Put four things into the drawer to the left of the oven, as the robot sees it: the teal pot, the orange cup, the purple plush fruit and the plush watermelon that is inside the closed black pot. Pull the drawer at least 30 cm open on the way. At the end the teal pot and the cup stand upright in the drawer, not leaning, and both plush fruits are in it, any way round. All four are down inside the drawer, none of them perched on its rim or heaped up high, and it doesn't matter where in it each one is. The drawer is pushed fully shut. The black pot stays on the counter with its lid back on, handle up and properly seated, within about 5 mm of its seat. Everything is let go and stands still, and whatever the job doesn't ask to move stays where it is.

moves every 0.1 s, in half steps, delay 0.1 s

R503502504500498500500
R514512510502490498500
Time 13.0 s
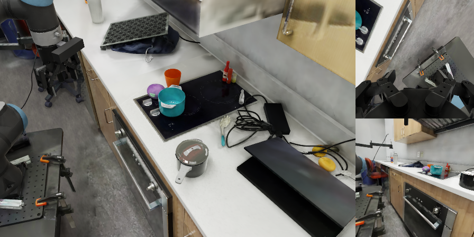C544 R413639430499600502454501411085

R528524524501480496500
R544542542503466495500
R560564564505450493500
R573584589505436491500
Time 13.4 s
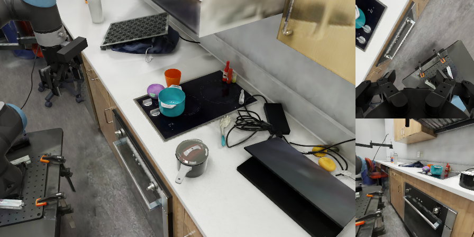C544 R416641432501600503460503408085

R579604614507422489500
R581622640508410485500
R572638665508400483500
R557654690510390482500
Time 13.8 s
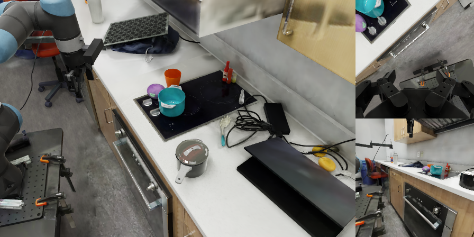C544 R426652444505600506490506401085

R536666711509382480500
R518632669508408485500
R497640680508402483500
R473648692507396481500
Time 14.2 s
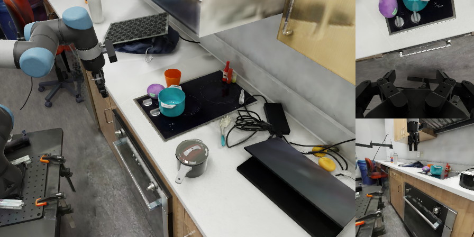C544 R432670467509599512535509407085

R444664714509384479500
R446634671508408483500
R418640677509402480500
R392644679509396480500
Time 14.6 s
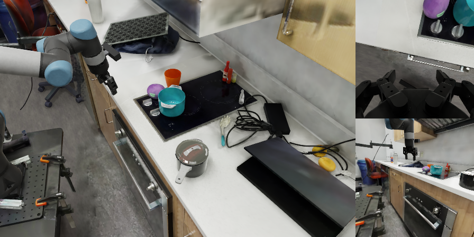C544 R428687490510597520571507430085

R407614641508418485500
R379624646509408480500
R355626644509404480500
R327634646511394476500
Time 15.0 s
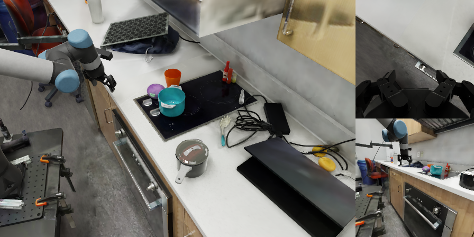C544 R417701509509596527592502462085

R354608612510416482500
R341606601511414480500
R333600586511416480500
R319600578513414480500
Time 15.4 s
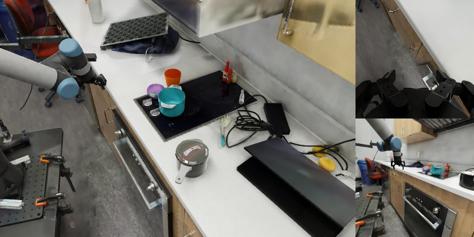C544 R399715525506594535600494500085

R314594567513414480500
R322584554512420482500
R342572539510432484500
R368556525508444487500
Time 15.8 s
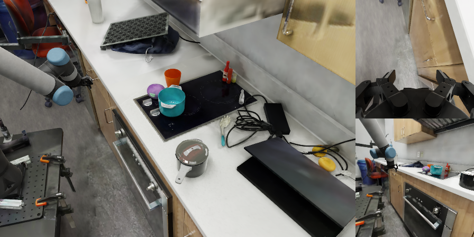C544 R378726534500591541593485533085

R403542514507460491500
R434528507503474493500
R460518502502484498500
R478512499500492500500
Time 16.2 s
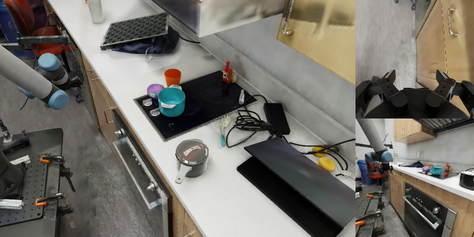C544 R366731536497590544584479549085

R487508496
R491506495
R493506495
R493506497
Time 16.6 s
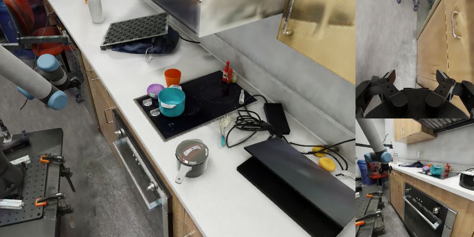C544 R364731537496590544583479551085

R495504497
hold
hold
hold
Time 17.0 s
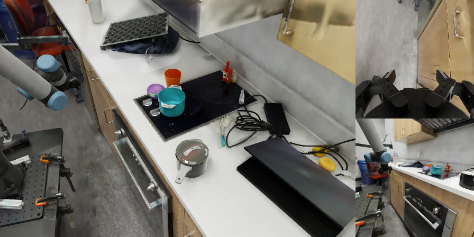C544 R364732536495590543583479552085

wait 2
R509502519502500498500
R523508563507500491500
R538520628514498484500
R548538695523498479500
R546560750531496473500
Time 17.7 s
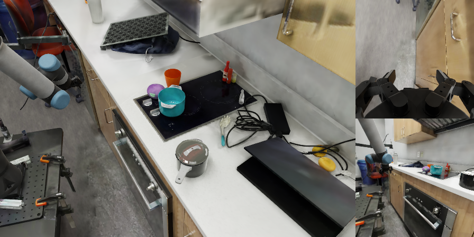C544 R366733543498589545582476552085

R534552709527498478500
R517570722529498478500
R498580714531498479500
R484586702532498481500
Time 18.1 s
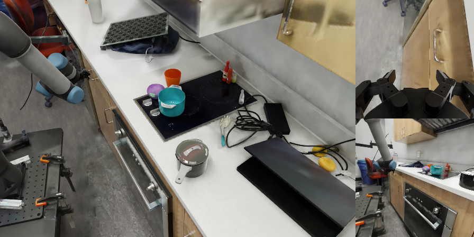C544 R370740569506583555578462549085

R479578667528498486500
R482556614519498491500
R488534568511500494500
R493518535506500497500
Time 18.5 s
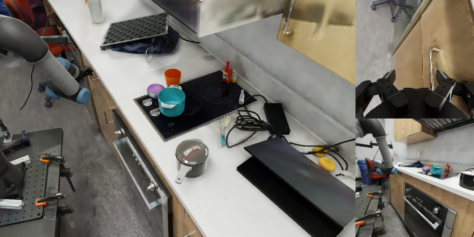C544 R368749590510576564575452545085

R497508519
R499504510
R501500506
hold
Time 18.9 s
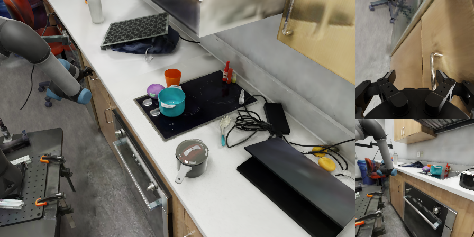C544 R368751593511575566575451544085

hold
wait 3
R491500491
R480500487
R469500480498500502500
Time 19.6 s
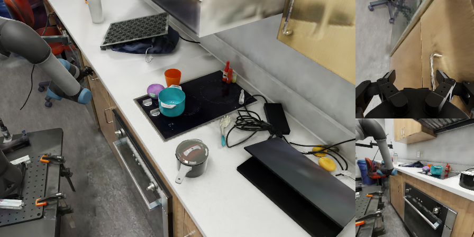C544 R368751593511575566575450544085

R462498477
R458496476499500504500
R456494474
R456494472499500504500
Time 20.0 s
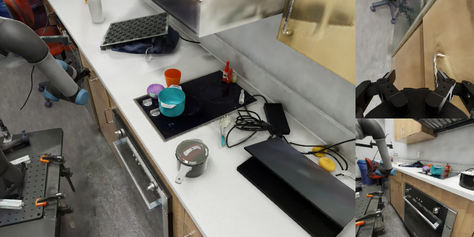C544 R364751591510575565575451544085

R456496474497500505500
R456496474
R456496474497500505500
R456496472
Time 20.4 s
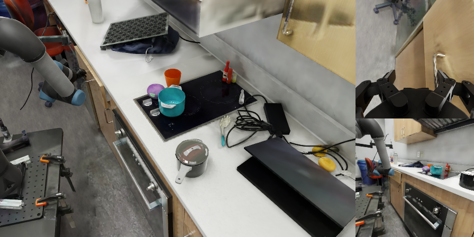C544 R359751588509576565576453545085

R454496472499500504500
R454496472499500504500
R454496472497500505500
R454496472497500505500
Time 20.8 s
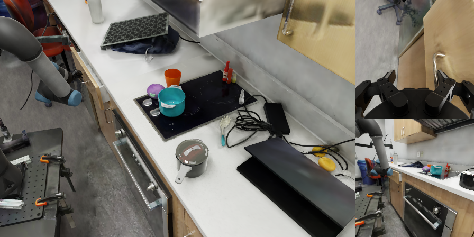C544 R354751585508576564577455545085

R456496472497498505500
R456496472
R456496472497498505500
R454496472
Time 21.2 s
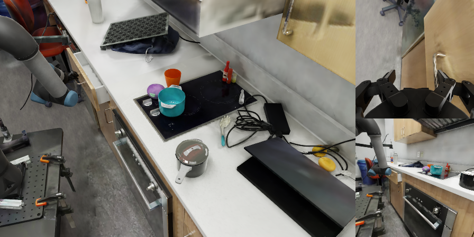C544 R349751582506577563578456546085

R454496472497500507500
R454496472
R454496472
R454496472499500504500
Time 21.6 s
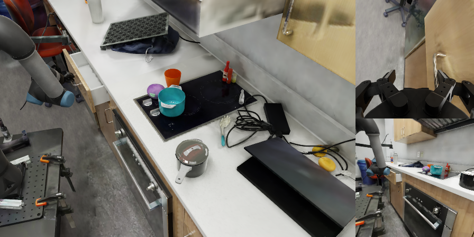C544 R344751579505578562578459546085

R456496472499500504500
R456496472
R456496472497500505500
R456498472
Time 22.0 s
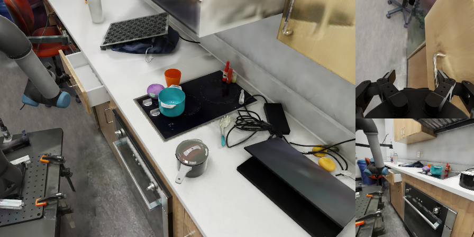C544 R338750576504579562579460546085

R454498472497500505500
R454498472497500505500
R453498470497500505500
R453498470497500505500
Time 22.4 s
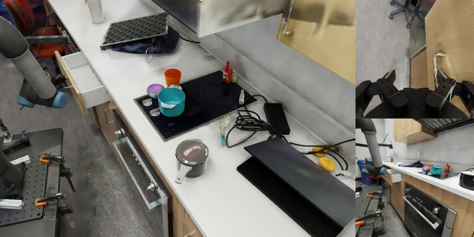C544 R333750573503579561580462547085

R456496472497498505500
R456496472
R456498472497498505500
R456498472
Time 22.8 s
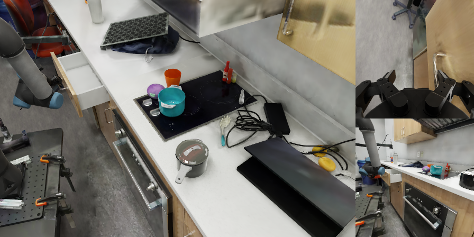C544 R328750570501580560580464547085

R453498470497500507500
R453498470497500507500
R453498470497500507500
R453498470
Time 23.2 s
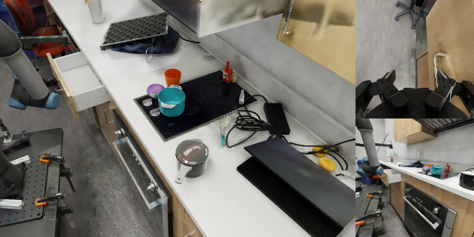C544 R323750567499581559581466548085

R456498472
R456496472499500504500
R456496472
R453496470497500505500
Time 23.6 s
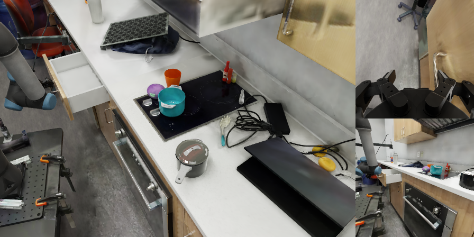C544 R318750564498581558582468548085

R453496470
R453498470497500505500
R455498470
R456498472497500505500
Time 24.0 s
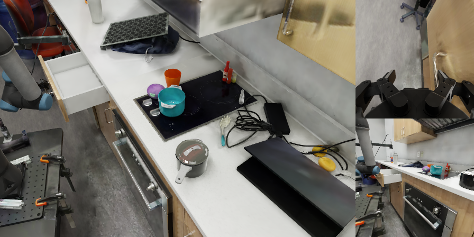C544 R313750561497582558582469548085

R456498472
R456496472497500505500
R456496472497498505500
R455496470497498505500
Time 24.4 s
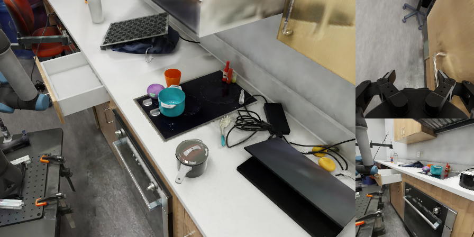C544 R308750558496582557583471548085

R455498470497498505500
R453498470
R453498470497500505500
R453498470
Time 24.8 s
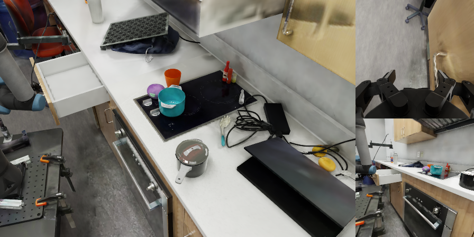C544 R303750555494583556583473549085

R456496472497500507500
R472468460
R489438449
R513410423501502510500
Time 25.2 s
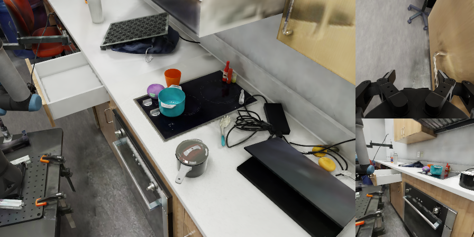C544 R298749551492583555584475549085

R537392404505504518500
R553380387506506525500
R563376378508506529500
R551404404505506523500
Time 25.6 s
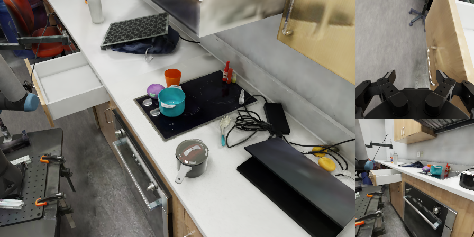C544 R301737541488582556586480548085

R553404402508506525500
R554402397508506527500
R561392388508506529500
R565382378509508533500
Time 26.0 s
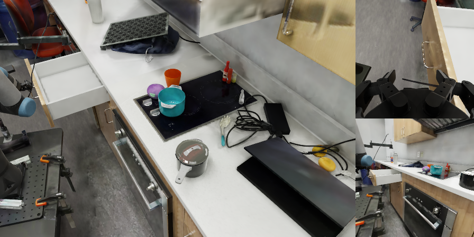C544 R308724529481579559589488545085

R551410404508506525500
R551408402508506527500
R551410404508506525500
R541426419507506521500
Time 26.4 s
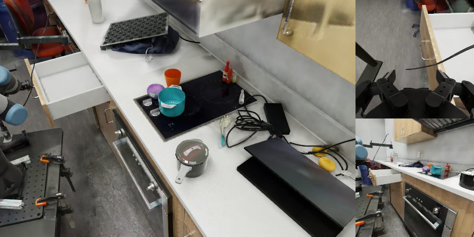C544 R316712516473574561591498542085

R528446441504504516500
R513470464503502510500
R505486481
R501494490
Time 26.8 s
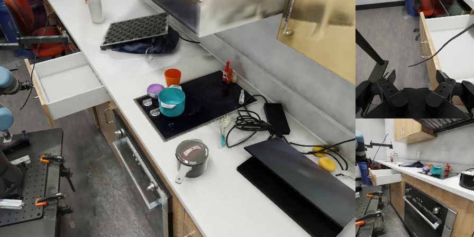C544 R320704509469571563591504541085

R499498494
hold
hold
hold
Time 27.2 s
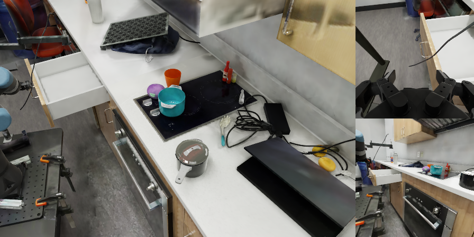C544 R320704508468570564591504541085

hold
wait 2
R513498506500504500500
R551492519496516499500
R608484537492532497500
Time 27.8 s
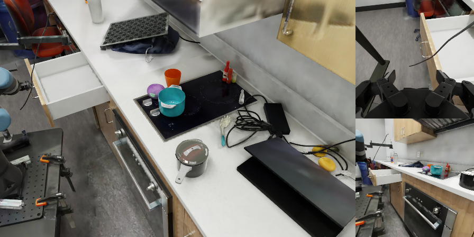C544 R320704508468570564591504540085

R680472557487554494500
R757464571485576492500
R720468558489564493500
R775464556489578493500
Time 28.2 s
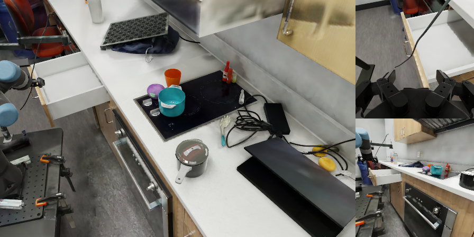C544 R338701513482574565597504522085

R709474537493560495500
R769468532493576493500
R709476521495560495500
R776472511497580492500
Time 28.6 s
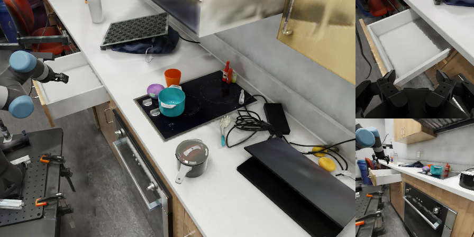C544 R367698519503577564600502493085

R717478504499562494500
R779476489501582494500
R718482487503562493500
R772480467505580493500
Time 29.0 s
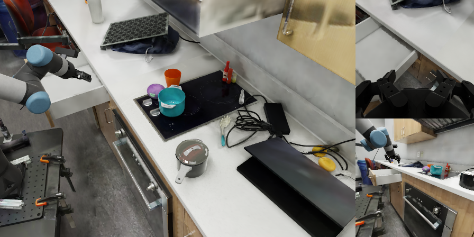C544 R396695520523577560593499464085

R710484472505562493500
R751484450509576491500
R773486431513582490500
R722490440511568490500
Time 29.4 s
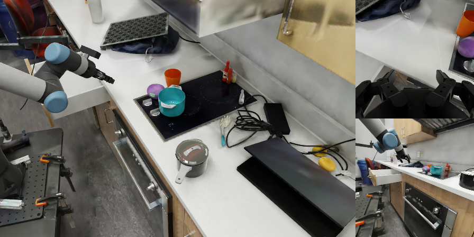C544 R425693516542575551579498439085

R722492428513568490500
R694494430513560490500
R659496439511550492500
R613496454507536495500
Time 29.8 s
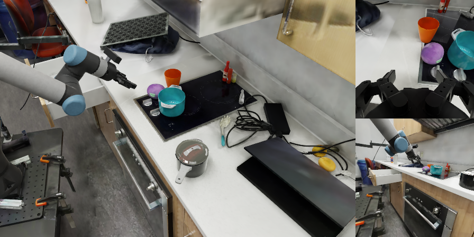C544 R451692508558571541558499419085

R569498472504522497500
R538498484502512498500
R519500493502506498500
R512500496
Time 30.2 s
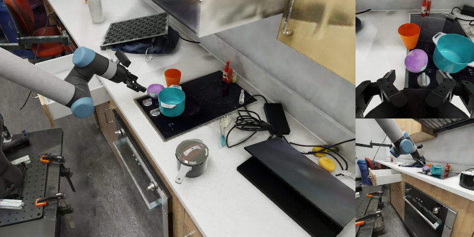C544 R462692503564569535548500413085

R508500499
R506500499
hold
hold
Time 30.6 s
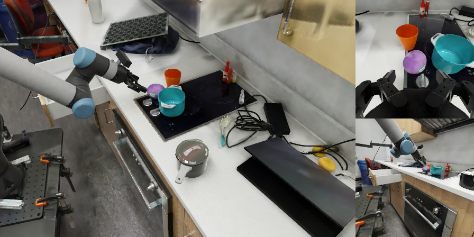C544 R463692503564568535547500412085

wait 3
R520518511497506507500
R563562533494520515500
R603608556491532523500
R608624563489536524500
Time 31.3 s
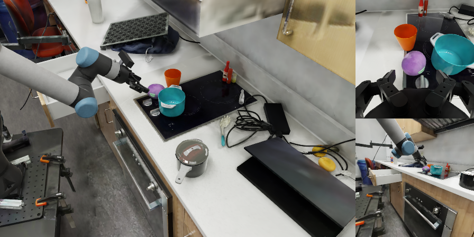C544 R466694504564570532545500411085

R584602553491528520500
R554570537494520513500
R527540522497510507500
R512520512498504502500
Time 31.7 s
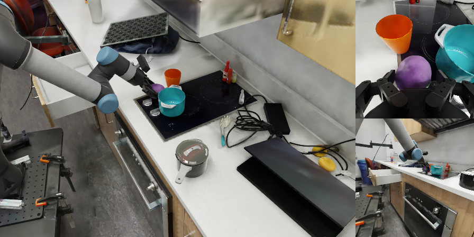C544 R477706510561576522533500406085

R503510508
R499506504
R498504502
R498502502
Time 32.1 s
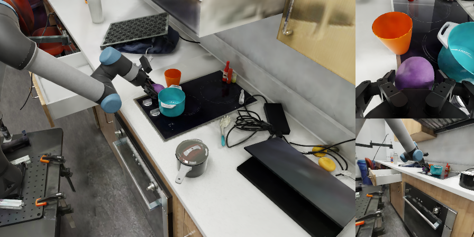C544 R478708511561577520532500405085

hold
hold
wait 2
R498498498500500500460
R498498498500500502460
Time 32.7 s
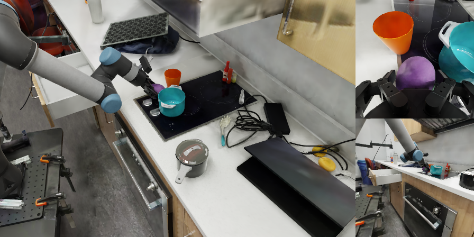C544 R478709512561576521532500405085

R498498498500500502460
hold
R500498498500502500460
R500498498500502500460
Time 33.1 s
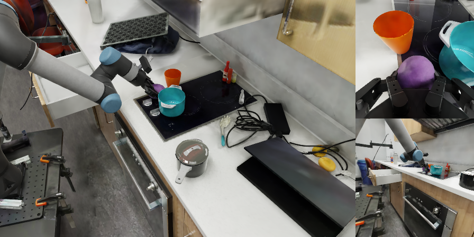C544 R478709512561577521532500405061

R502498498500502500460
R502500500500500500460
hold
hold
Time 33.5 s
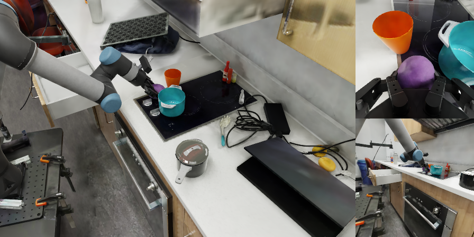C544 R478708511561577520532500405061

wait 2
R500476500
R500452500
R476432485500490500490
R449420471500480500490
R427416456500472500490
R410416446500464500490
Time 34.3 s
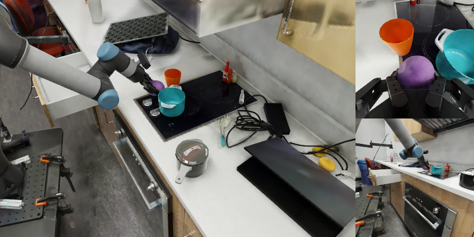C544 R476702510560577523535500406061

R401418441500462500490
R394418438500460500490
R419440453500470500490
R443460468500478500490
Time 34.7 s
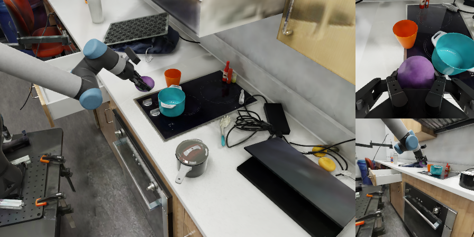C544 R465691503556577531549500413061

R465480481500488500490
R482492490500494500490
R489498495
R493500497
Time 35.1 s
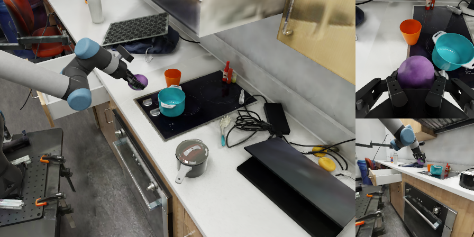C544 R460687500554577535555500416061

hold
hold
hold
hold
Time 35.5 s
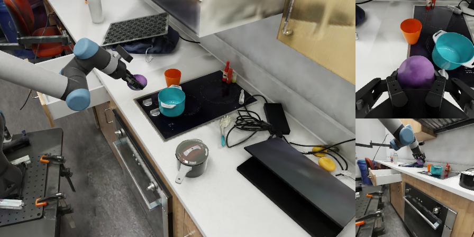C544 R459687500553577536555500417061

R484510516500492500490
R435536556500470500490
R359572605502440500490
R267606652504406499490
R290594631504416499490
R221604643510396497490
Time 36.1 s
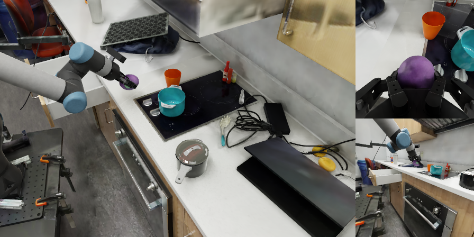C544 R445694510545577546571501430061

R284576601508422497490
R218582603513404494490
R282560571511426494490
R221562566517410494490
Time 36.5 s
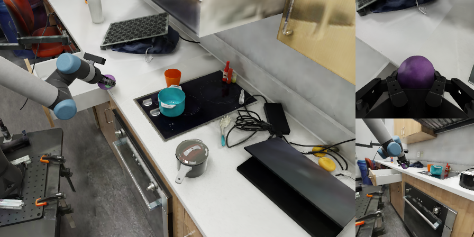C544 R415705525525574562592501461061

R286544545513432494490
R246540534517422494490
R244532520521422493490
R296524513518438495490
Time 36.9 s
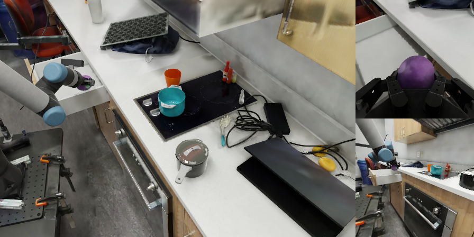C544 R386711531505569572600500493061

R331516504516450496490
R393510501510468497490
R435506499506480499490
R466504501502490500490
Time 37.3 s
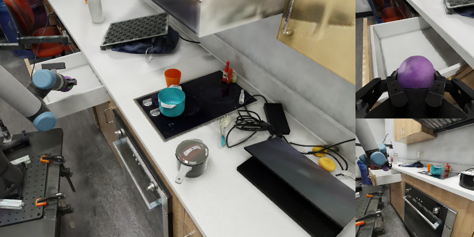C544 R365713532490565576599498515061

R482504501
R490504501
R494502501
R496502501
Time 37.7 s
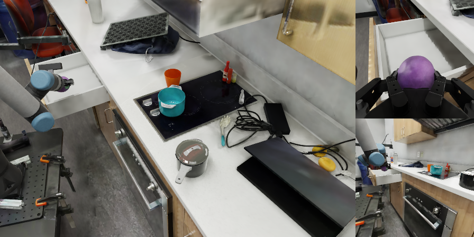C544 R362713532487564576598498518061

hold
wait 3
R505502507
R510504529500498502490
R519510562500494502490
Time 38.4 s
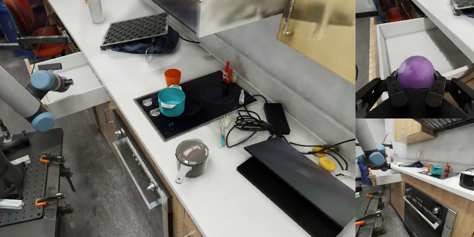C544 R361713532487564576598498519061

R525518604499490504490
R527532646497486507490
R520548683495482511490
R508564715495480511490
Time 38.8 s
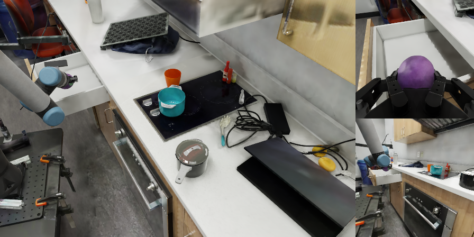C544 R364716543483564575597500522061

R487582738494478513490
R484568688495484509490
R465582693495484509490
R445592694495484509490
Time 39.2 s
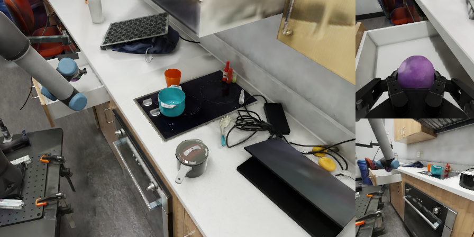C544 R364724569474565571595505530061

R426606700493482511490
R409614697493482511490
R402612678493482509490
R408598646495484507490
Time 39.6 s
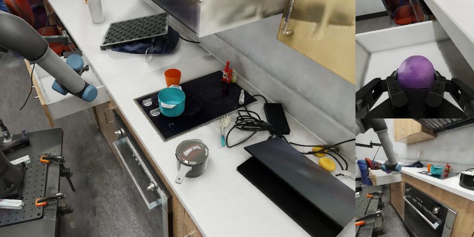C544 R356736592466565568592509537061

R426576607497488505490
R451550568497492505490
R471530538
R485516520
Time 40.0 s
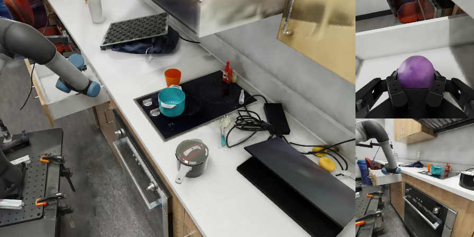C544 R347746606461566565590512542061

R493506511
R497502507
hold
hold
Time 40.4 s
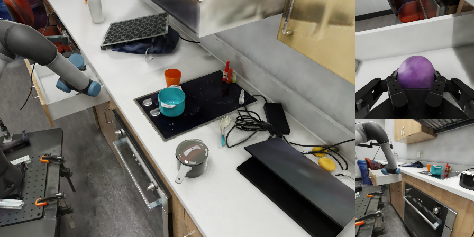C544 R345747608460566564590513542061

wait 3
R502506498
R502514498
R502514498500500500524
R502514498500500500524
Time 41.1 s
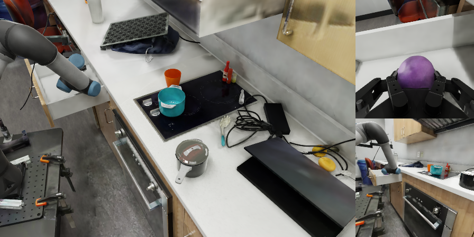C544 R345748608460566564590514542061

R502508500502500500524
R502504500502500498524
R504502499502500498522
R504502499500502498508
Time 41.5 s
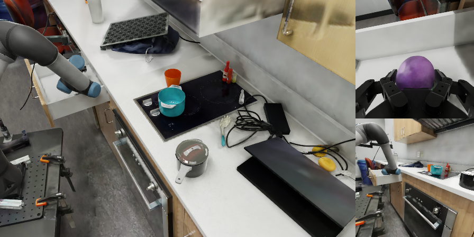C544 R345749608460566564590513542081

hold
hold
hold
hold
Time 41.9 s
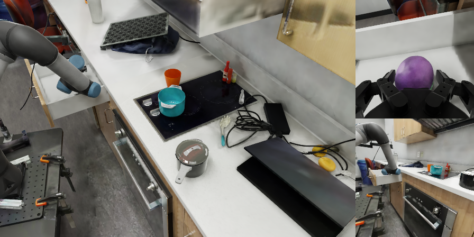C544 R345749608461566564590513542085

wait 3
R508478485
R518458469
R526436456
R535420447
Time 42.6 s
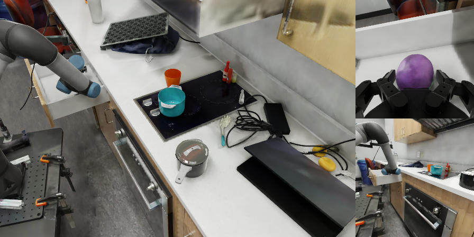C544 R346748606461566564590513541085

R527406419507500505496
R519398394513502508500
R510390371518504512491
R504386356522506513491
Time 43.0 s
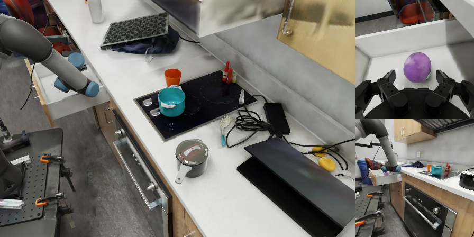C544 R349738597460565565590514541083

R500410387518506510488
R498410383518506510490
R497408379518506510493
R497398367520506511490
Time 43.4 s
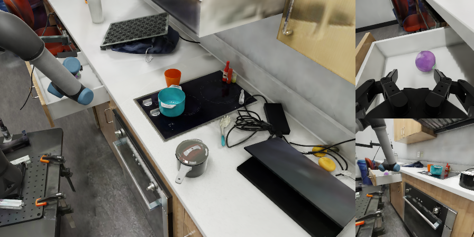C544 R349727582459558571590516540074

R498390355522506513494
R498412387518506510491
R498410383518506510491
R497408379520506511494
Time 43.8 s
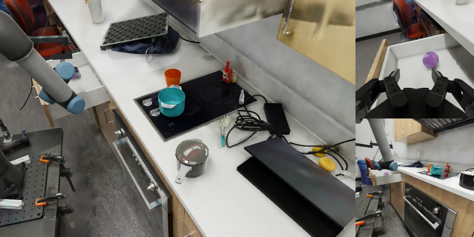C544 R349716566458550576590518539066

R497400367520506511490
R496394355522506513494
R496416387518506510490
R496414383518506510490
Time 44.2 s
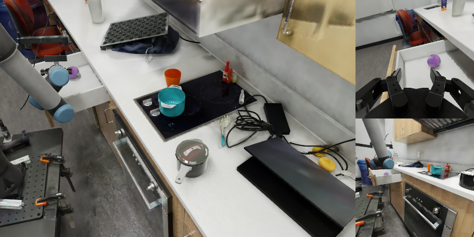C544 R349705550457542580590519538059

R495412380518506512494
R497404365520506511490
R497404367520506511494
R496418387518506510495
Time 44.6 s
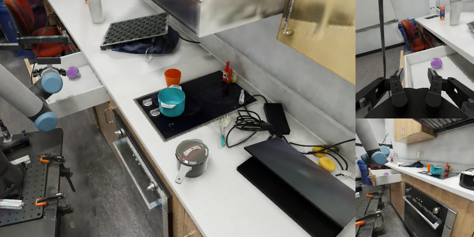C544 R348694536457534584590521538051

R495444422513506506495
R495464452511504505500
R496480474506502501500
R498490488
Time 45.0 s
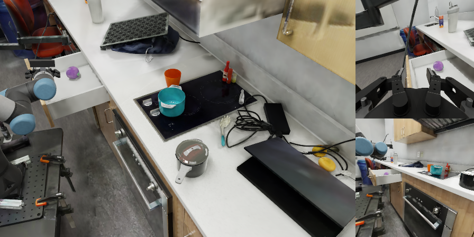C544 R348687525458528586590522537046

R501494494
R502496498
R502496498
hold
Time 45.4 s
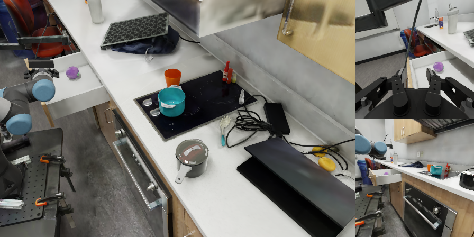C544 R348686524458527587590522537046

hold
hold
hold
hold
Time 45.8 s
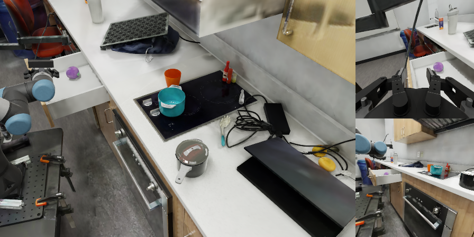C544 R348686523458527587590522537046

R508500503498502500500
R533502507494504501500
R574506512486508500500
R623510513478514499500
R675512511467520499500
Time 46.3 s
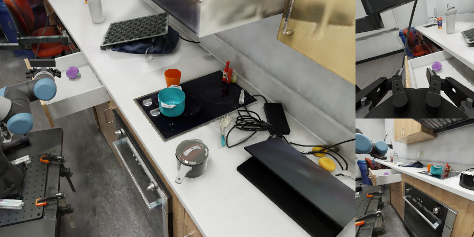C544 R351686524459529587591522535046

R727514504458526500500
R774516491450532501500
R723512489458526502500
R752512468452532503500
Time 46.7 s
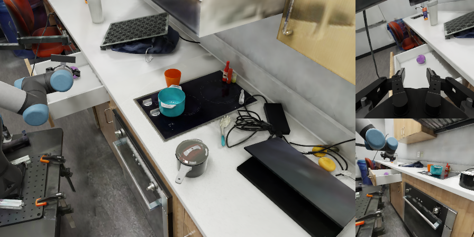C544 R376687525468543585594526522046

R779510444448536503500
R727508448456530502500
R763506418450536503500
R695504434462526503500
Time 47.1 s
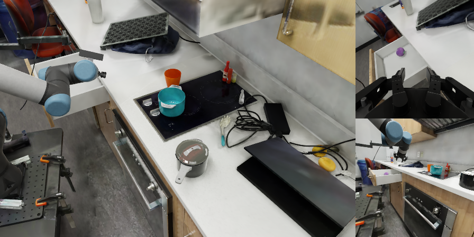C544 R406688521479559578595530504046

R736502400454534505500
R771496362446542506500
R723496379454534506500
R750492341449542507500
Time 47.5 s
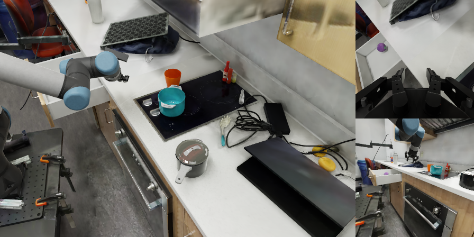C544 R435688510488572568594530485046

R682494375460530506500
R707488335454538506500
R725480294447544508500
R681484325457536508500
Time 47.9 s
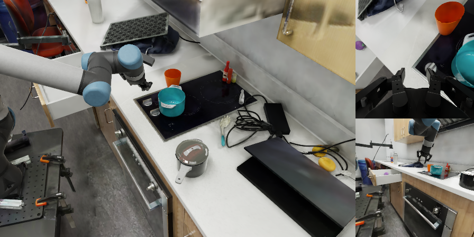C544 R461687493496584554590527465046

R692476289451542509500
R635482341465530507500
R646476305459536508500
R648470277455540508500
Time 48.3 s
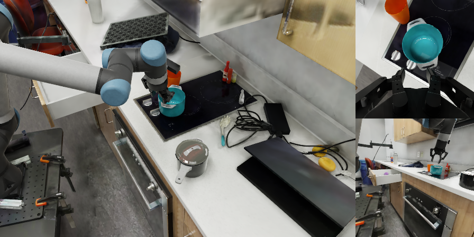C544 R484684470501593538582521447046

R617476316463532507500
R614470296459536508500
R603466289459536508500
R596464282459536510500
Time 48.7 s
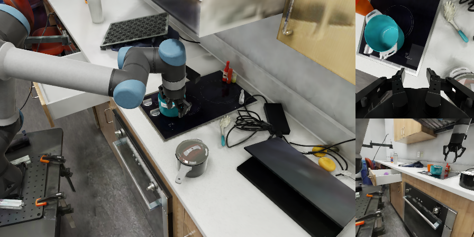C544 R499680446502598521573513432046

R584464292463534509500
R565470321469530508500
R545478364477522505500
R528488411484514504500
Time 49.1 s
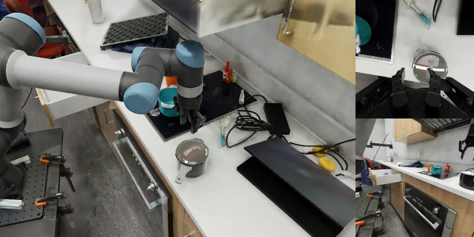C544 R510675422501600505562504422046

R515496447490508503500
R506500473494504503500
R502504488
R501506494
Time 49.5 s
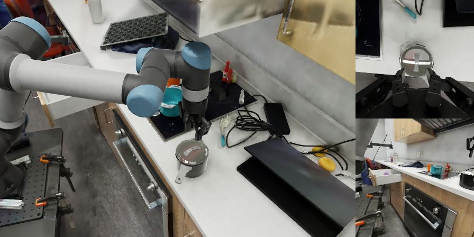C544 R512673414500600500558500419046

R501506496
R502506498
R500504498
hold
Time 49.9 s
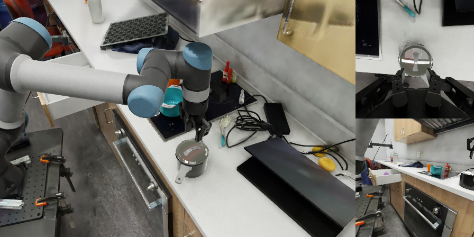C544 R512674413500600500558500419046

hold
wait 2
R500536500502502500500
R500600498502506500500
R496632499500508498500
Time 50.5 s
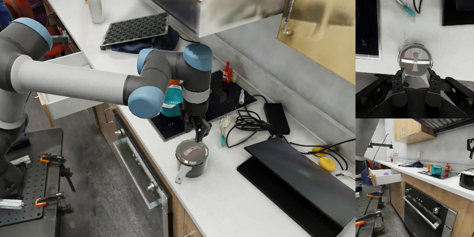C544 R512675413499600500558500418046

R496618499500508498500
R496586499
R496550499
R498526500
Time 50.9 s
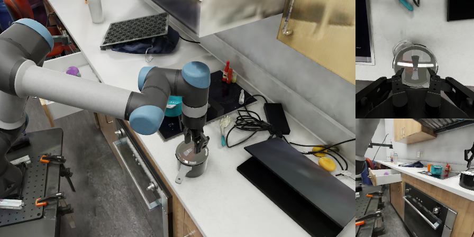C544 R512688413500600500555500417046

R498514500
R500506500
hold
hold
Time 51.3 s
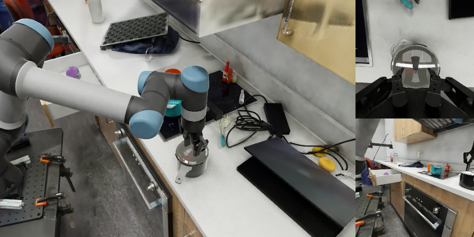C544 R512691413500600500555500416046

R500496500
R500496500
R500496500
R500496500
R502496500
R502496500
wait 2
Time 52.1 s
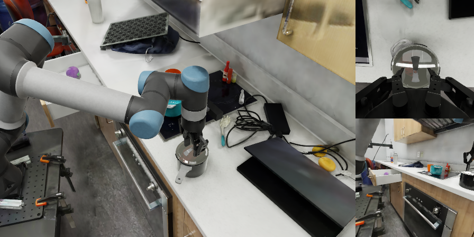C544 R512691412500600500555500416046

hold
hold
hold
R500502500500500502460
R500502500500500500460
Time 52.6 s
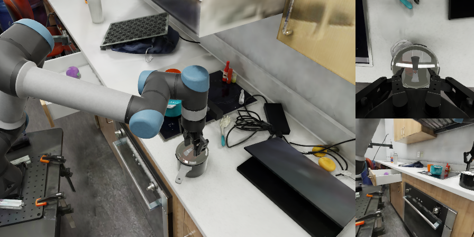C544 R512691412500600500555500416046

R500502500500500500460
hold
R500500500500500500465
R498500500500500500479
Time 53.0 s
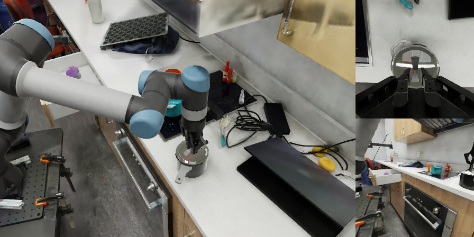C544 R512691412500600500555500416016

R498500500500500500489
R498500500500500500488
R498500500500500500488
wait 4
R498492500
R498482500
R498472500
R498462500
R516444469
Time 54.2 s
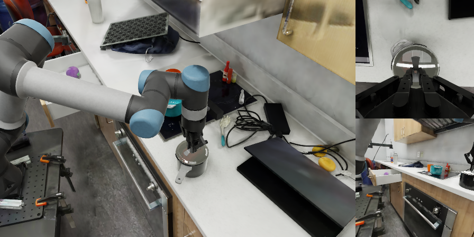C544 R512690412500600500555500416012

R532430439
R546418411
R555414391
R558412383
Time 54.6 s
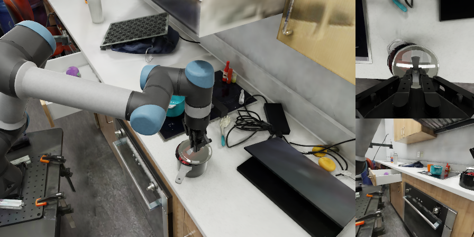C544 R515683407500600500555500416012

R561412378
R545434407
R531454435
R517474463
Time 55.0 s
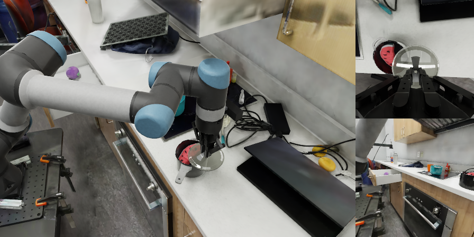C544 R522673393500600500555500416012

R507486481
R505492491
R501496496
hold
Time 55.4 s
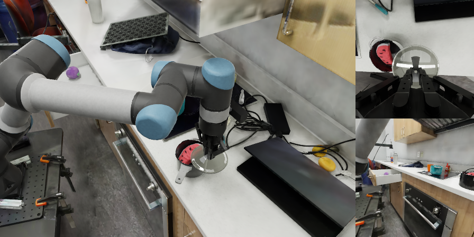C544 R523671390500600500555500416012

hold
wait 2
R512546486
R534648453
R544748423
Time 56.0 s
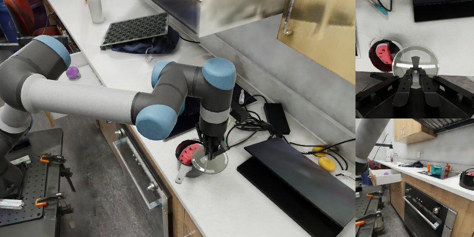C544 R524672389500600500555500416012

R537728430
R527724436
R512654458
R506600473
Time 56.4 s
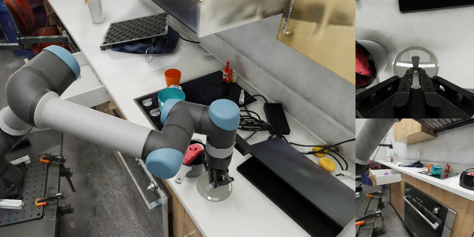C544 R529698381500600500555500416012

R502556486
R499530494
R500516498
R498510500
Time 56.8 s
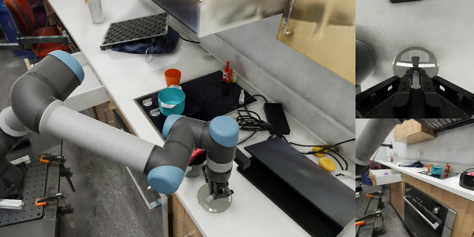C544 R529707378500600500555500416012

R498506500
hold
hold
hold
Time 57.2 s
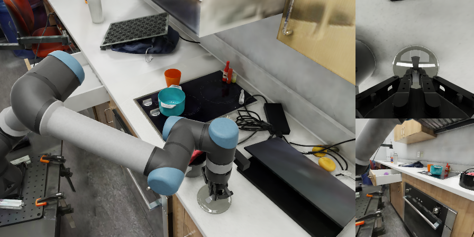C544 R529708378500600500555500416012

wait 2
R500506500
R500514500
R500514500500500500532
R500512500500500500532
R500508500500500500532
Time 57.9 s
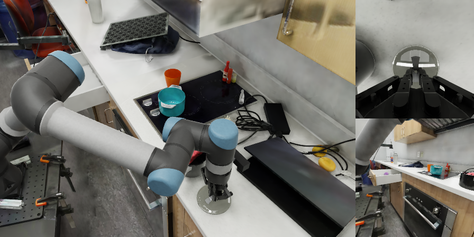C544 R529709378500600500555500416012

R502504500500500500532
R502502500500500500525
R500502500500500500511
hold
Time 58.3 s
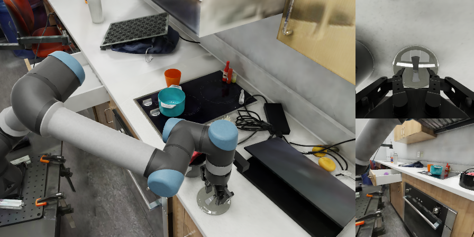C544 R529710378500600500555500416044

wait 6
R494460515
R488422528
R479388549502500502500
R471364567505500503500
R462362588513502508500
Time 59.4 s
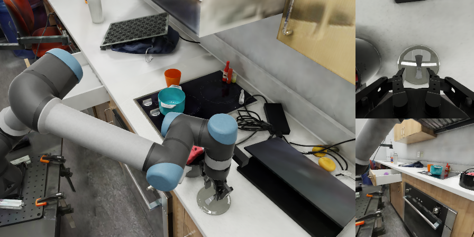C544 R528704381499600500555501416044

R454366605520504511500
R448374618526506514500
R443380627529508516500
R456408599522506513500
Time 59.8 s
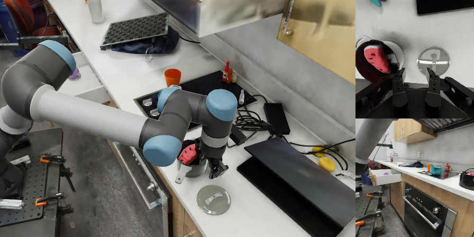C544 R523689392495600508553509416044

R454410603524508513500
R452410606524508515500
R464428586520506511500
R473444562513504508500
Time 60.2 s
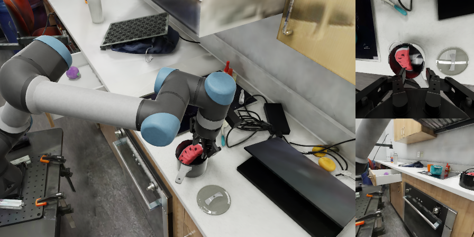C544 R517679405489598518550522416044

R485462538508502503500
R493476521
R495482511
R499486506
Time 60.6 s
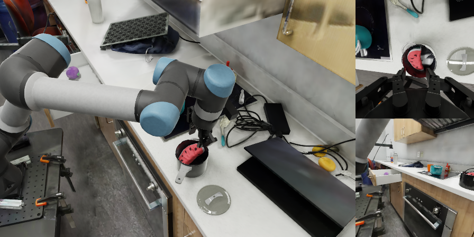C544 R514675410486596523548527416044

R499488504
R500492502
R500496502
hold
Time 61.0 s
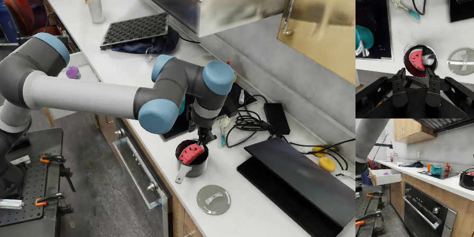C544 R514673411487596524548527416044

hold
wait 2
R499526506500498500500
R493578523500492500500
R481628539500486502500
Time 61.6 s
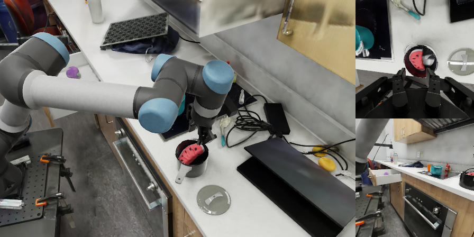C544 R514674411487596523548527417044

R476640546500484502500
R477614538500488502500
R483576525500492500500
R488544514
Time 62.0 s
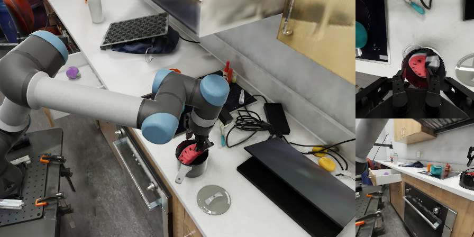C544 R512688416485596523552527419044

R493522507
R496512503
R496506501
R498504500
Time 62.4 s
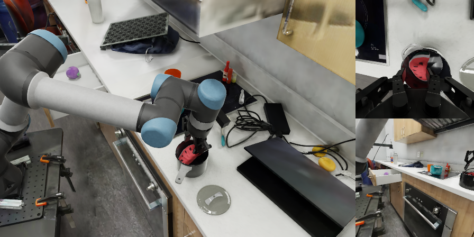C544 R511692417485596523553527420044

hold
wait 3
R500510500
R500522498
R500532498
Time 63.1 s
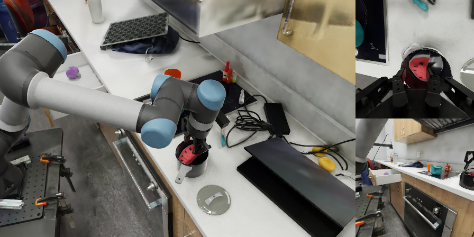C544 R511692417485596522554527420044

R500542498
R500548498
R500554498
R500552498
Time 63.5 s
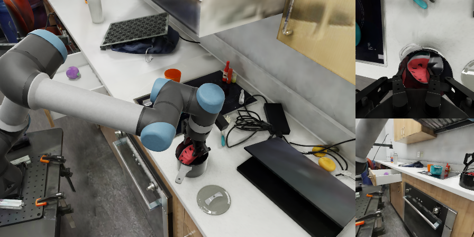C544 R511696417486596522554527420044

R500548498
R500538498
R500530498
R500522498500500502460
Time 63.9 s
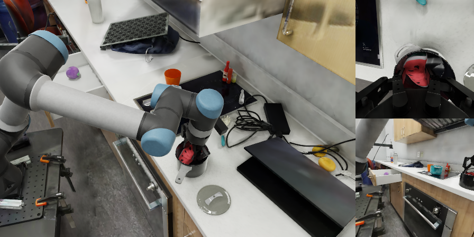C544 R511700417486596522554526420044

R500518498500500502460
R500514498500500502460
R500512498
R500510498500500502467
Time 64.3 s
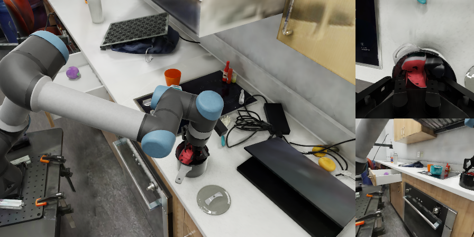C544 R511702417486596522554527420032

R500508500500500502469
R500506500500500502469
R500504500500500500469
hold
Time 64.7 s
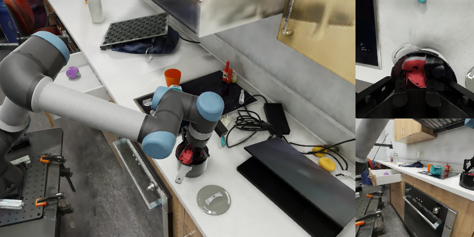C544 R511702417485596522554527420032

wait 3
R500468498
R500432500
R498400500
R500372500
R500356500
R500346500
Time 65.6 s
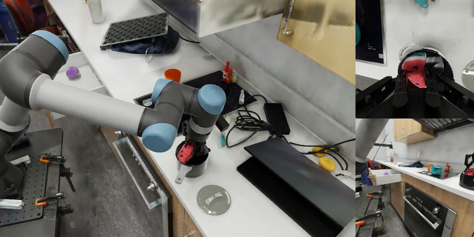C544 R511694417484596523554527420032

R488362514
R473378526500502498490
R461396540500504498490
R452406549
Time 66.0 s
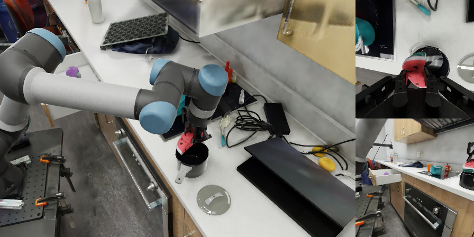C544 R510679418484596523554527420032

R462428542
R472448530
R482466519
R490478512
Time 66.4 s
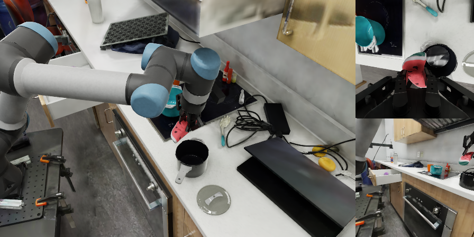C544 R506671423485596523553527419032

R493484507
R495486505
R497488505
R498492502
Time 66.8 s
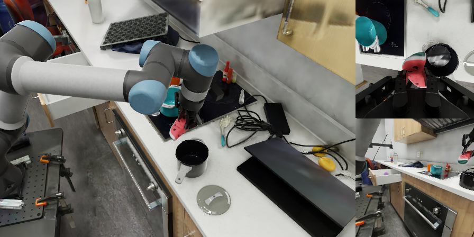C544 R505670424485596523552527419032

R498496502
hold
hold
hold
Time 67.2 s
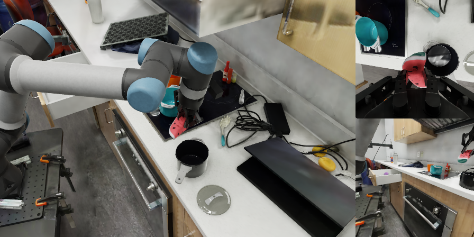C544 R505669424486596523553527419031

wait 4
R499504508
R489510536502504502490
R475520580509506505490
R452530634515508506490
R424540689521510509490
R390550736526512512490
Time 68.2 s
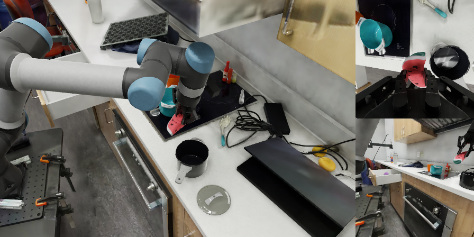C544 R502671432485595526550530419031

R404540693522510511490
R373548718524512515490
R338552741527512520490
R362542695521510517490
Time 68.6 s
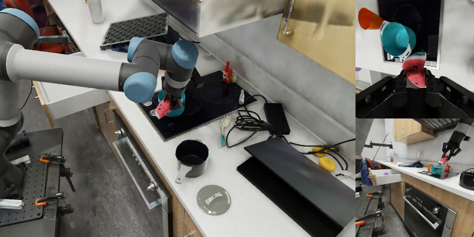C544 R490677458481591536545541420030

R321548719525512523490
R361536659519508518490
R312544684522510525490
R352532638517508520490
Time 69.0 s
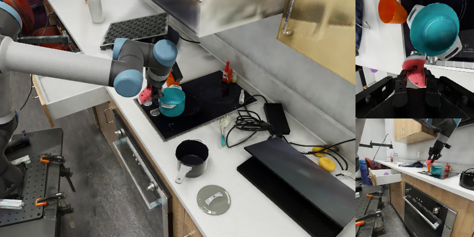C544 R471683483476586546537552423030

R297540664520508527490
R340530622515506522490
R284536644518508530490
R232542649519508538490
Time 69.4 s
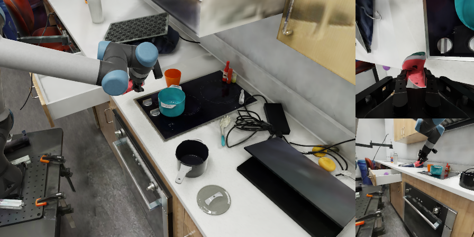C544 R450687502469579553529561426030

R275534621515508532490
R234536617516508538490
R303524581510506529490
R266528576511504535490
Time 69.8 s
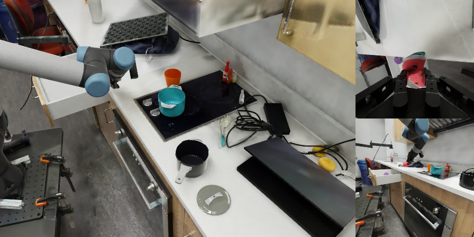C544 R421692518460570559517569430030

R241528565512504541490
R287522549509504533490
R271522539509502537490
R275520526507502535490
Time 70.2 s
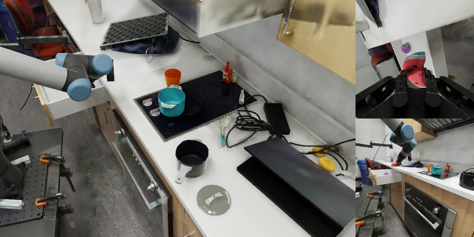C544 R393695526452561563505574433030

R280518515505502536490
R301516506505502532490
R347510502504500526490
R399506498502500516490
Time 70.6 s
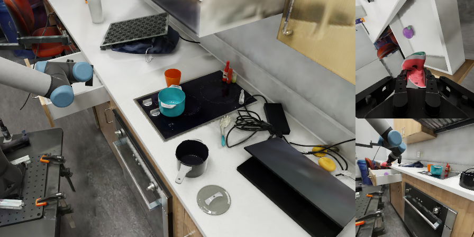C544 R367698528444551565494576435030

R441502498501500510490
R471500498
R488500500
R494500501
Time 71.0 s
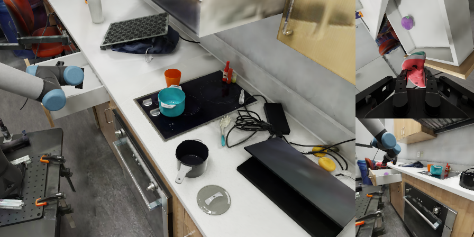C544 R358698528441548565490576435030

hold
hold
hold
R503502508
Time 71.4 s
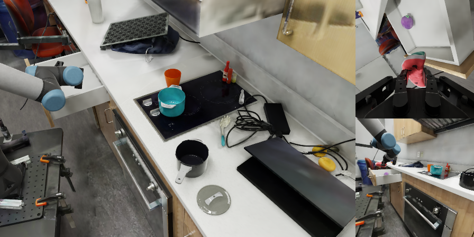C544 R357698528441548565490576436030

R506510529496496499490
R509524563493492495490
R507544608489486493490
R498570654486482490490
R479598693484480488490
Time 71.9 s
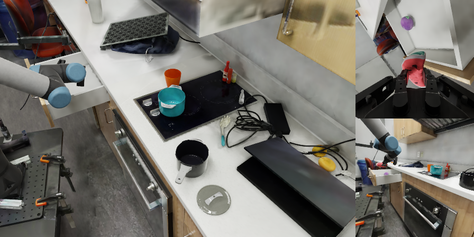C544 R358701535440550563493574433029

R451628725486480486490
R453608680488484490490
R424628689492486489490
R396644689495488491490
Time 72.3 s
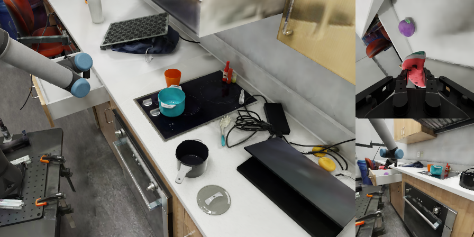C544 R354713558438556554502570429029

R410618648495490493490
R388630647497492492490
R375632633497492494490
R374630619499492494490
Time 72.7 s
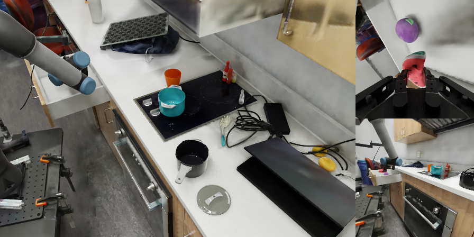C544 R342727578437560550507569428029

R390610594499494496490
R422578562
R453550537
R476530518
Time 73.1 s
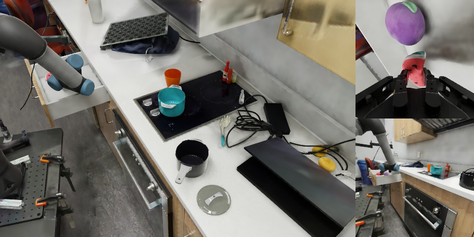C544 R329740590437561549511569428029

R491518509
R497512505
R501508504
R502506502
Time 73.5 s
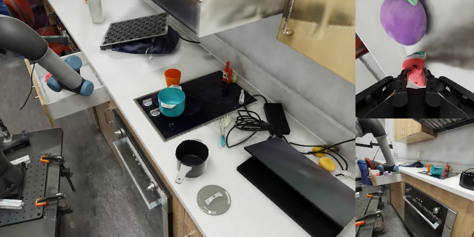C544 R327742591437561548511569428029

R502504502
hold
hold
hold
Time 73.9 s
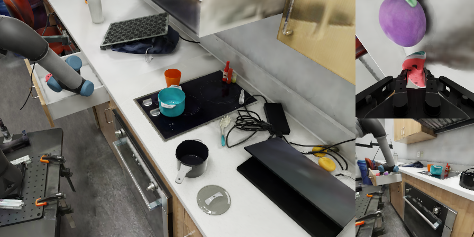C544 R327743592437561548511568428029

hold
R500508498
R500516498
R500514498500500500537
R500514498500500500537
R500512498500500500537
R499512496498500500537
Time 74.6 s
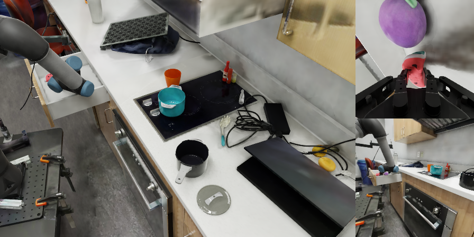C544 R327743592437561549511569428031

R499510496498500500532
R500506498498500500518
R500504498
hold
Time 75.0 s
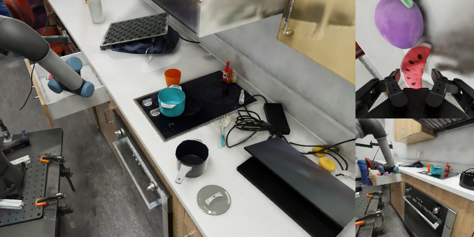C544 R327745592437561548511568428066

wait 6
R516478488
R531458477
R546440465
R555426460
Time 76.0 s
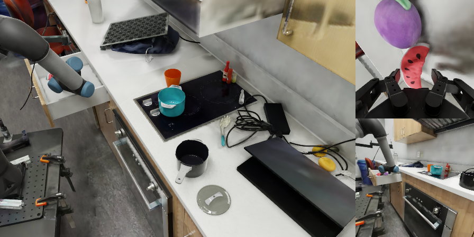C544 R328744590437561548511568427066

R559414435504506501500
R560406411507510503500
R561400390507514505495
R561396378509518507495
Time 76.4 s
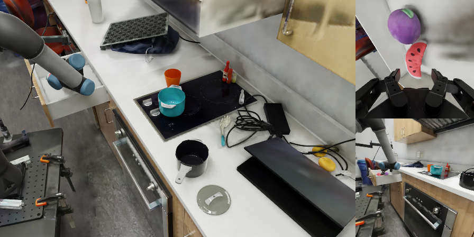C544 R335734583438560549509569428066

R560396370509518507493
R560394368509520507490
R558394367509520507493
R558394367509520507495
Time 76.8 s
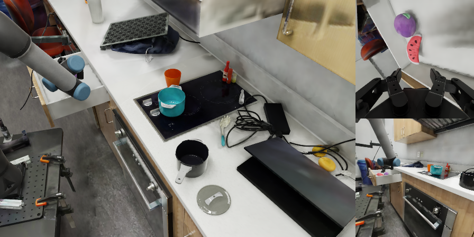C544 R343722568440557556502571430060

R557396365509520507494
R557396365509520507500
R557398365509520507495
R557398365509520507495
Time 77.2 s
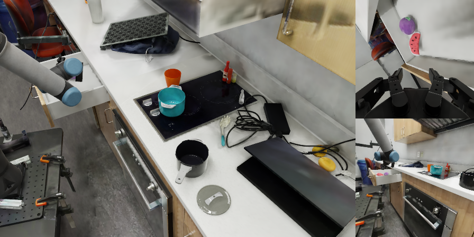C544 R350710552443553563494573432055

R557398365509520507494
R557398365509520507495
R557398365509520507494
R558398367509520507495
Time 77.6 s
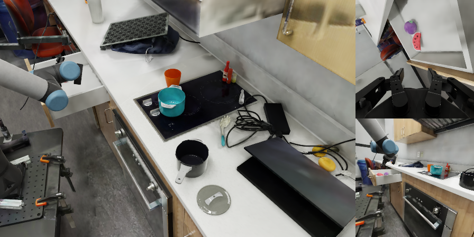C544 R357698535447549569486575436050

R542422399507514505500
R527446432505510503500
R512468460504506501500
R505482481
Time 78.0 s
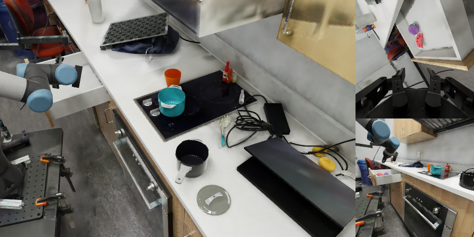C544 R363688522450546573480577439046

R503490492
R501494496
hold
hold
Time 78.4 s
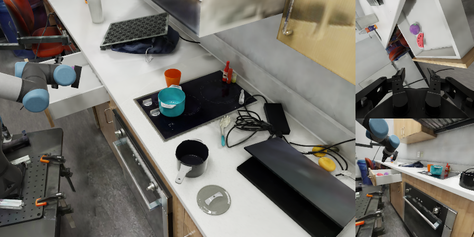C544 R363686521451545574480577440046

hold
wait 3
R508502501
R532500499497500494500
R572498498496498486500
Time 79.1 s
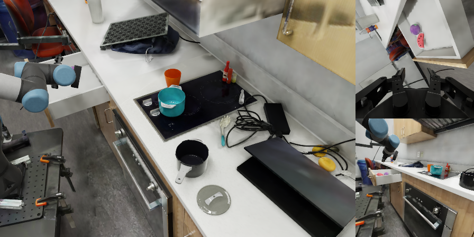C544 R364686520451545575480577440046

R622494493493498477500
R675492483491496467500
R728490468488496457500
R775492447485494450500
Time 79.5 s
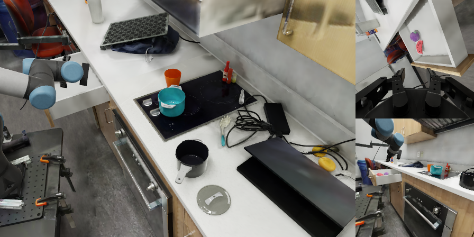C544 R376686520455551573487577438046

R725494452486494460500
R755496429482492456500
R783496401477490453500
R730498415480492460500
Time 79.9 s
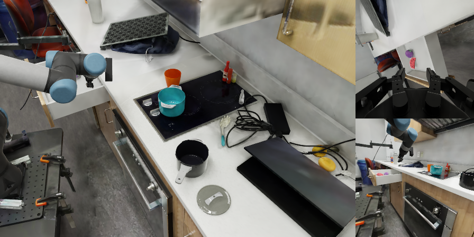C544 R406685514464563569503574433046

R768500381476490457500
R699500405481492468500
R742502367477490463500
R685502393482492472500
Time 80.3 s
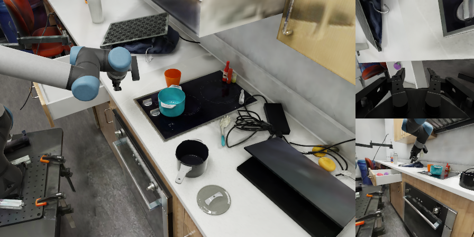C544 R435685502473574561518566427046

R731504346473490465500
R676504376478492475500
R719506323471488470500
R668506359477490477500
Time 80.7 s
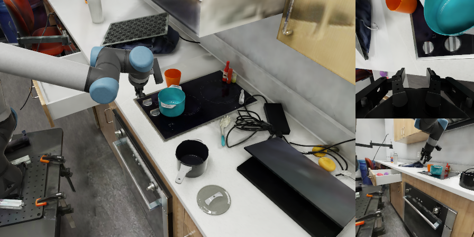C544 R460685487482583553529556423046

R707508305470488472500
R656508345475490479500
R687510292468488476500
R640508335475490483500
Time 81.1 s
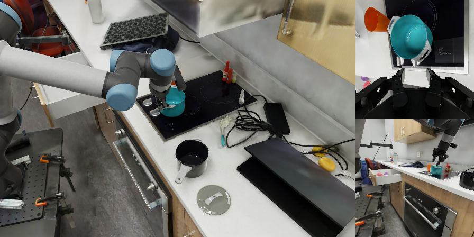C544 R483686467489590543538544419046

R665508283467488482500
R623508331474490488500
R642508280468488486500
R647510243464488487500
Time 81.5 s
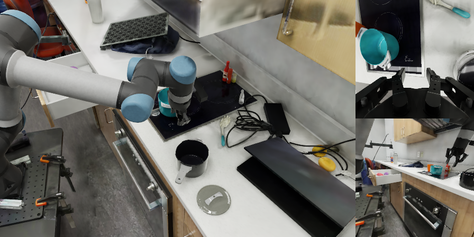C544 R501686444494595532545531416046

R617510285470490488500
R615510259466488491500
R604510251465488493500
R577508303473492496500
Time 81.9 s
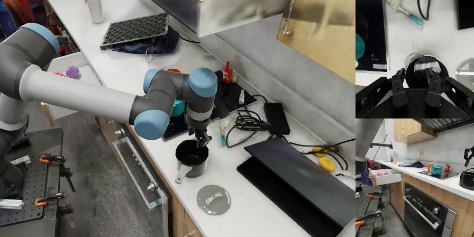C544 R517687417498598518550517415046

R569508300473492496500
R556508312475492497500
R546508330478492499500
R535506362482494501500
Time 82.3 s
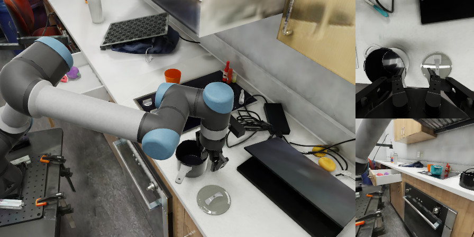C544 R526688393500600507553506416046

R523506406488496502500
R512504444492498501500
R506504469
R502504484
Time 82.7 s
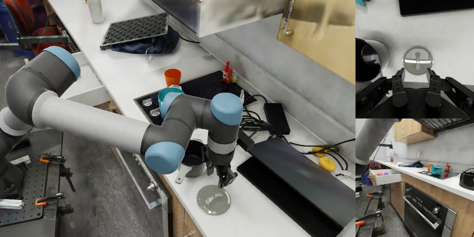C544 R529688380500600501555501416046

R501504490
R501502494
R501502496
hold
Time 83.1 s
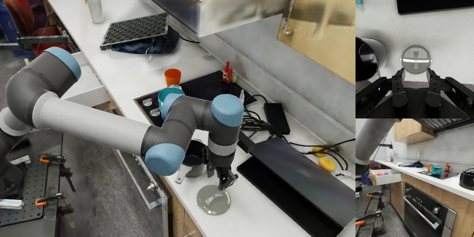C544 R529689379500600500555500416046

hold
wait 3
R502544500
R504624499
R500664500
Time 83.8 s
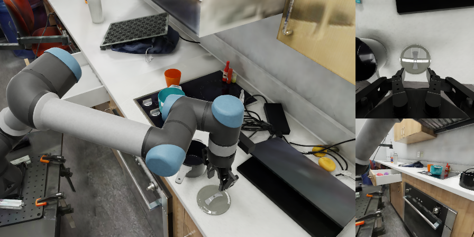C544 R529690378500600500555500417046

R500646500
R496606503
R496562503
R496532503
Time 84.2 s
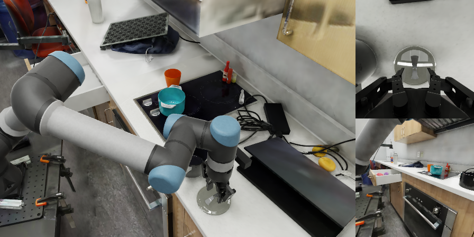C544 R530707378500600500555500417046

R498516502
R498508500
R500506500
R500502500
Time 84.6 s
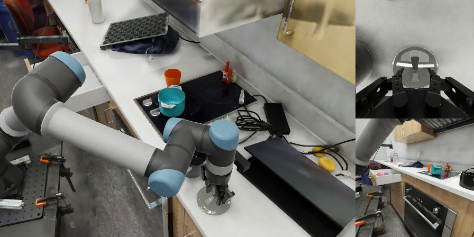C544 R529709378500600500555500417046

hold
hold
hold
hold
R500498500500500500460
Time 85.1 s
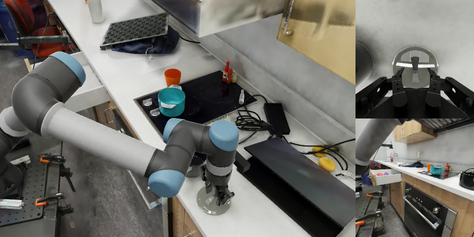C544 R529710378500600500555500417046

R500498500500500500460
R500498500500500500460
hold
R500498500500500500465
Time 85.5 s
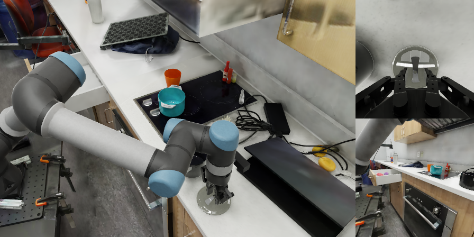C544 R529710378500600500555500417028

R500498500500500500479
R500498500500500500489
R500498500500500500488
R500498500500500500488
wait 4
R500452500
R500404500
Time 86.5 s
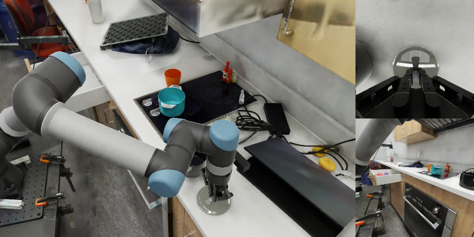C544 R529710378500600500555500417012

R492362515
R484334533
R484364531
R475382550
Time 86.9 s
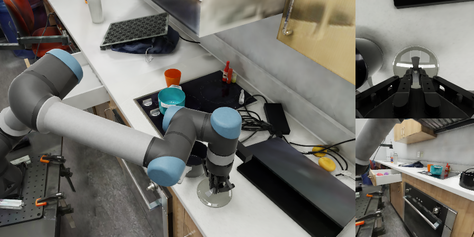C544 R529697379499600500555501416012

R469400565
R461408580
R456410589
R464432572
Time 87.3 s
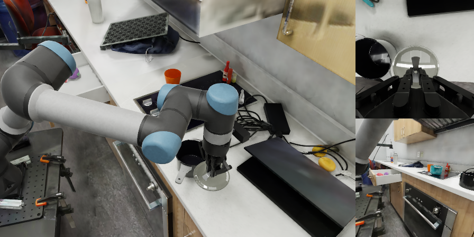C544 R525684386499600500555500416012

R473454552
R482472533
R491486520
R493492511
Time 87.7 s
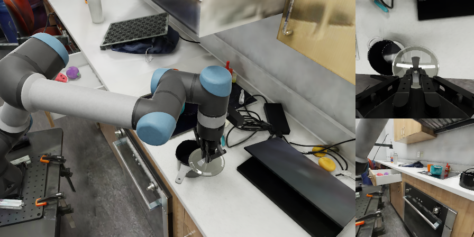C544 R522677393500600500555500416012

R495496509
R497496507
R499498504
hold
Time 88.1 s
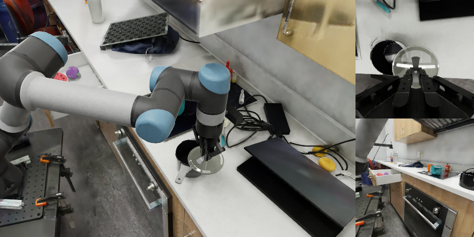C544 R521677394500600500555500416012

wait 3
R491514521
R468542573
R439570624
R428576635
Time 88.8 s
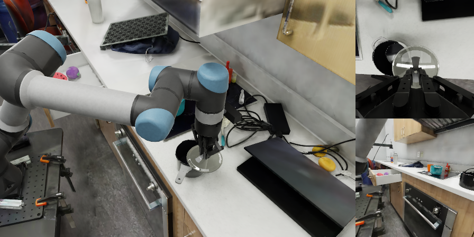C544 R520678397499600500555500417012

R441560609
R458540573
R477522540
R489510520
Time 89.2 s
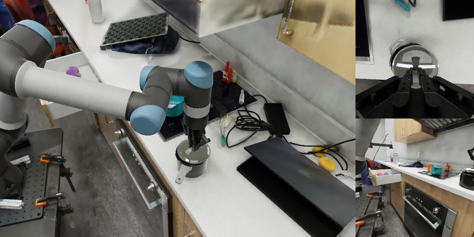C544 R513686411499600500555500417012

R495504509
hold
hold
hold
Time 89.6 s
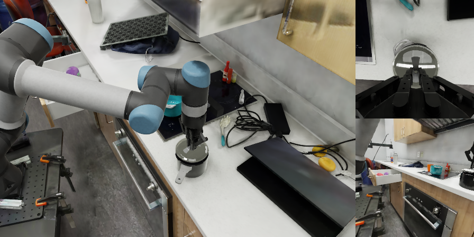C544 R512687413499600500555500417012

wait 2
R502512498
R502524498
R502528498
R500528498
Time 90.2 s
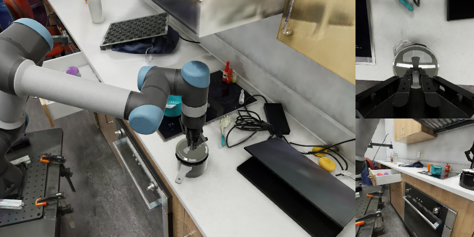C544 R512687413500600500555500417012

R500526498
R500520498500500502532
R500516498500500502532
R500514498500500502532
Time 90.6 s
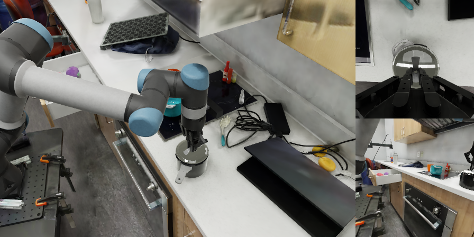C544 R512689413500600500555500417012

R500512498500500502532
R500512498500500502525
R500510500500500502511
R500508500
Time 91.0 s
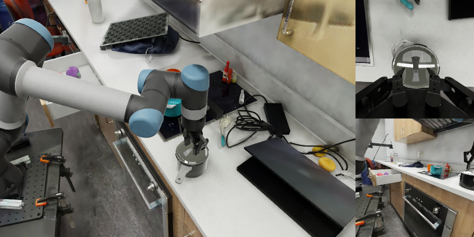C544 R512690413500600500555500417044

R500504500
hold
hold
hold
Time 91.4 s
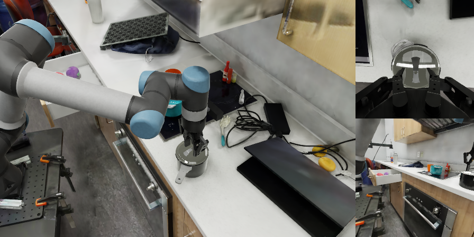C544 R512691413499600500555500417044

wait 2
R502480500
R502464500
R502432500500500498488
R500406500500500498488
R500416500500500498488
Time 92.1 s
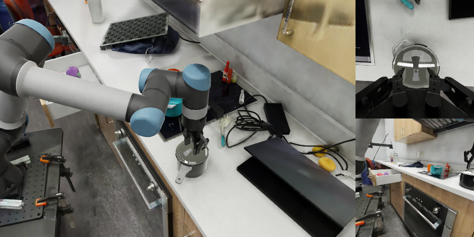C544 R512688413499600500555501417044

R500434500
R500458500
R500474500
R500482500
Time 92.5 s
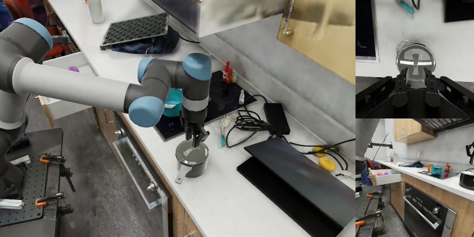C544 R512681413499600500555501417032

R500486500
R500490500
R500494500
hold
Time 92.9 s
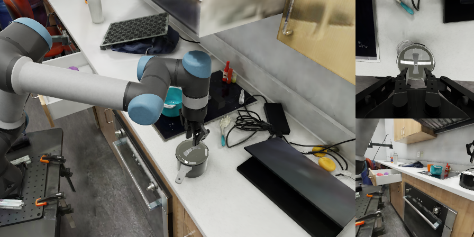C544 R512679413499600500555500417032

hold
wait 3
R499506508504498497500
R495514535511492494500
R488526574522486487500
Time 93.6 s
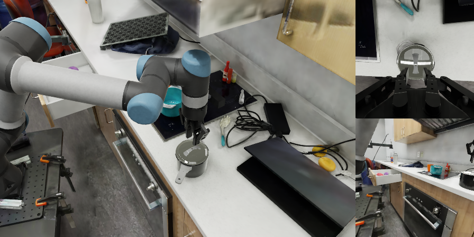C544 R512679413500600500555500417032

R477534620537476477500
R461540667550466467500
R438538705561456457500
R414530730567448448500
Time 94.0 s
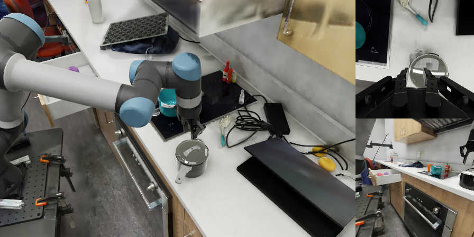C544 R510682425508599514562506422032

R385518743571442443500
R401510688554454456500
R385498682552454454500
R371490670550456454500
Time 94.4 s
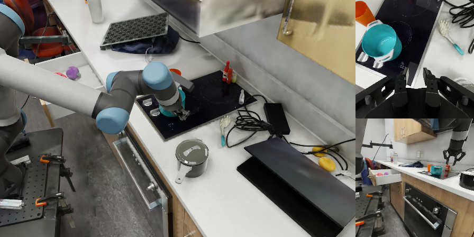C544 R499685452522587543579510440032

R357482662548456453500
R359480645544460457500
R383480612535468465500
R418486574523478477500
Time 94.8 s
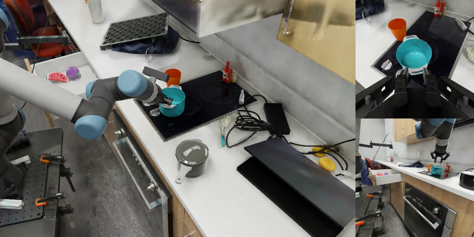C544 R484683471528572564590504456032

R450492544514486486500
R473496522507492493500
R486500512
R493500507
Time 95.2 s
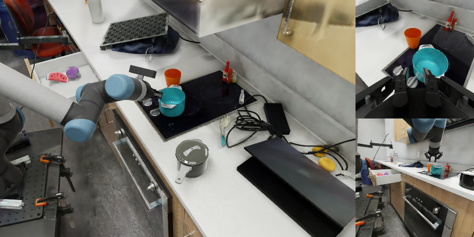C544 R477682477528565571593500463032

R495502505
R496502503
hold
hold
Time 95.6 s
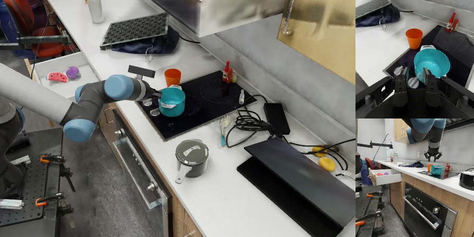C544 R476682478528564571593500464032

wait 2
R513518520
R534562568
R549606616
R551620630
R540598608
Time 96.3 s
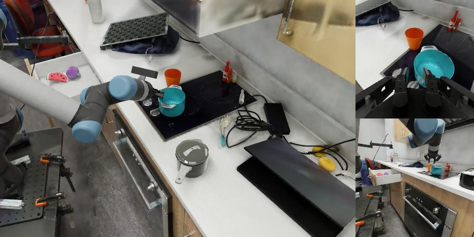C544 R478688485528564571593500464032

R525568573
R514540540
R509522519
R505512509
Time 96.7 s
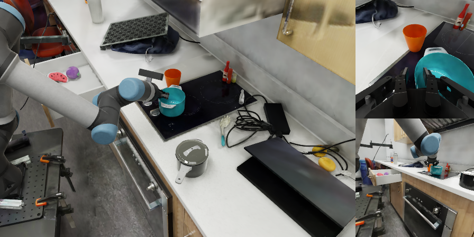C544 R482697495528564572593500464032

R505508503
R504504501
hold
hold
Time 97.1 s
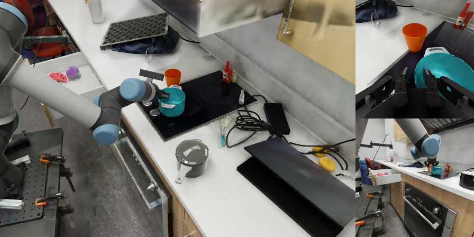C544 R482698496528564571593500464032

hold
hold
hold
R500500498500500500468
R500500498500500500468
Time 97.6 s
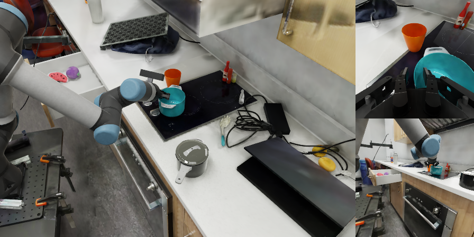C544 R483698496528564571593500464032

R500498498500500500468
hold
R500498498500500500479
R500498498500500500490
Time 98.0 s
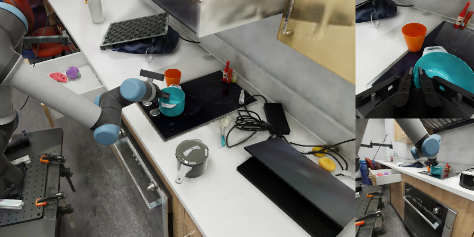C544 R483698496528564571593500464010

R500500500500500500490
R500500500500500500490
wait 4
R498472500
R498444500
R469424494
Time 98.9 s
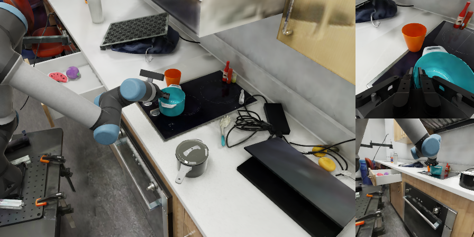C544 R482698496528564571593500464009

R439410486500496500492
R410406480500494500492
R389406475500492500492
R379408473500492500492
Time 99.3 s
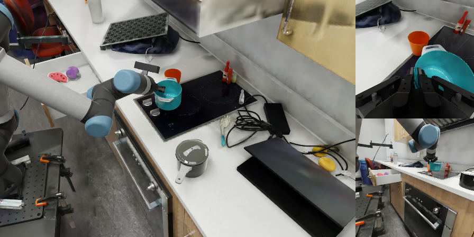C544 R477688495527564572594500465008

R375410471500492500492
R373410472500492500492
R371412472500492500492
R400434480500494500492
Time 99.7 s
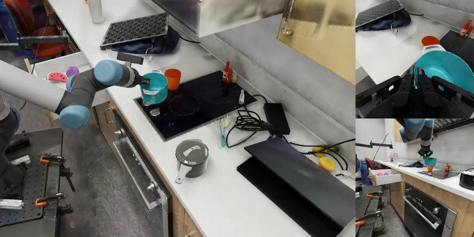C544 R462676491525564572595500468008

R431456486
R460476491
R479488497
R490494497
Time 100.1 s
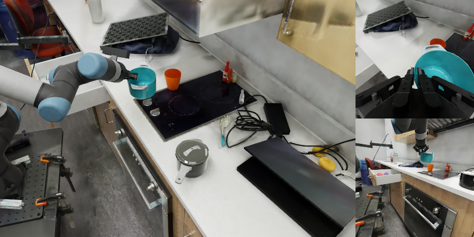C544 R452670489523564573595500470008

R496498499
hold
hold
hold
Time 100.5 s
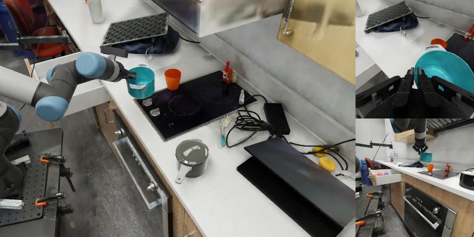C544 R451669489523564573595500470008

hold
R490508514500496500492
R454526549500488500492
R401554597500476500492
R331584647500462500492
R349576629500466500492
R291594649500458500492
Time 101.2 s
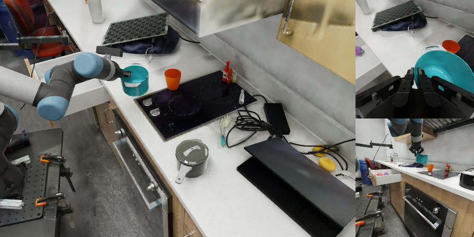C544 R441674498517564575598500478008

R336572610500468500492
R275590623500458500492
R323570590500468500492
R257586597500456500492
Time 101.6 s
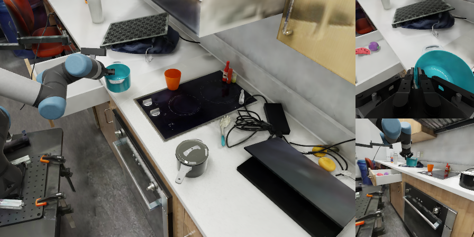C544 R419684514505564577600500494008

R310568571498466500492
R253580569498458500492
R309562547498468502492
R265570539498460502493
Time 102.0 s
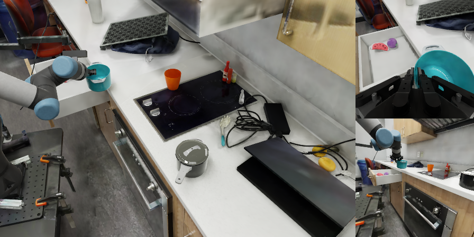C544 R393693524493564576600500510008

R247572524500458502493
R294558513500466500493
R302552502500468500493
R348540495500474500493
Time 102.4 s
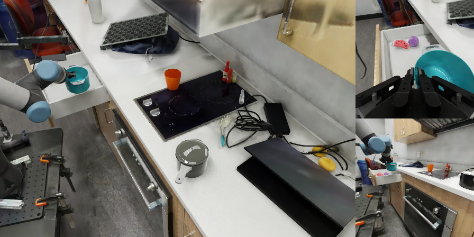C544 R366700528481564574597500525008

R394528495500482500493
R433518495500488500493
R463510497500494500493
R482506499
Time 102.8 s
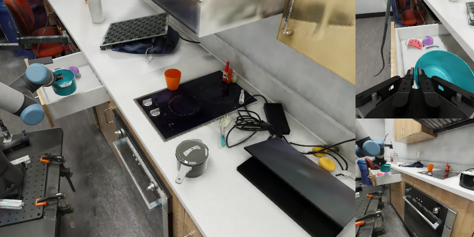C544 R351704527474564572594500533008

R490504499
R494504501
R496502501
hold
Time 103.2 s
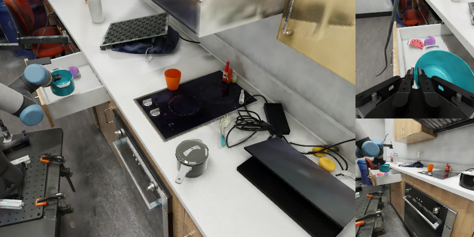C544 R350704527474564572594500534008

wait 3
R505502507
R510506527500494500493
R518512556500488500493
R525526591500480500493
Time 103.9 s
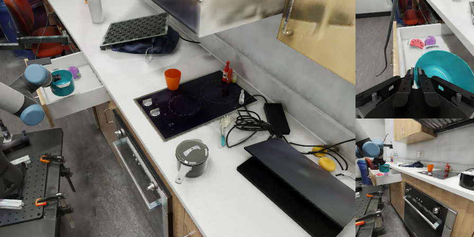C544 R350705528473564572594500535008

R528544627500474500493
R524568656500468500493
R515596676500466500493
R502620682500464500493
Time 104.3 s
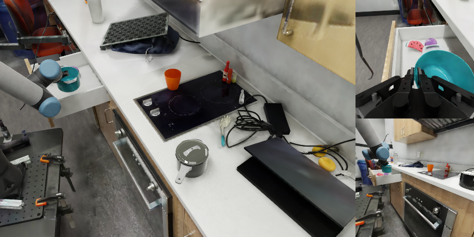C544 R353710541466564568590501544008

R487638678502464500493
R474644661502466500493
R467636636502470500493
R470608601502478500493
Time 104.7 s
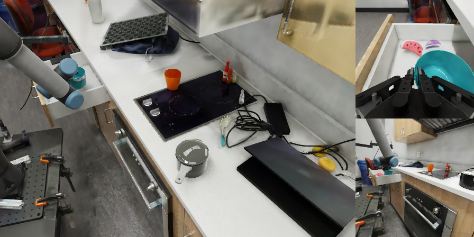C544 R352725562456564563583501556007

R477574566502486500493
R487544538502492500493
R493522521
R497508510
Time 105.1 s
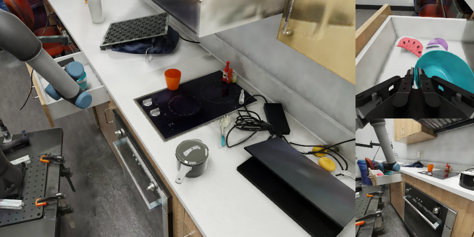C544 R349736572452564560578501562008

R499502506
R501500504
hold
hold
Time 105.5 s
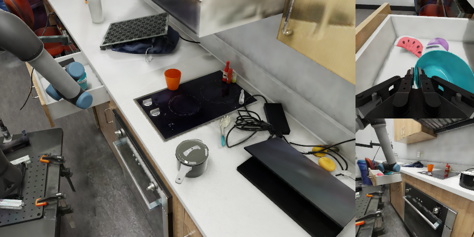C544 R349737572452564560578500563008

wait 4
R500506500
R500514500
R500514500498500500524
R500512500498500500524
R500508500498500500524
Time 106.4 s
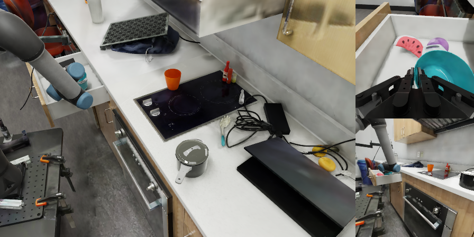C544 R349738573452564560578500563008

R500506498500500500524
R500504498500500500517
hold
hold
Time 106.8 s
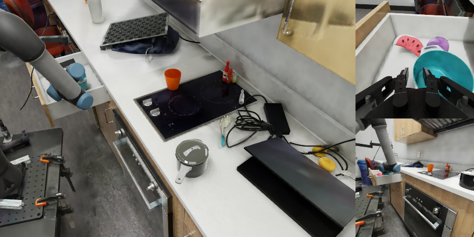C544 R349738573452564560578500563031

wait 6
R516466482
R531430463
R542404427504510499513
R550388396508522499513
R551384374510532499527
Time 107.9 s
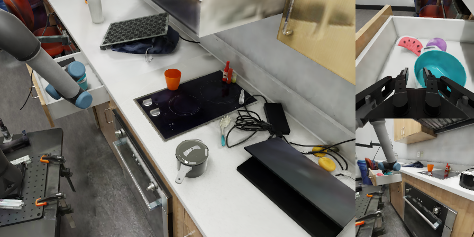C544 R352733568452564560578500562032

R540410395510528499527
R539410387510530499518
R540408381512532498527
R544400369514536498517
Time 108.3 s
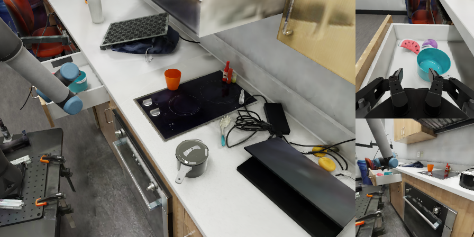C544 R357721554460562568585498552057

R546392358514540498526
R537414388512532498526
R536414386512534498518
R525438420508524499513
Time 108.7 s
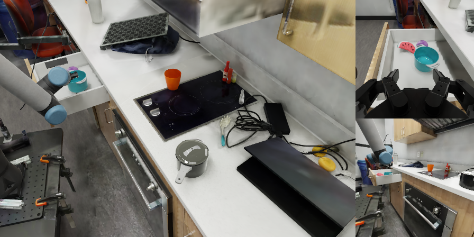C544 R362709539471558576592495539076

R518456443506516499505
R510474468504510499500
R506486483
R503492492
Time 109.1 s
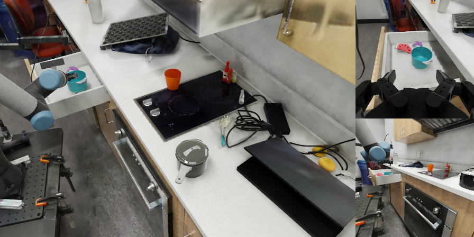C544 R365704531478556580595494531085

R501494496
R500496500
hold
hold
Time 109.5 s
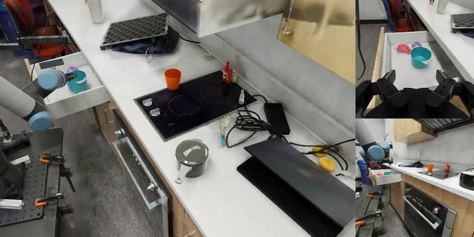C544 R365703530479556580595493530085

hold
hold
R519500505498504500500
R571498514492514501500
R651496523486532504500
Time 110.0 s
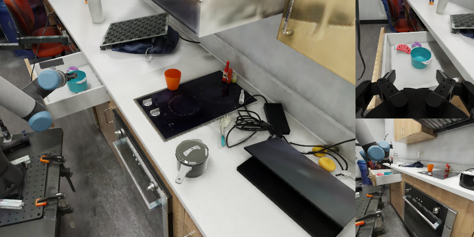C544 R366703530479556580595493529085

R744492528480552505500
R717492522482546505500
R783486516481562507500
R717488507484548504500
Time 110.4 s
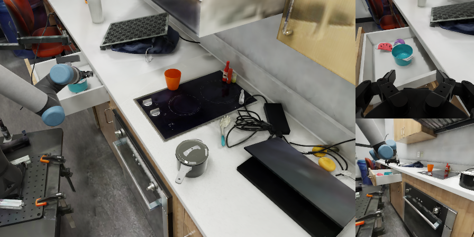C544 R387702534491561579599496514085

R782480496483566506500
R719484491487552506500
R785474476487568506500
R721480475491554505500
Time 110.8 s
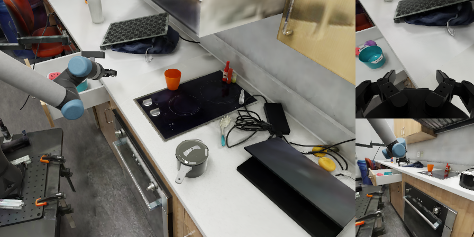C544 R417699534508566575600498490085

R778470454491568505500
R713476462494552503500
R754468442494564503500
R768462425496570503500
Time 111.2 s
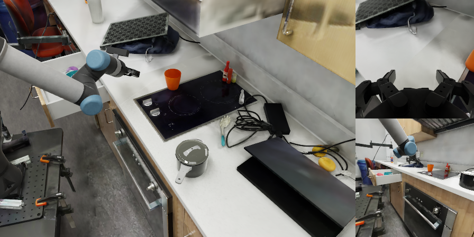C544 R447696531525569568594499466085

R715468437498558502500
R704468431500556502500
R655476442500544502500
R609484456500530502500
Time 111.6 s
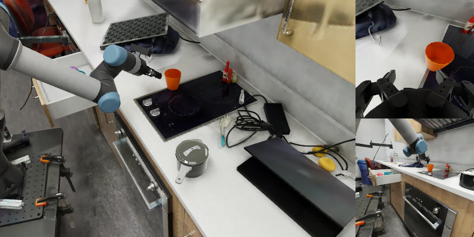C544 R474691523541569559583500443085

R569492472500520502500
R538498482500510502500
R521502491
R511504494
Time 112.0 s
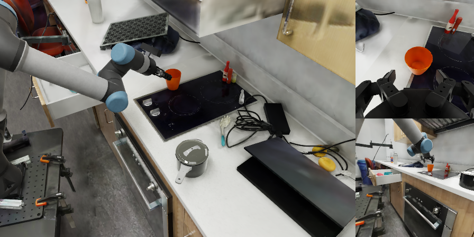C544 R484689519546569555576500436085

R507504495
R505504495
R502504498
hold
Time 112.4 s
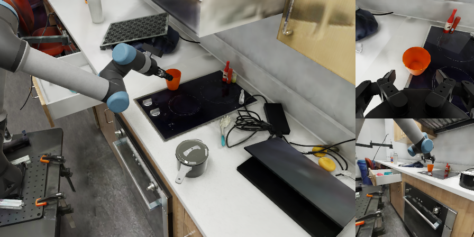C544 R485690519546569555576501435085

hold
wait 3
R520526523500496498500
R557580563500488498500
R573608585500484498500
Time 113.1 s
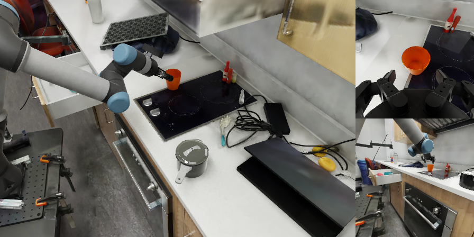C544 R486691519546570555576501435085

R563596576500486500500
R544570556500490500500
R523540533500494500500
R511518519
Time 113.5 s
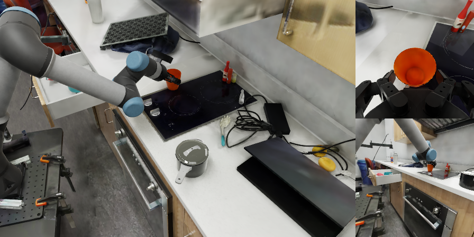C544 R494702528543570557579500439085

R504508512
R501502508
R501500504
hold
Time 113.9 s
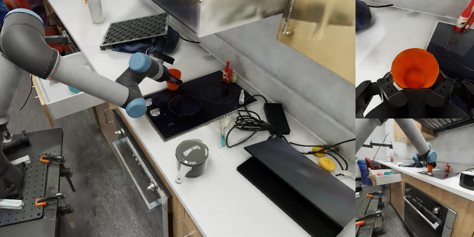C544 R495704529543570557580500440085

hold
hold
hold
R500498500500500500460
R500498498500500500460
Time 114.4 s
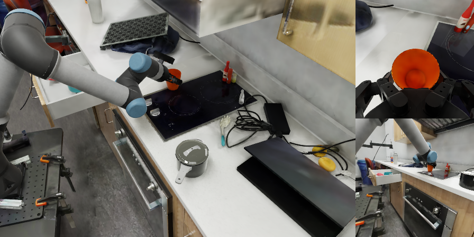C544 R495704529543570558580500440085

R500498498500500500460
hold
R500498498500500500460
R500498500500500500460
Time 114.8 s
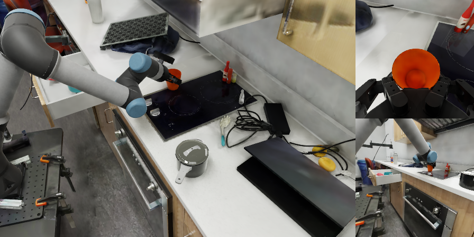C544 R495704529543570558580500440071

R500498498500500500460
R500498498500500500460
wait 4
R500480500
R500458500
R471436482500492500490
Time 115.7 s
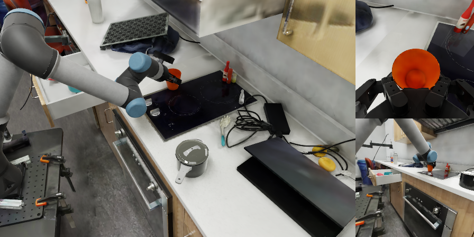C544 R495703529543570558580500440071

R444418462500484500490
R419410443500478500490
R401406429500472500490
R392406422500470500490
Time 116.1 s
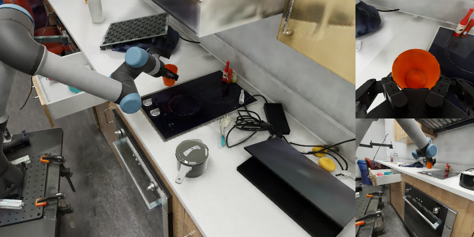C544 R489694525539570560583500445071

R387406419500468500490
R385406419500468500490
R383406418500468500490
R410428438500476500490
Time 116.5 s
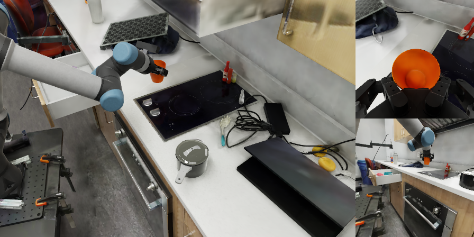C544 R476683516531570564590500456071

R439452458500484500490
R464474477502492500490
R482488490
R493496495
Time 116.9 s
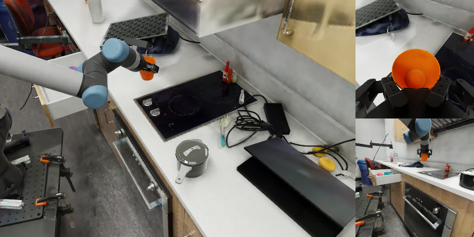C544 R467675510526570567593500464070

hold
hold
hold
hold
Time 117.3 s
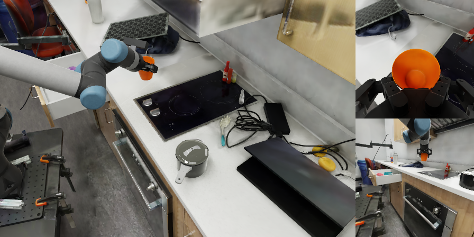C544 R467675509526569567593500464070

hold
R480508513498496500490
R421526540498486500490
R335554572498472500490
R233582599498458500490
R264572584500462500490
R195590584500454500490
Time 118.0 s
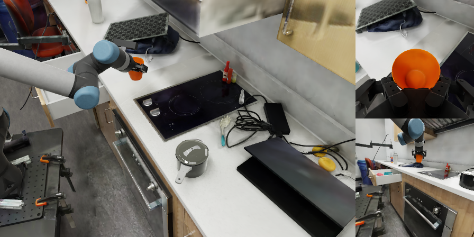C544 R450681516519570569596501473070

R268566557500464500490
R204584548500456500490
R272562530500466500490
R216578518500458500490
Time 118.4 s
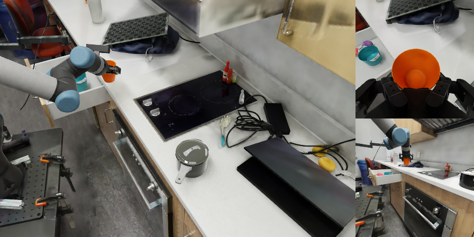C544 R418690524507570571599501490070

R283558509500468500490
R247568494500462500490
R249568479500462498490
R301552480500470498490
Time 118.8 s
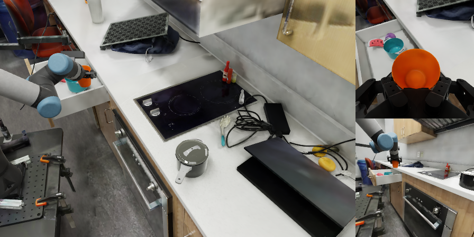C544 R388699526496570571600501505070

R337542479500474498490
R397526484500484500490
R438514491502490500490
R467508495
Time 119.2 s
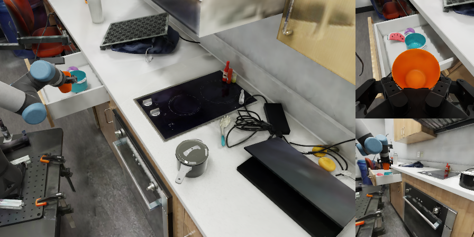C544 R368704523488570570599501516070

R484504498
R492500499
R494500501
hold
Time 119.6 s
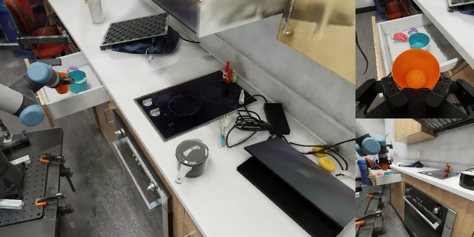C544 R365705523487570571599501517070

hold
hold
hold
hold
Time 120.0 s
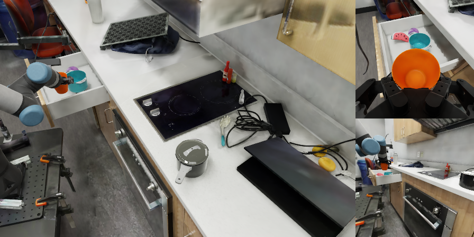C544 R364705523487570571598500518070

hold
R501504508498496500490
R496518531498488500490
R489540562498474500490
R474570599498458500490
R456604630498444500490
R434640649500436500490
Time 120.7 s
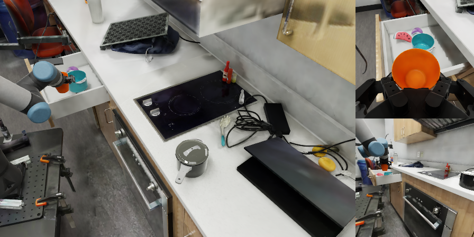C544 R363709529480570568596501527070

R413670652500432500490
R397688642502434500490
R416650603502450500490
R417638583502458500490
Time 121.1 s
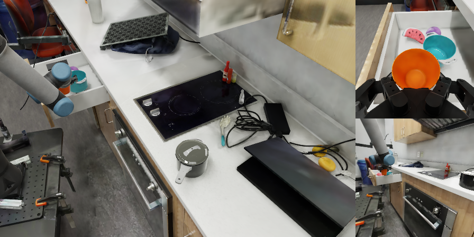C544 R354727547463570561586501552070

R434608558500468500490
R453574537500478500490
R471548522500486500490
R486526512500492500490
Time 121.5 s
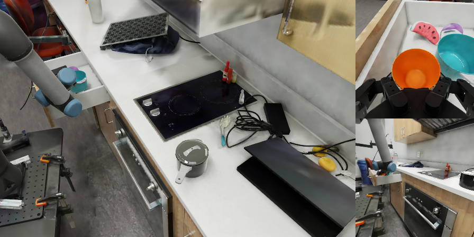C544 R345740555454570555577501564070

R493514507
R499508504
R500504502
hold
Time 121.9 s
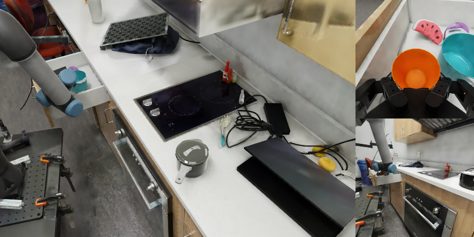C544 R344743556453570554576501565070

hold
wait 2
R500508500
R500516500
R500516500500502500515
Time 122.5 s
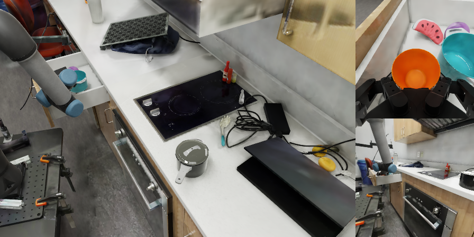C544 R344743556453570553575501566070

R500512500500502500515
R500506500500500500515
R500502500500500500515
R500502500500500500514
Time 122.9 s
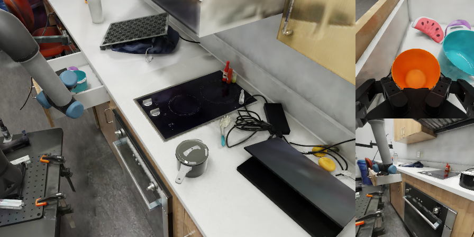C544 R344745556453570554576501565078

hold
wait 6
R512478486
R523456475
R533436461
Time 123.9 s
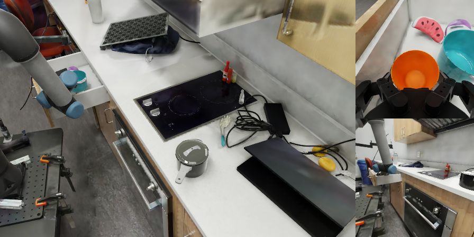C544 R344744556453570554576501565085

R540420454
R518404439503516504483
R494390428505530507483
R468378418508544511466
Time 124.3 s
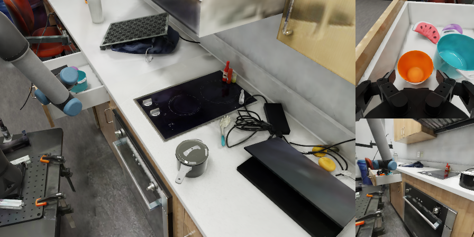C544 R348736551453570554577501564085

R453372412508552513466
R445368409508558515460
R440368407508560517466
R438366408510562517460
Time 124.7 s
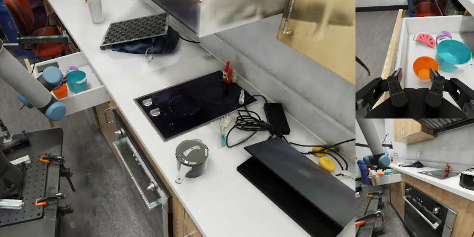C544 R343721541462566565588504547054

R438368406510562517466
R438368406510562517460
R438368406510562515466
R453402428508546511476
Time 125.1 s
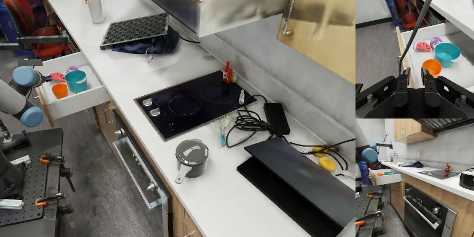C544 R336705530476561575597509523021

R469434450505532507483
R482464470503518506493
R490482483502508502500
R495492491
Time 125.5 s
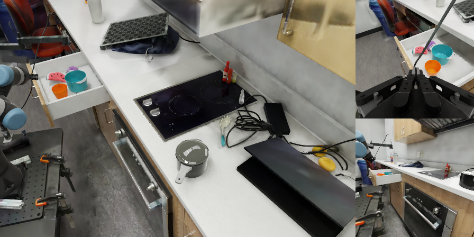C544 R332695523486558580599512508001

R497496494
R497500496
hold
hold
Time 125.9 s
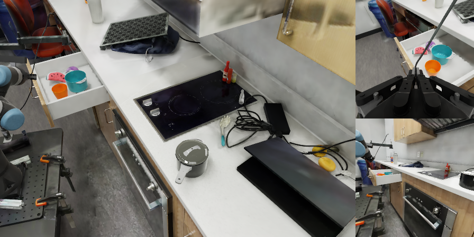C544 R331694522487558580599512507001

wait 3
R500510502496502501499
R501532504490506501499
R499566508482514499499
R495602509473522498499
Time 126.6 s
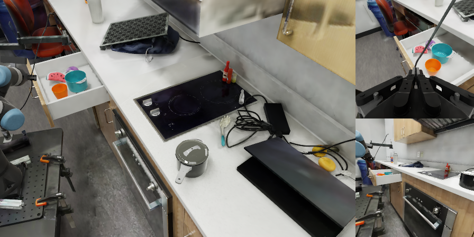C544 R331696522487560579599513506001

R493634507467530493499
R488656502464536489499
R485662492468540486499
R482654484473540484499
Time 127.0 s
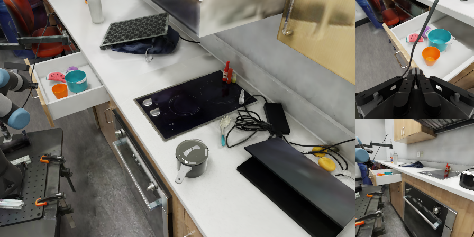C544 R330711523497570572599510494001

R481632480479536483499
R485598482486528486499
R490564487492518489499
R495536493495512493499
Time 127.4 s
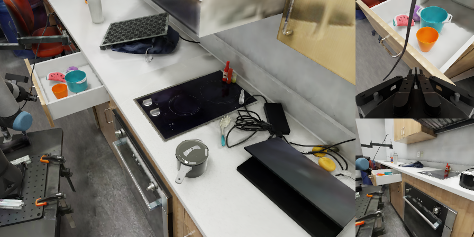C544 R328727520512576564598503479001

R497518496497506496499
R500508500
hold
hold
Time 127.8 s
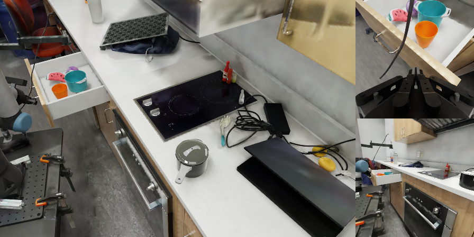C544 R327731519516577562597500475001

R511500508502502500499
R520500515504504499499
R531500520504506499499
R538500523504508499499
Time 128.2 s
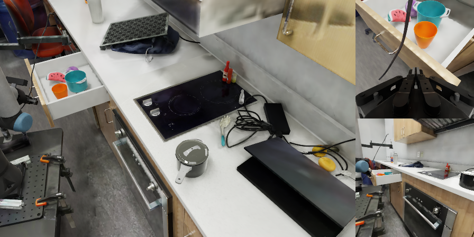C544 R328731520517577562597500474001

R542500524504508497499
R544500526504508497499
R546500526504508497499
R542500524504508497499
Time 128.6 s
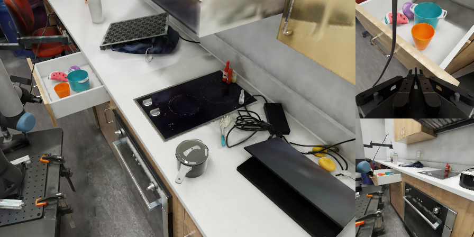C544 R332731523519576563596500471001

R544500524504508499499
R544500524502508500499
R546500526502508500499
R546500526502508498499
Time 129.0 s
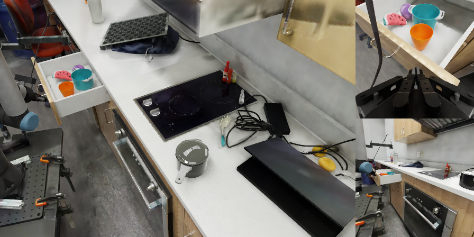C544 R337731526521575563595500468001

R546500526504508497499
R546500526504508497499
R546500526504508497499
R544500524504508497499
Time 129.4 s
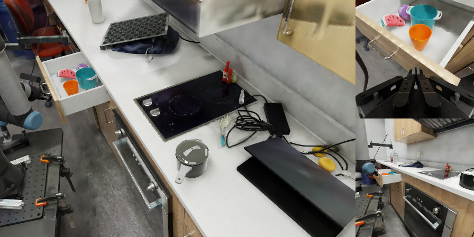C544 R342731529524574563594499465001

R544500524502508498499
R544500524502508498499
R546502524502508500499
R546502524504508499499
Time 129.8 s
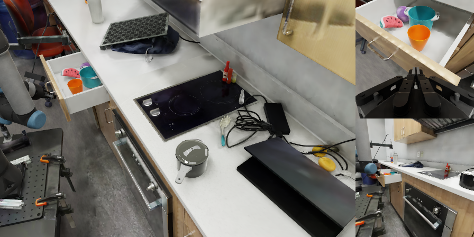C544 R347731532527573563593499462001

R548502525504508499499
R548502525504508497499
R548500525504508497499
R544500524504508497499
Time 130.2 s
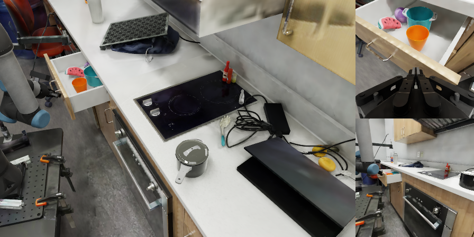C544 R352732535529572564591499460001

R544500522504508497499
R544500522502508500499
R546500524502508500499
R548500524502510500499
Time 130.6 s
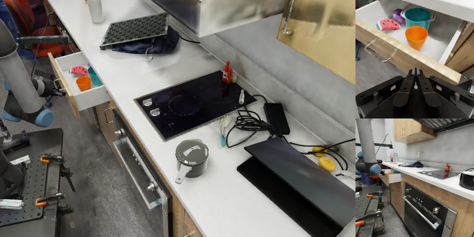C544 R357732538531570564590499457001

R548500525504510497499
R548502525504510497499
R548502525504510497499
R546502522504508497499
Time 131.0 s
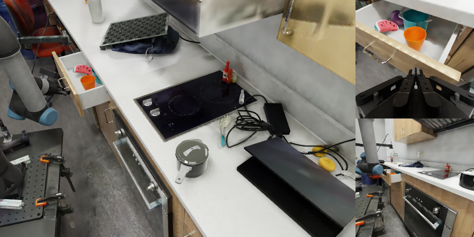C544 R362732541534569563589499454001

R546500522502508500499
R546500522502508500499
R546500524502508500499
R548500524504508497499
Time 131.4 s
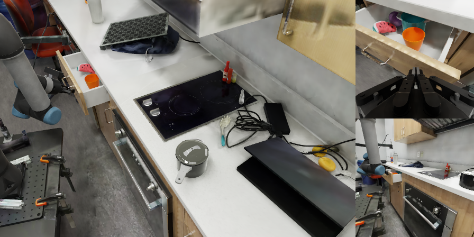C544 R367732544537568563587499451001

R548500524504508497499
R548502524504508497499
R548502524504510497499
R546502522502508498499
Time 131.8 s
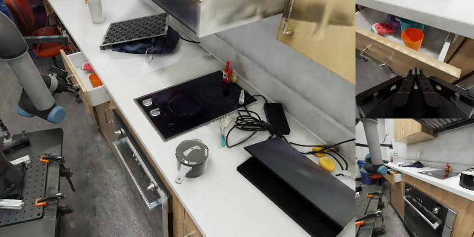C544 R372732547539567563586499448001

R546500522502508500499
R546500522502508500499
R548502524502508500499
R548502524504510497499
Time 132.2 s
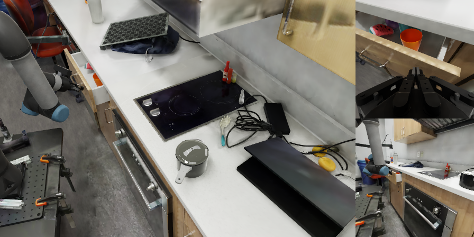C544 R377732550541566563584499446001

R548502524504510497499
R548502524504510497499
R548502524502508498499
R546502522502508500499
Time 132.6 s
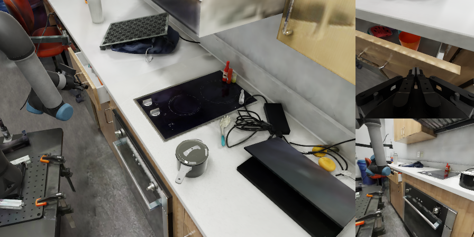C544 R382732553544565562582499442001

R543502520502508500499
R541502518502508500499
R539502517502506500499
R534502515502506500499
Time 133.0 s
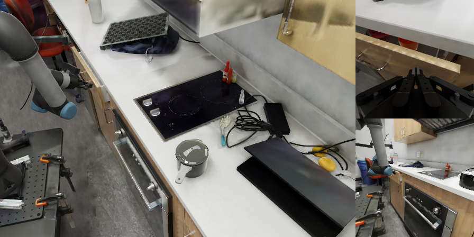C544 R387732556546564561580499440001

R532502514
R530502512502506500499
R528502510
R525502508
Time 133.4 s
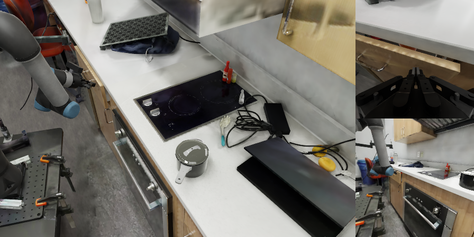C544 R390732558548563561579500439001

R523502507
R521502505500504498499
R519502505
R519502505
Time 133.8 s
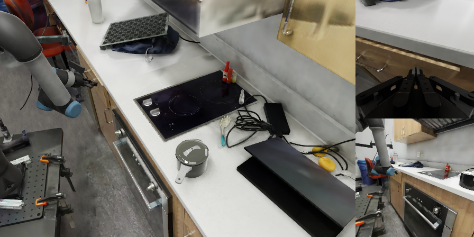C544 R392732559549563561578500438001

R517502504
R515500504500504500499
R515500504
R514502502
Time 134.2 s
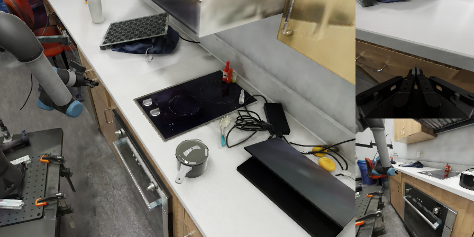C544 R394732560550562560577500437001

R512502502
R512502502
R512502502
R512502502
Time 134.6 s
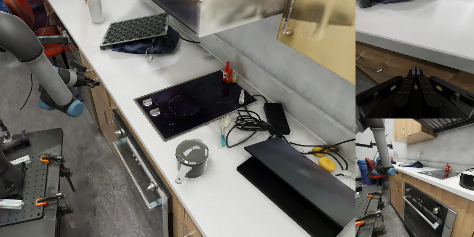C544 R395732561550562560577500436001

R512502502
R512502502500502500499
R512502502
R512502502
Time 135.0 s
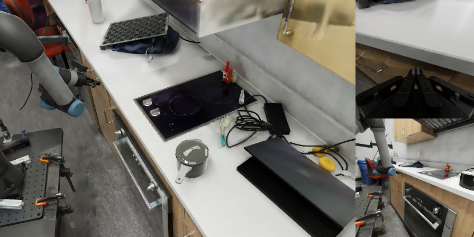C544 R395732561551562560577500436001

R512500500
R510500501
R508500499
R506500499
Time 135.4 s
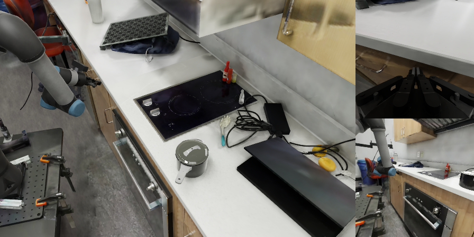C544 R396732562551562560576500436001

R506500499
R506502497
R506500497
R504500497
R504500497
R480474473500502500520
R454446448500502500520
R430418423500502500540
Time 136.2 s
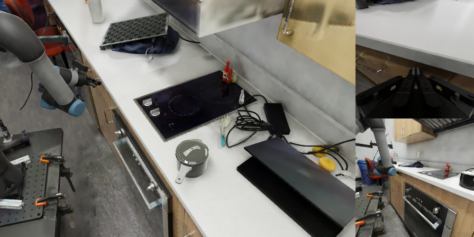C544 R396732561551562560576500435001

R412400409500500500540
R427418426500500500540
R448440447500500500540
R467464468500500500540
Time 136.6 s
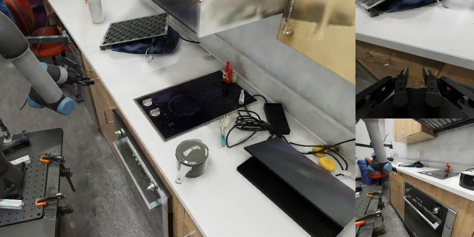C544 R388722552551562559576500435036

R482480484500500500540
R489490492502500500537
R493494495502500500527
R496496499502498500517
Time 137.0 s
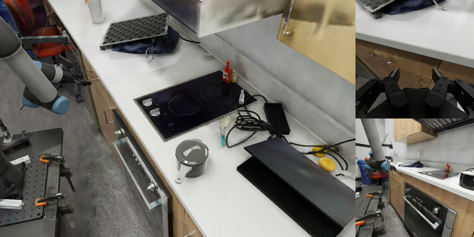C544 R385719549551562559576500435073

R498496500500498500507
hold
hold
hold
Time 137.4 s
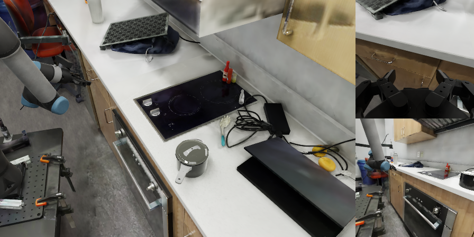C544 R384718549551562560576500435085

hold
hold
hold
hold
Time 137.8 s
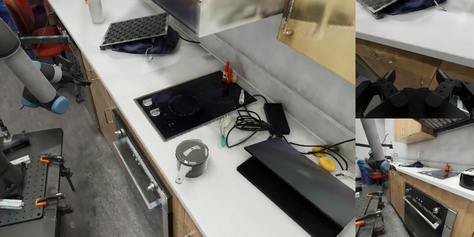C544 R384719549551562560576500435085

hold
hold
hold
hold
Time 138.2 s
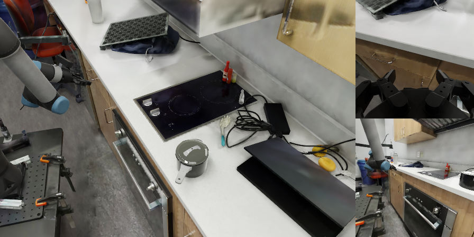C544 R385718549551562560576500435085

hold
hold
hold
hold
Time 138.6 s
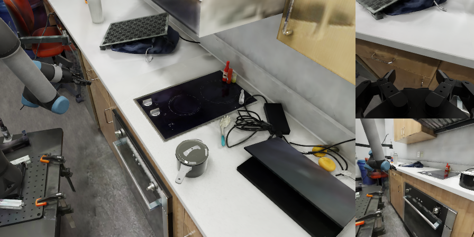C544 R385718549551562560576500435085

done
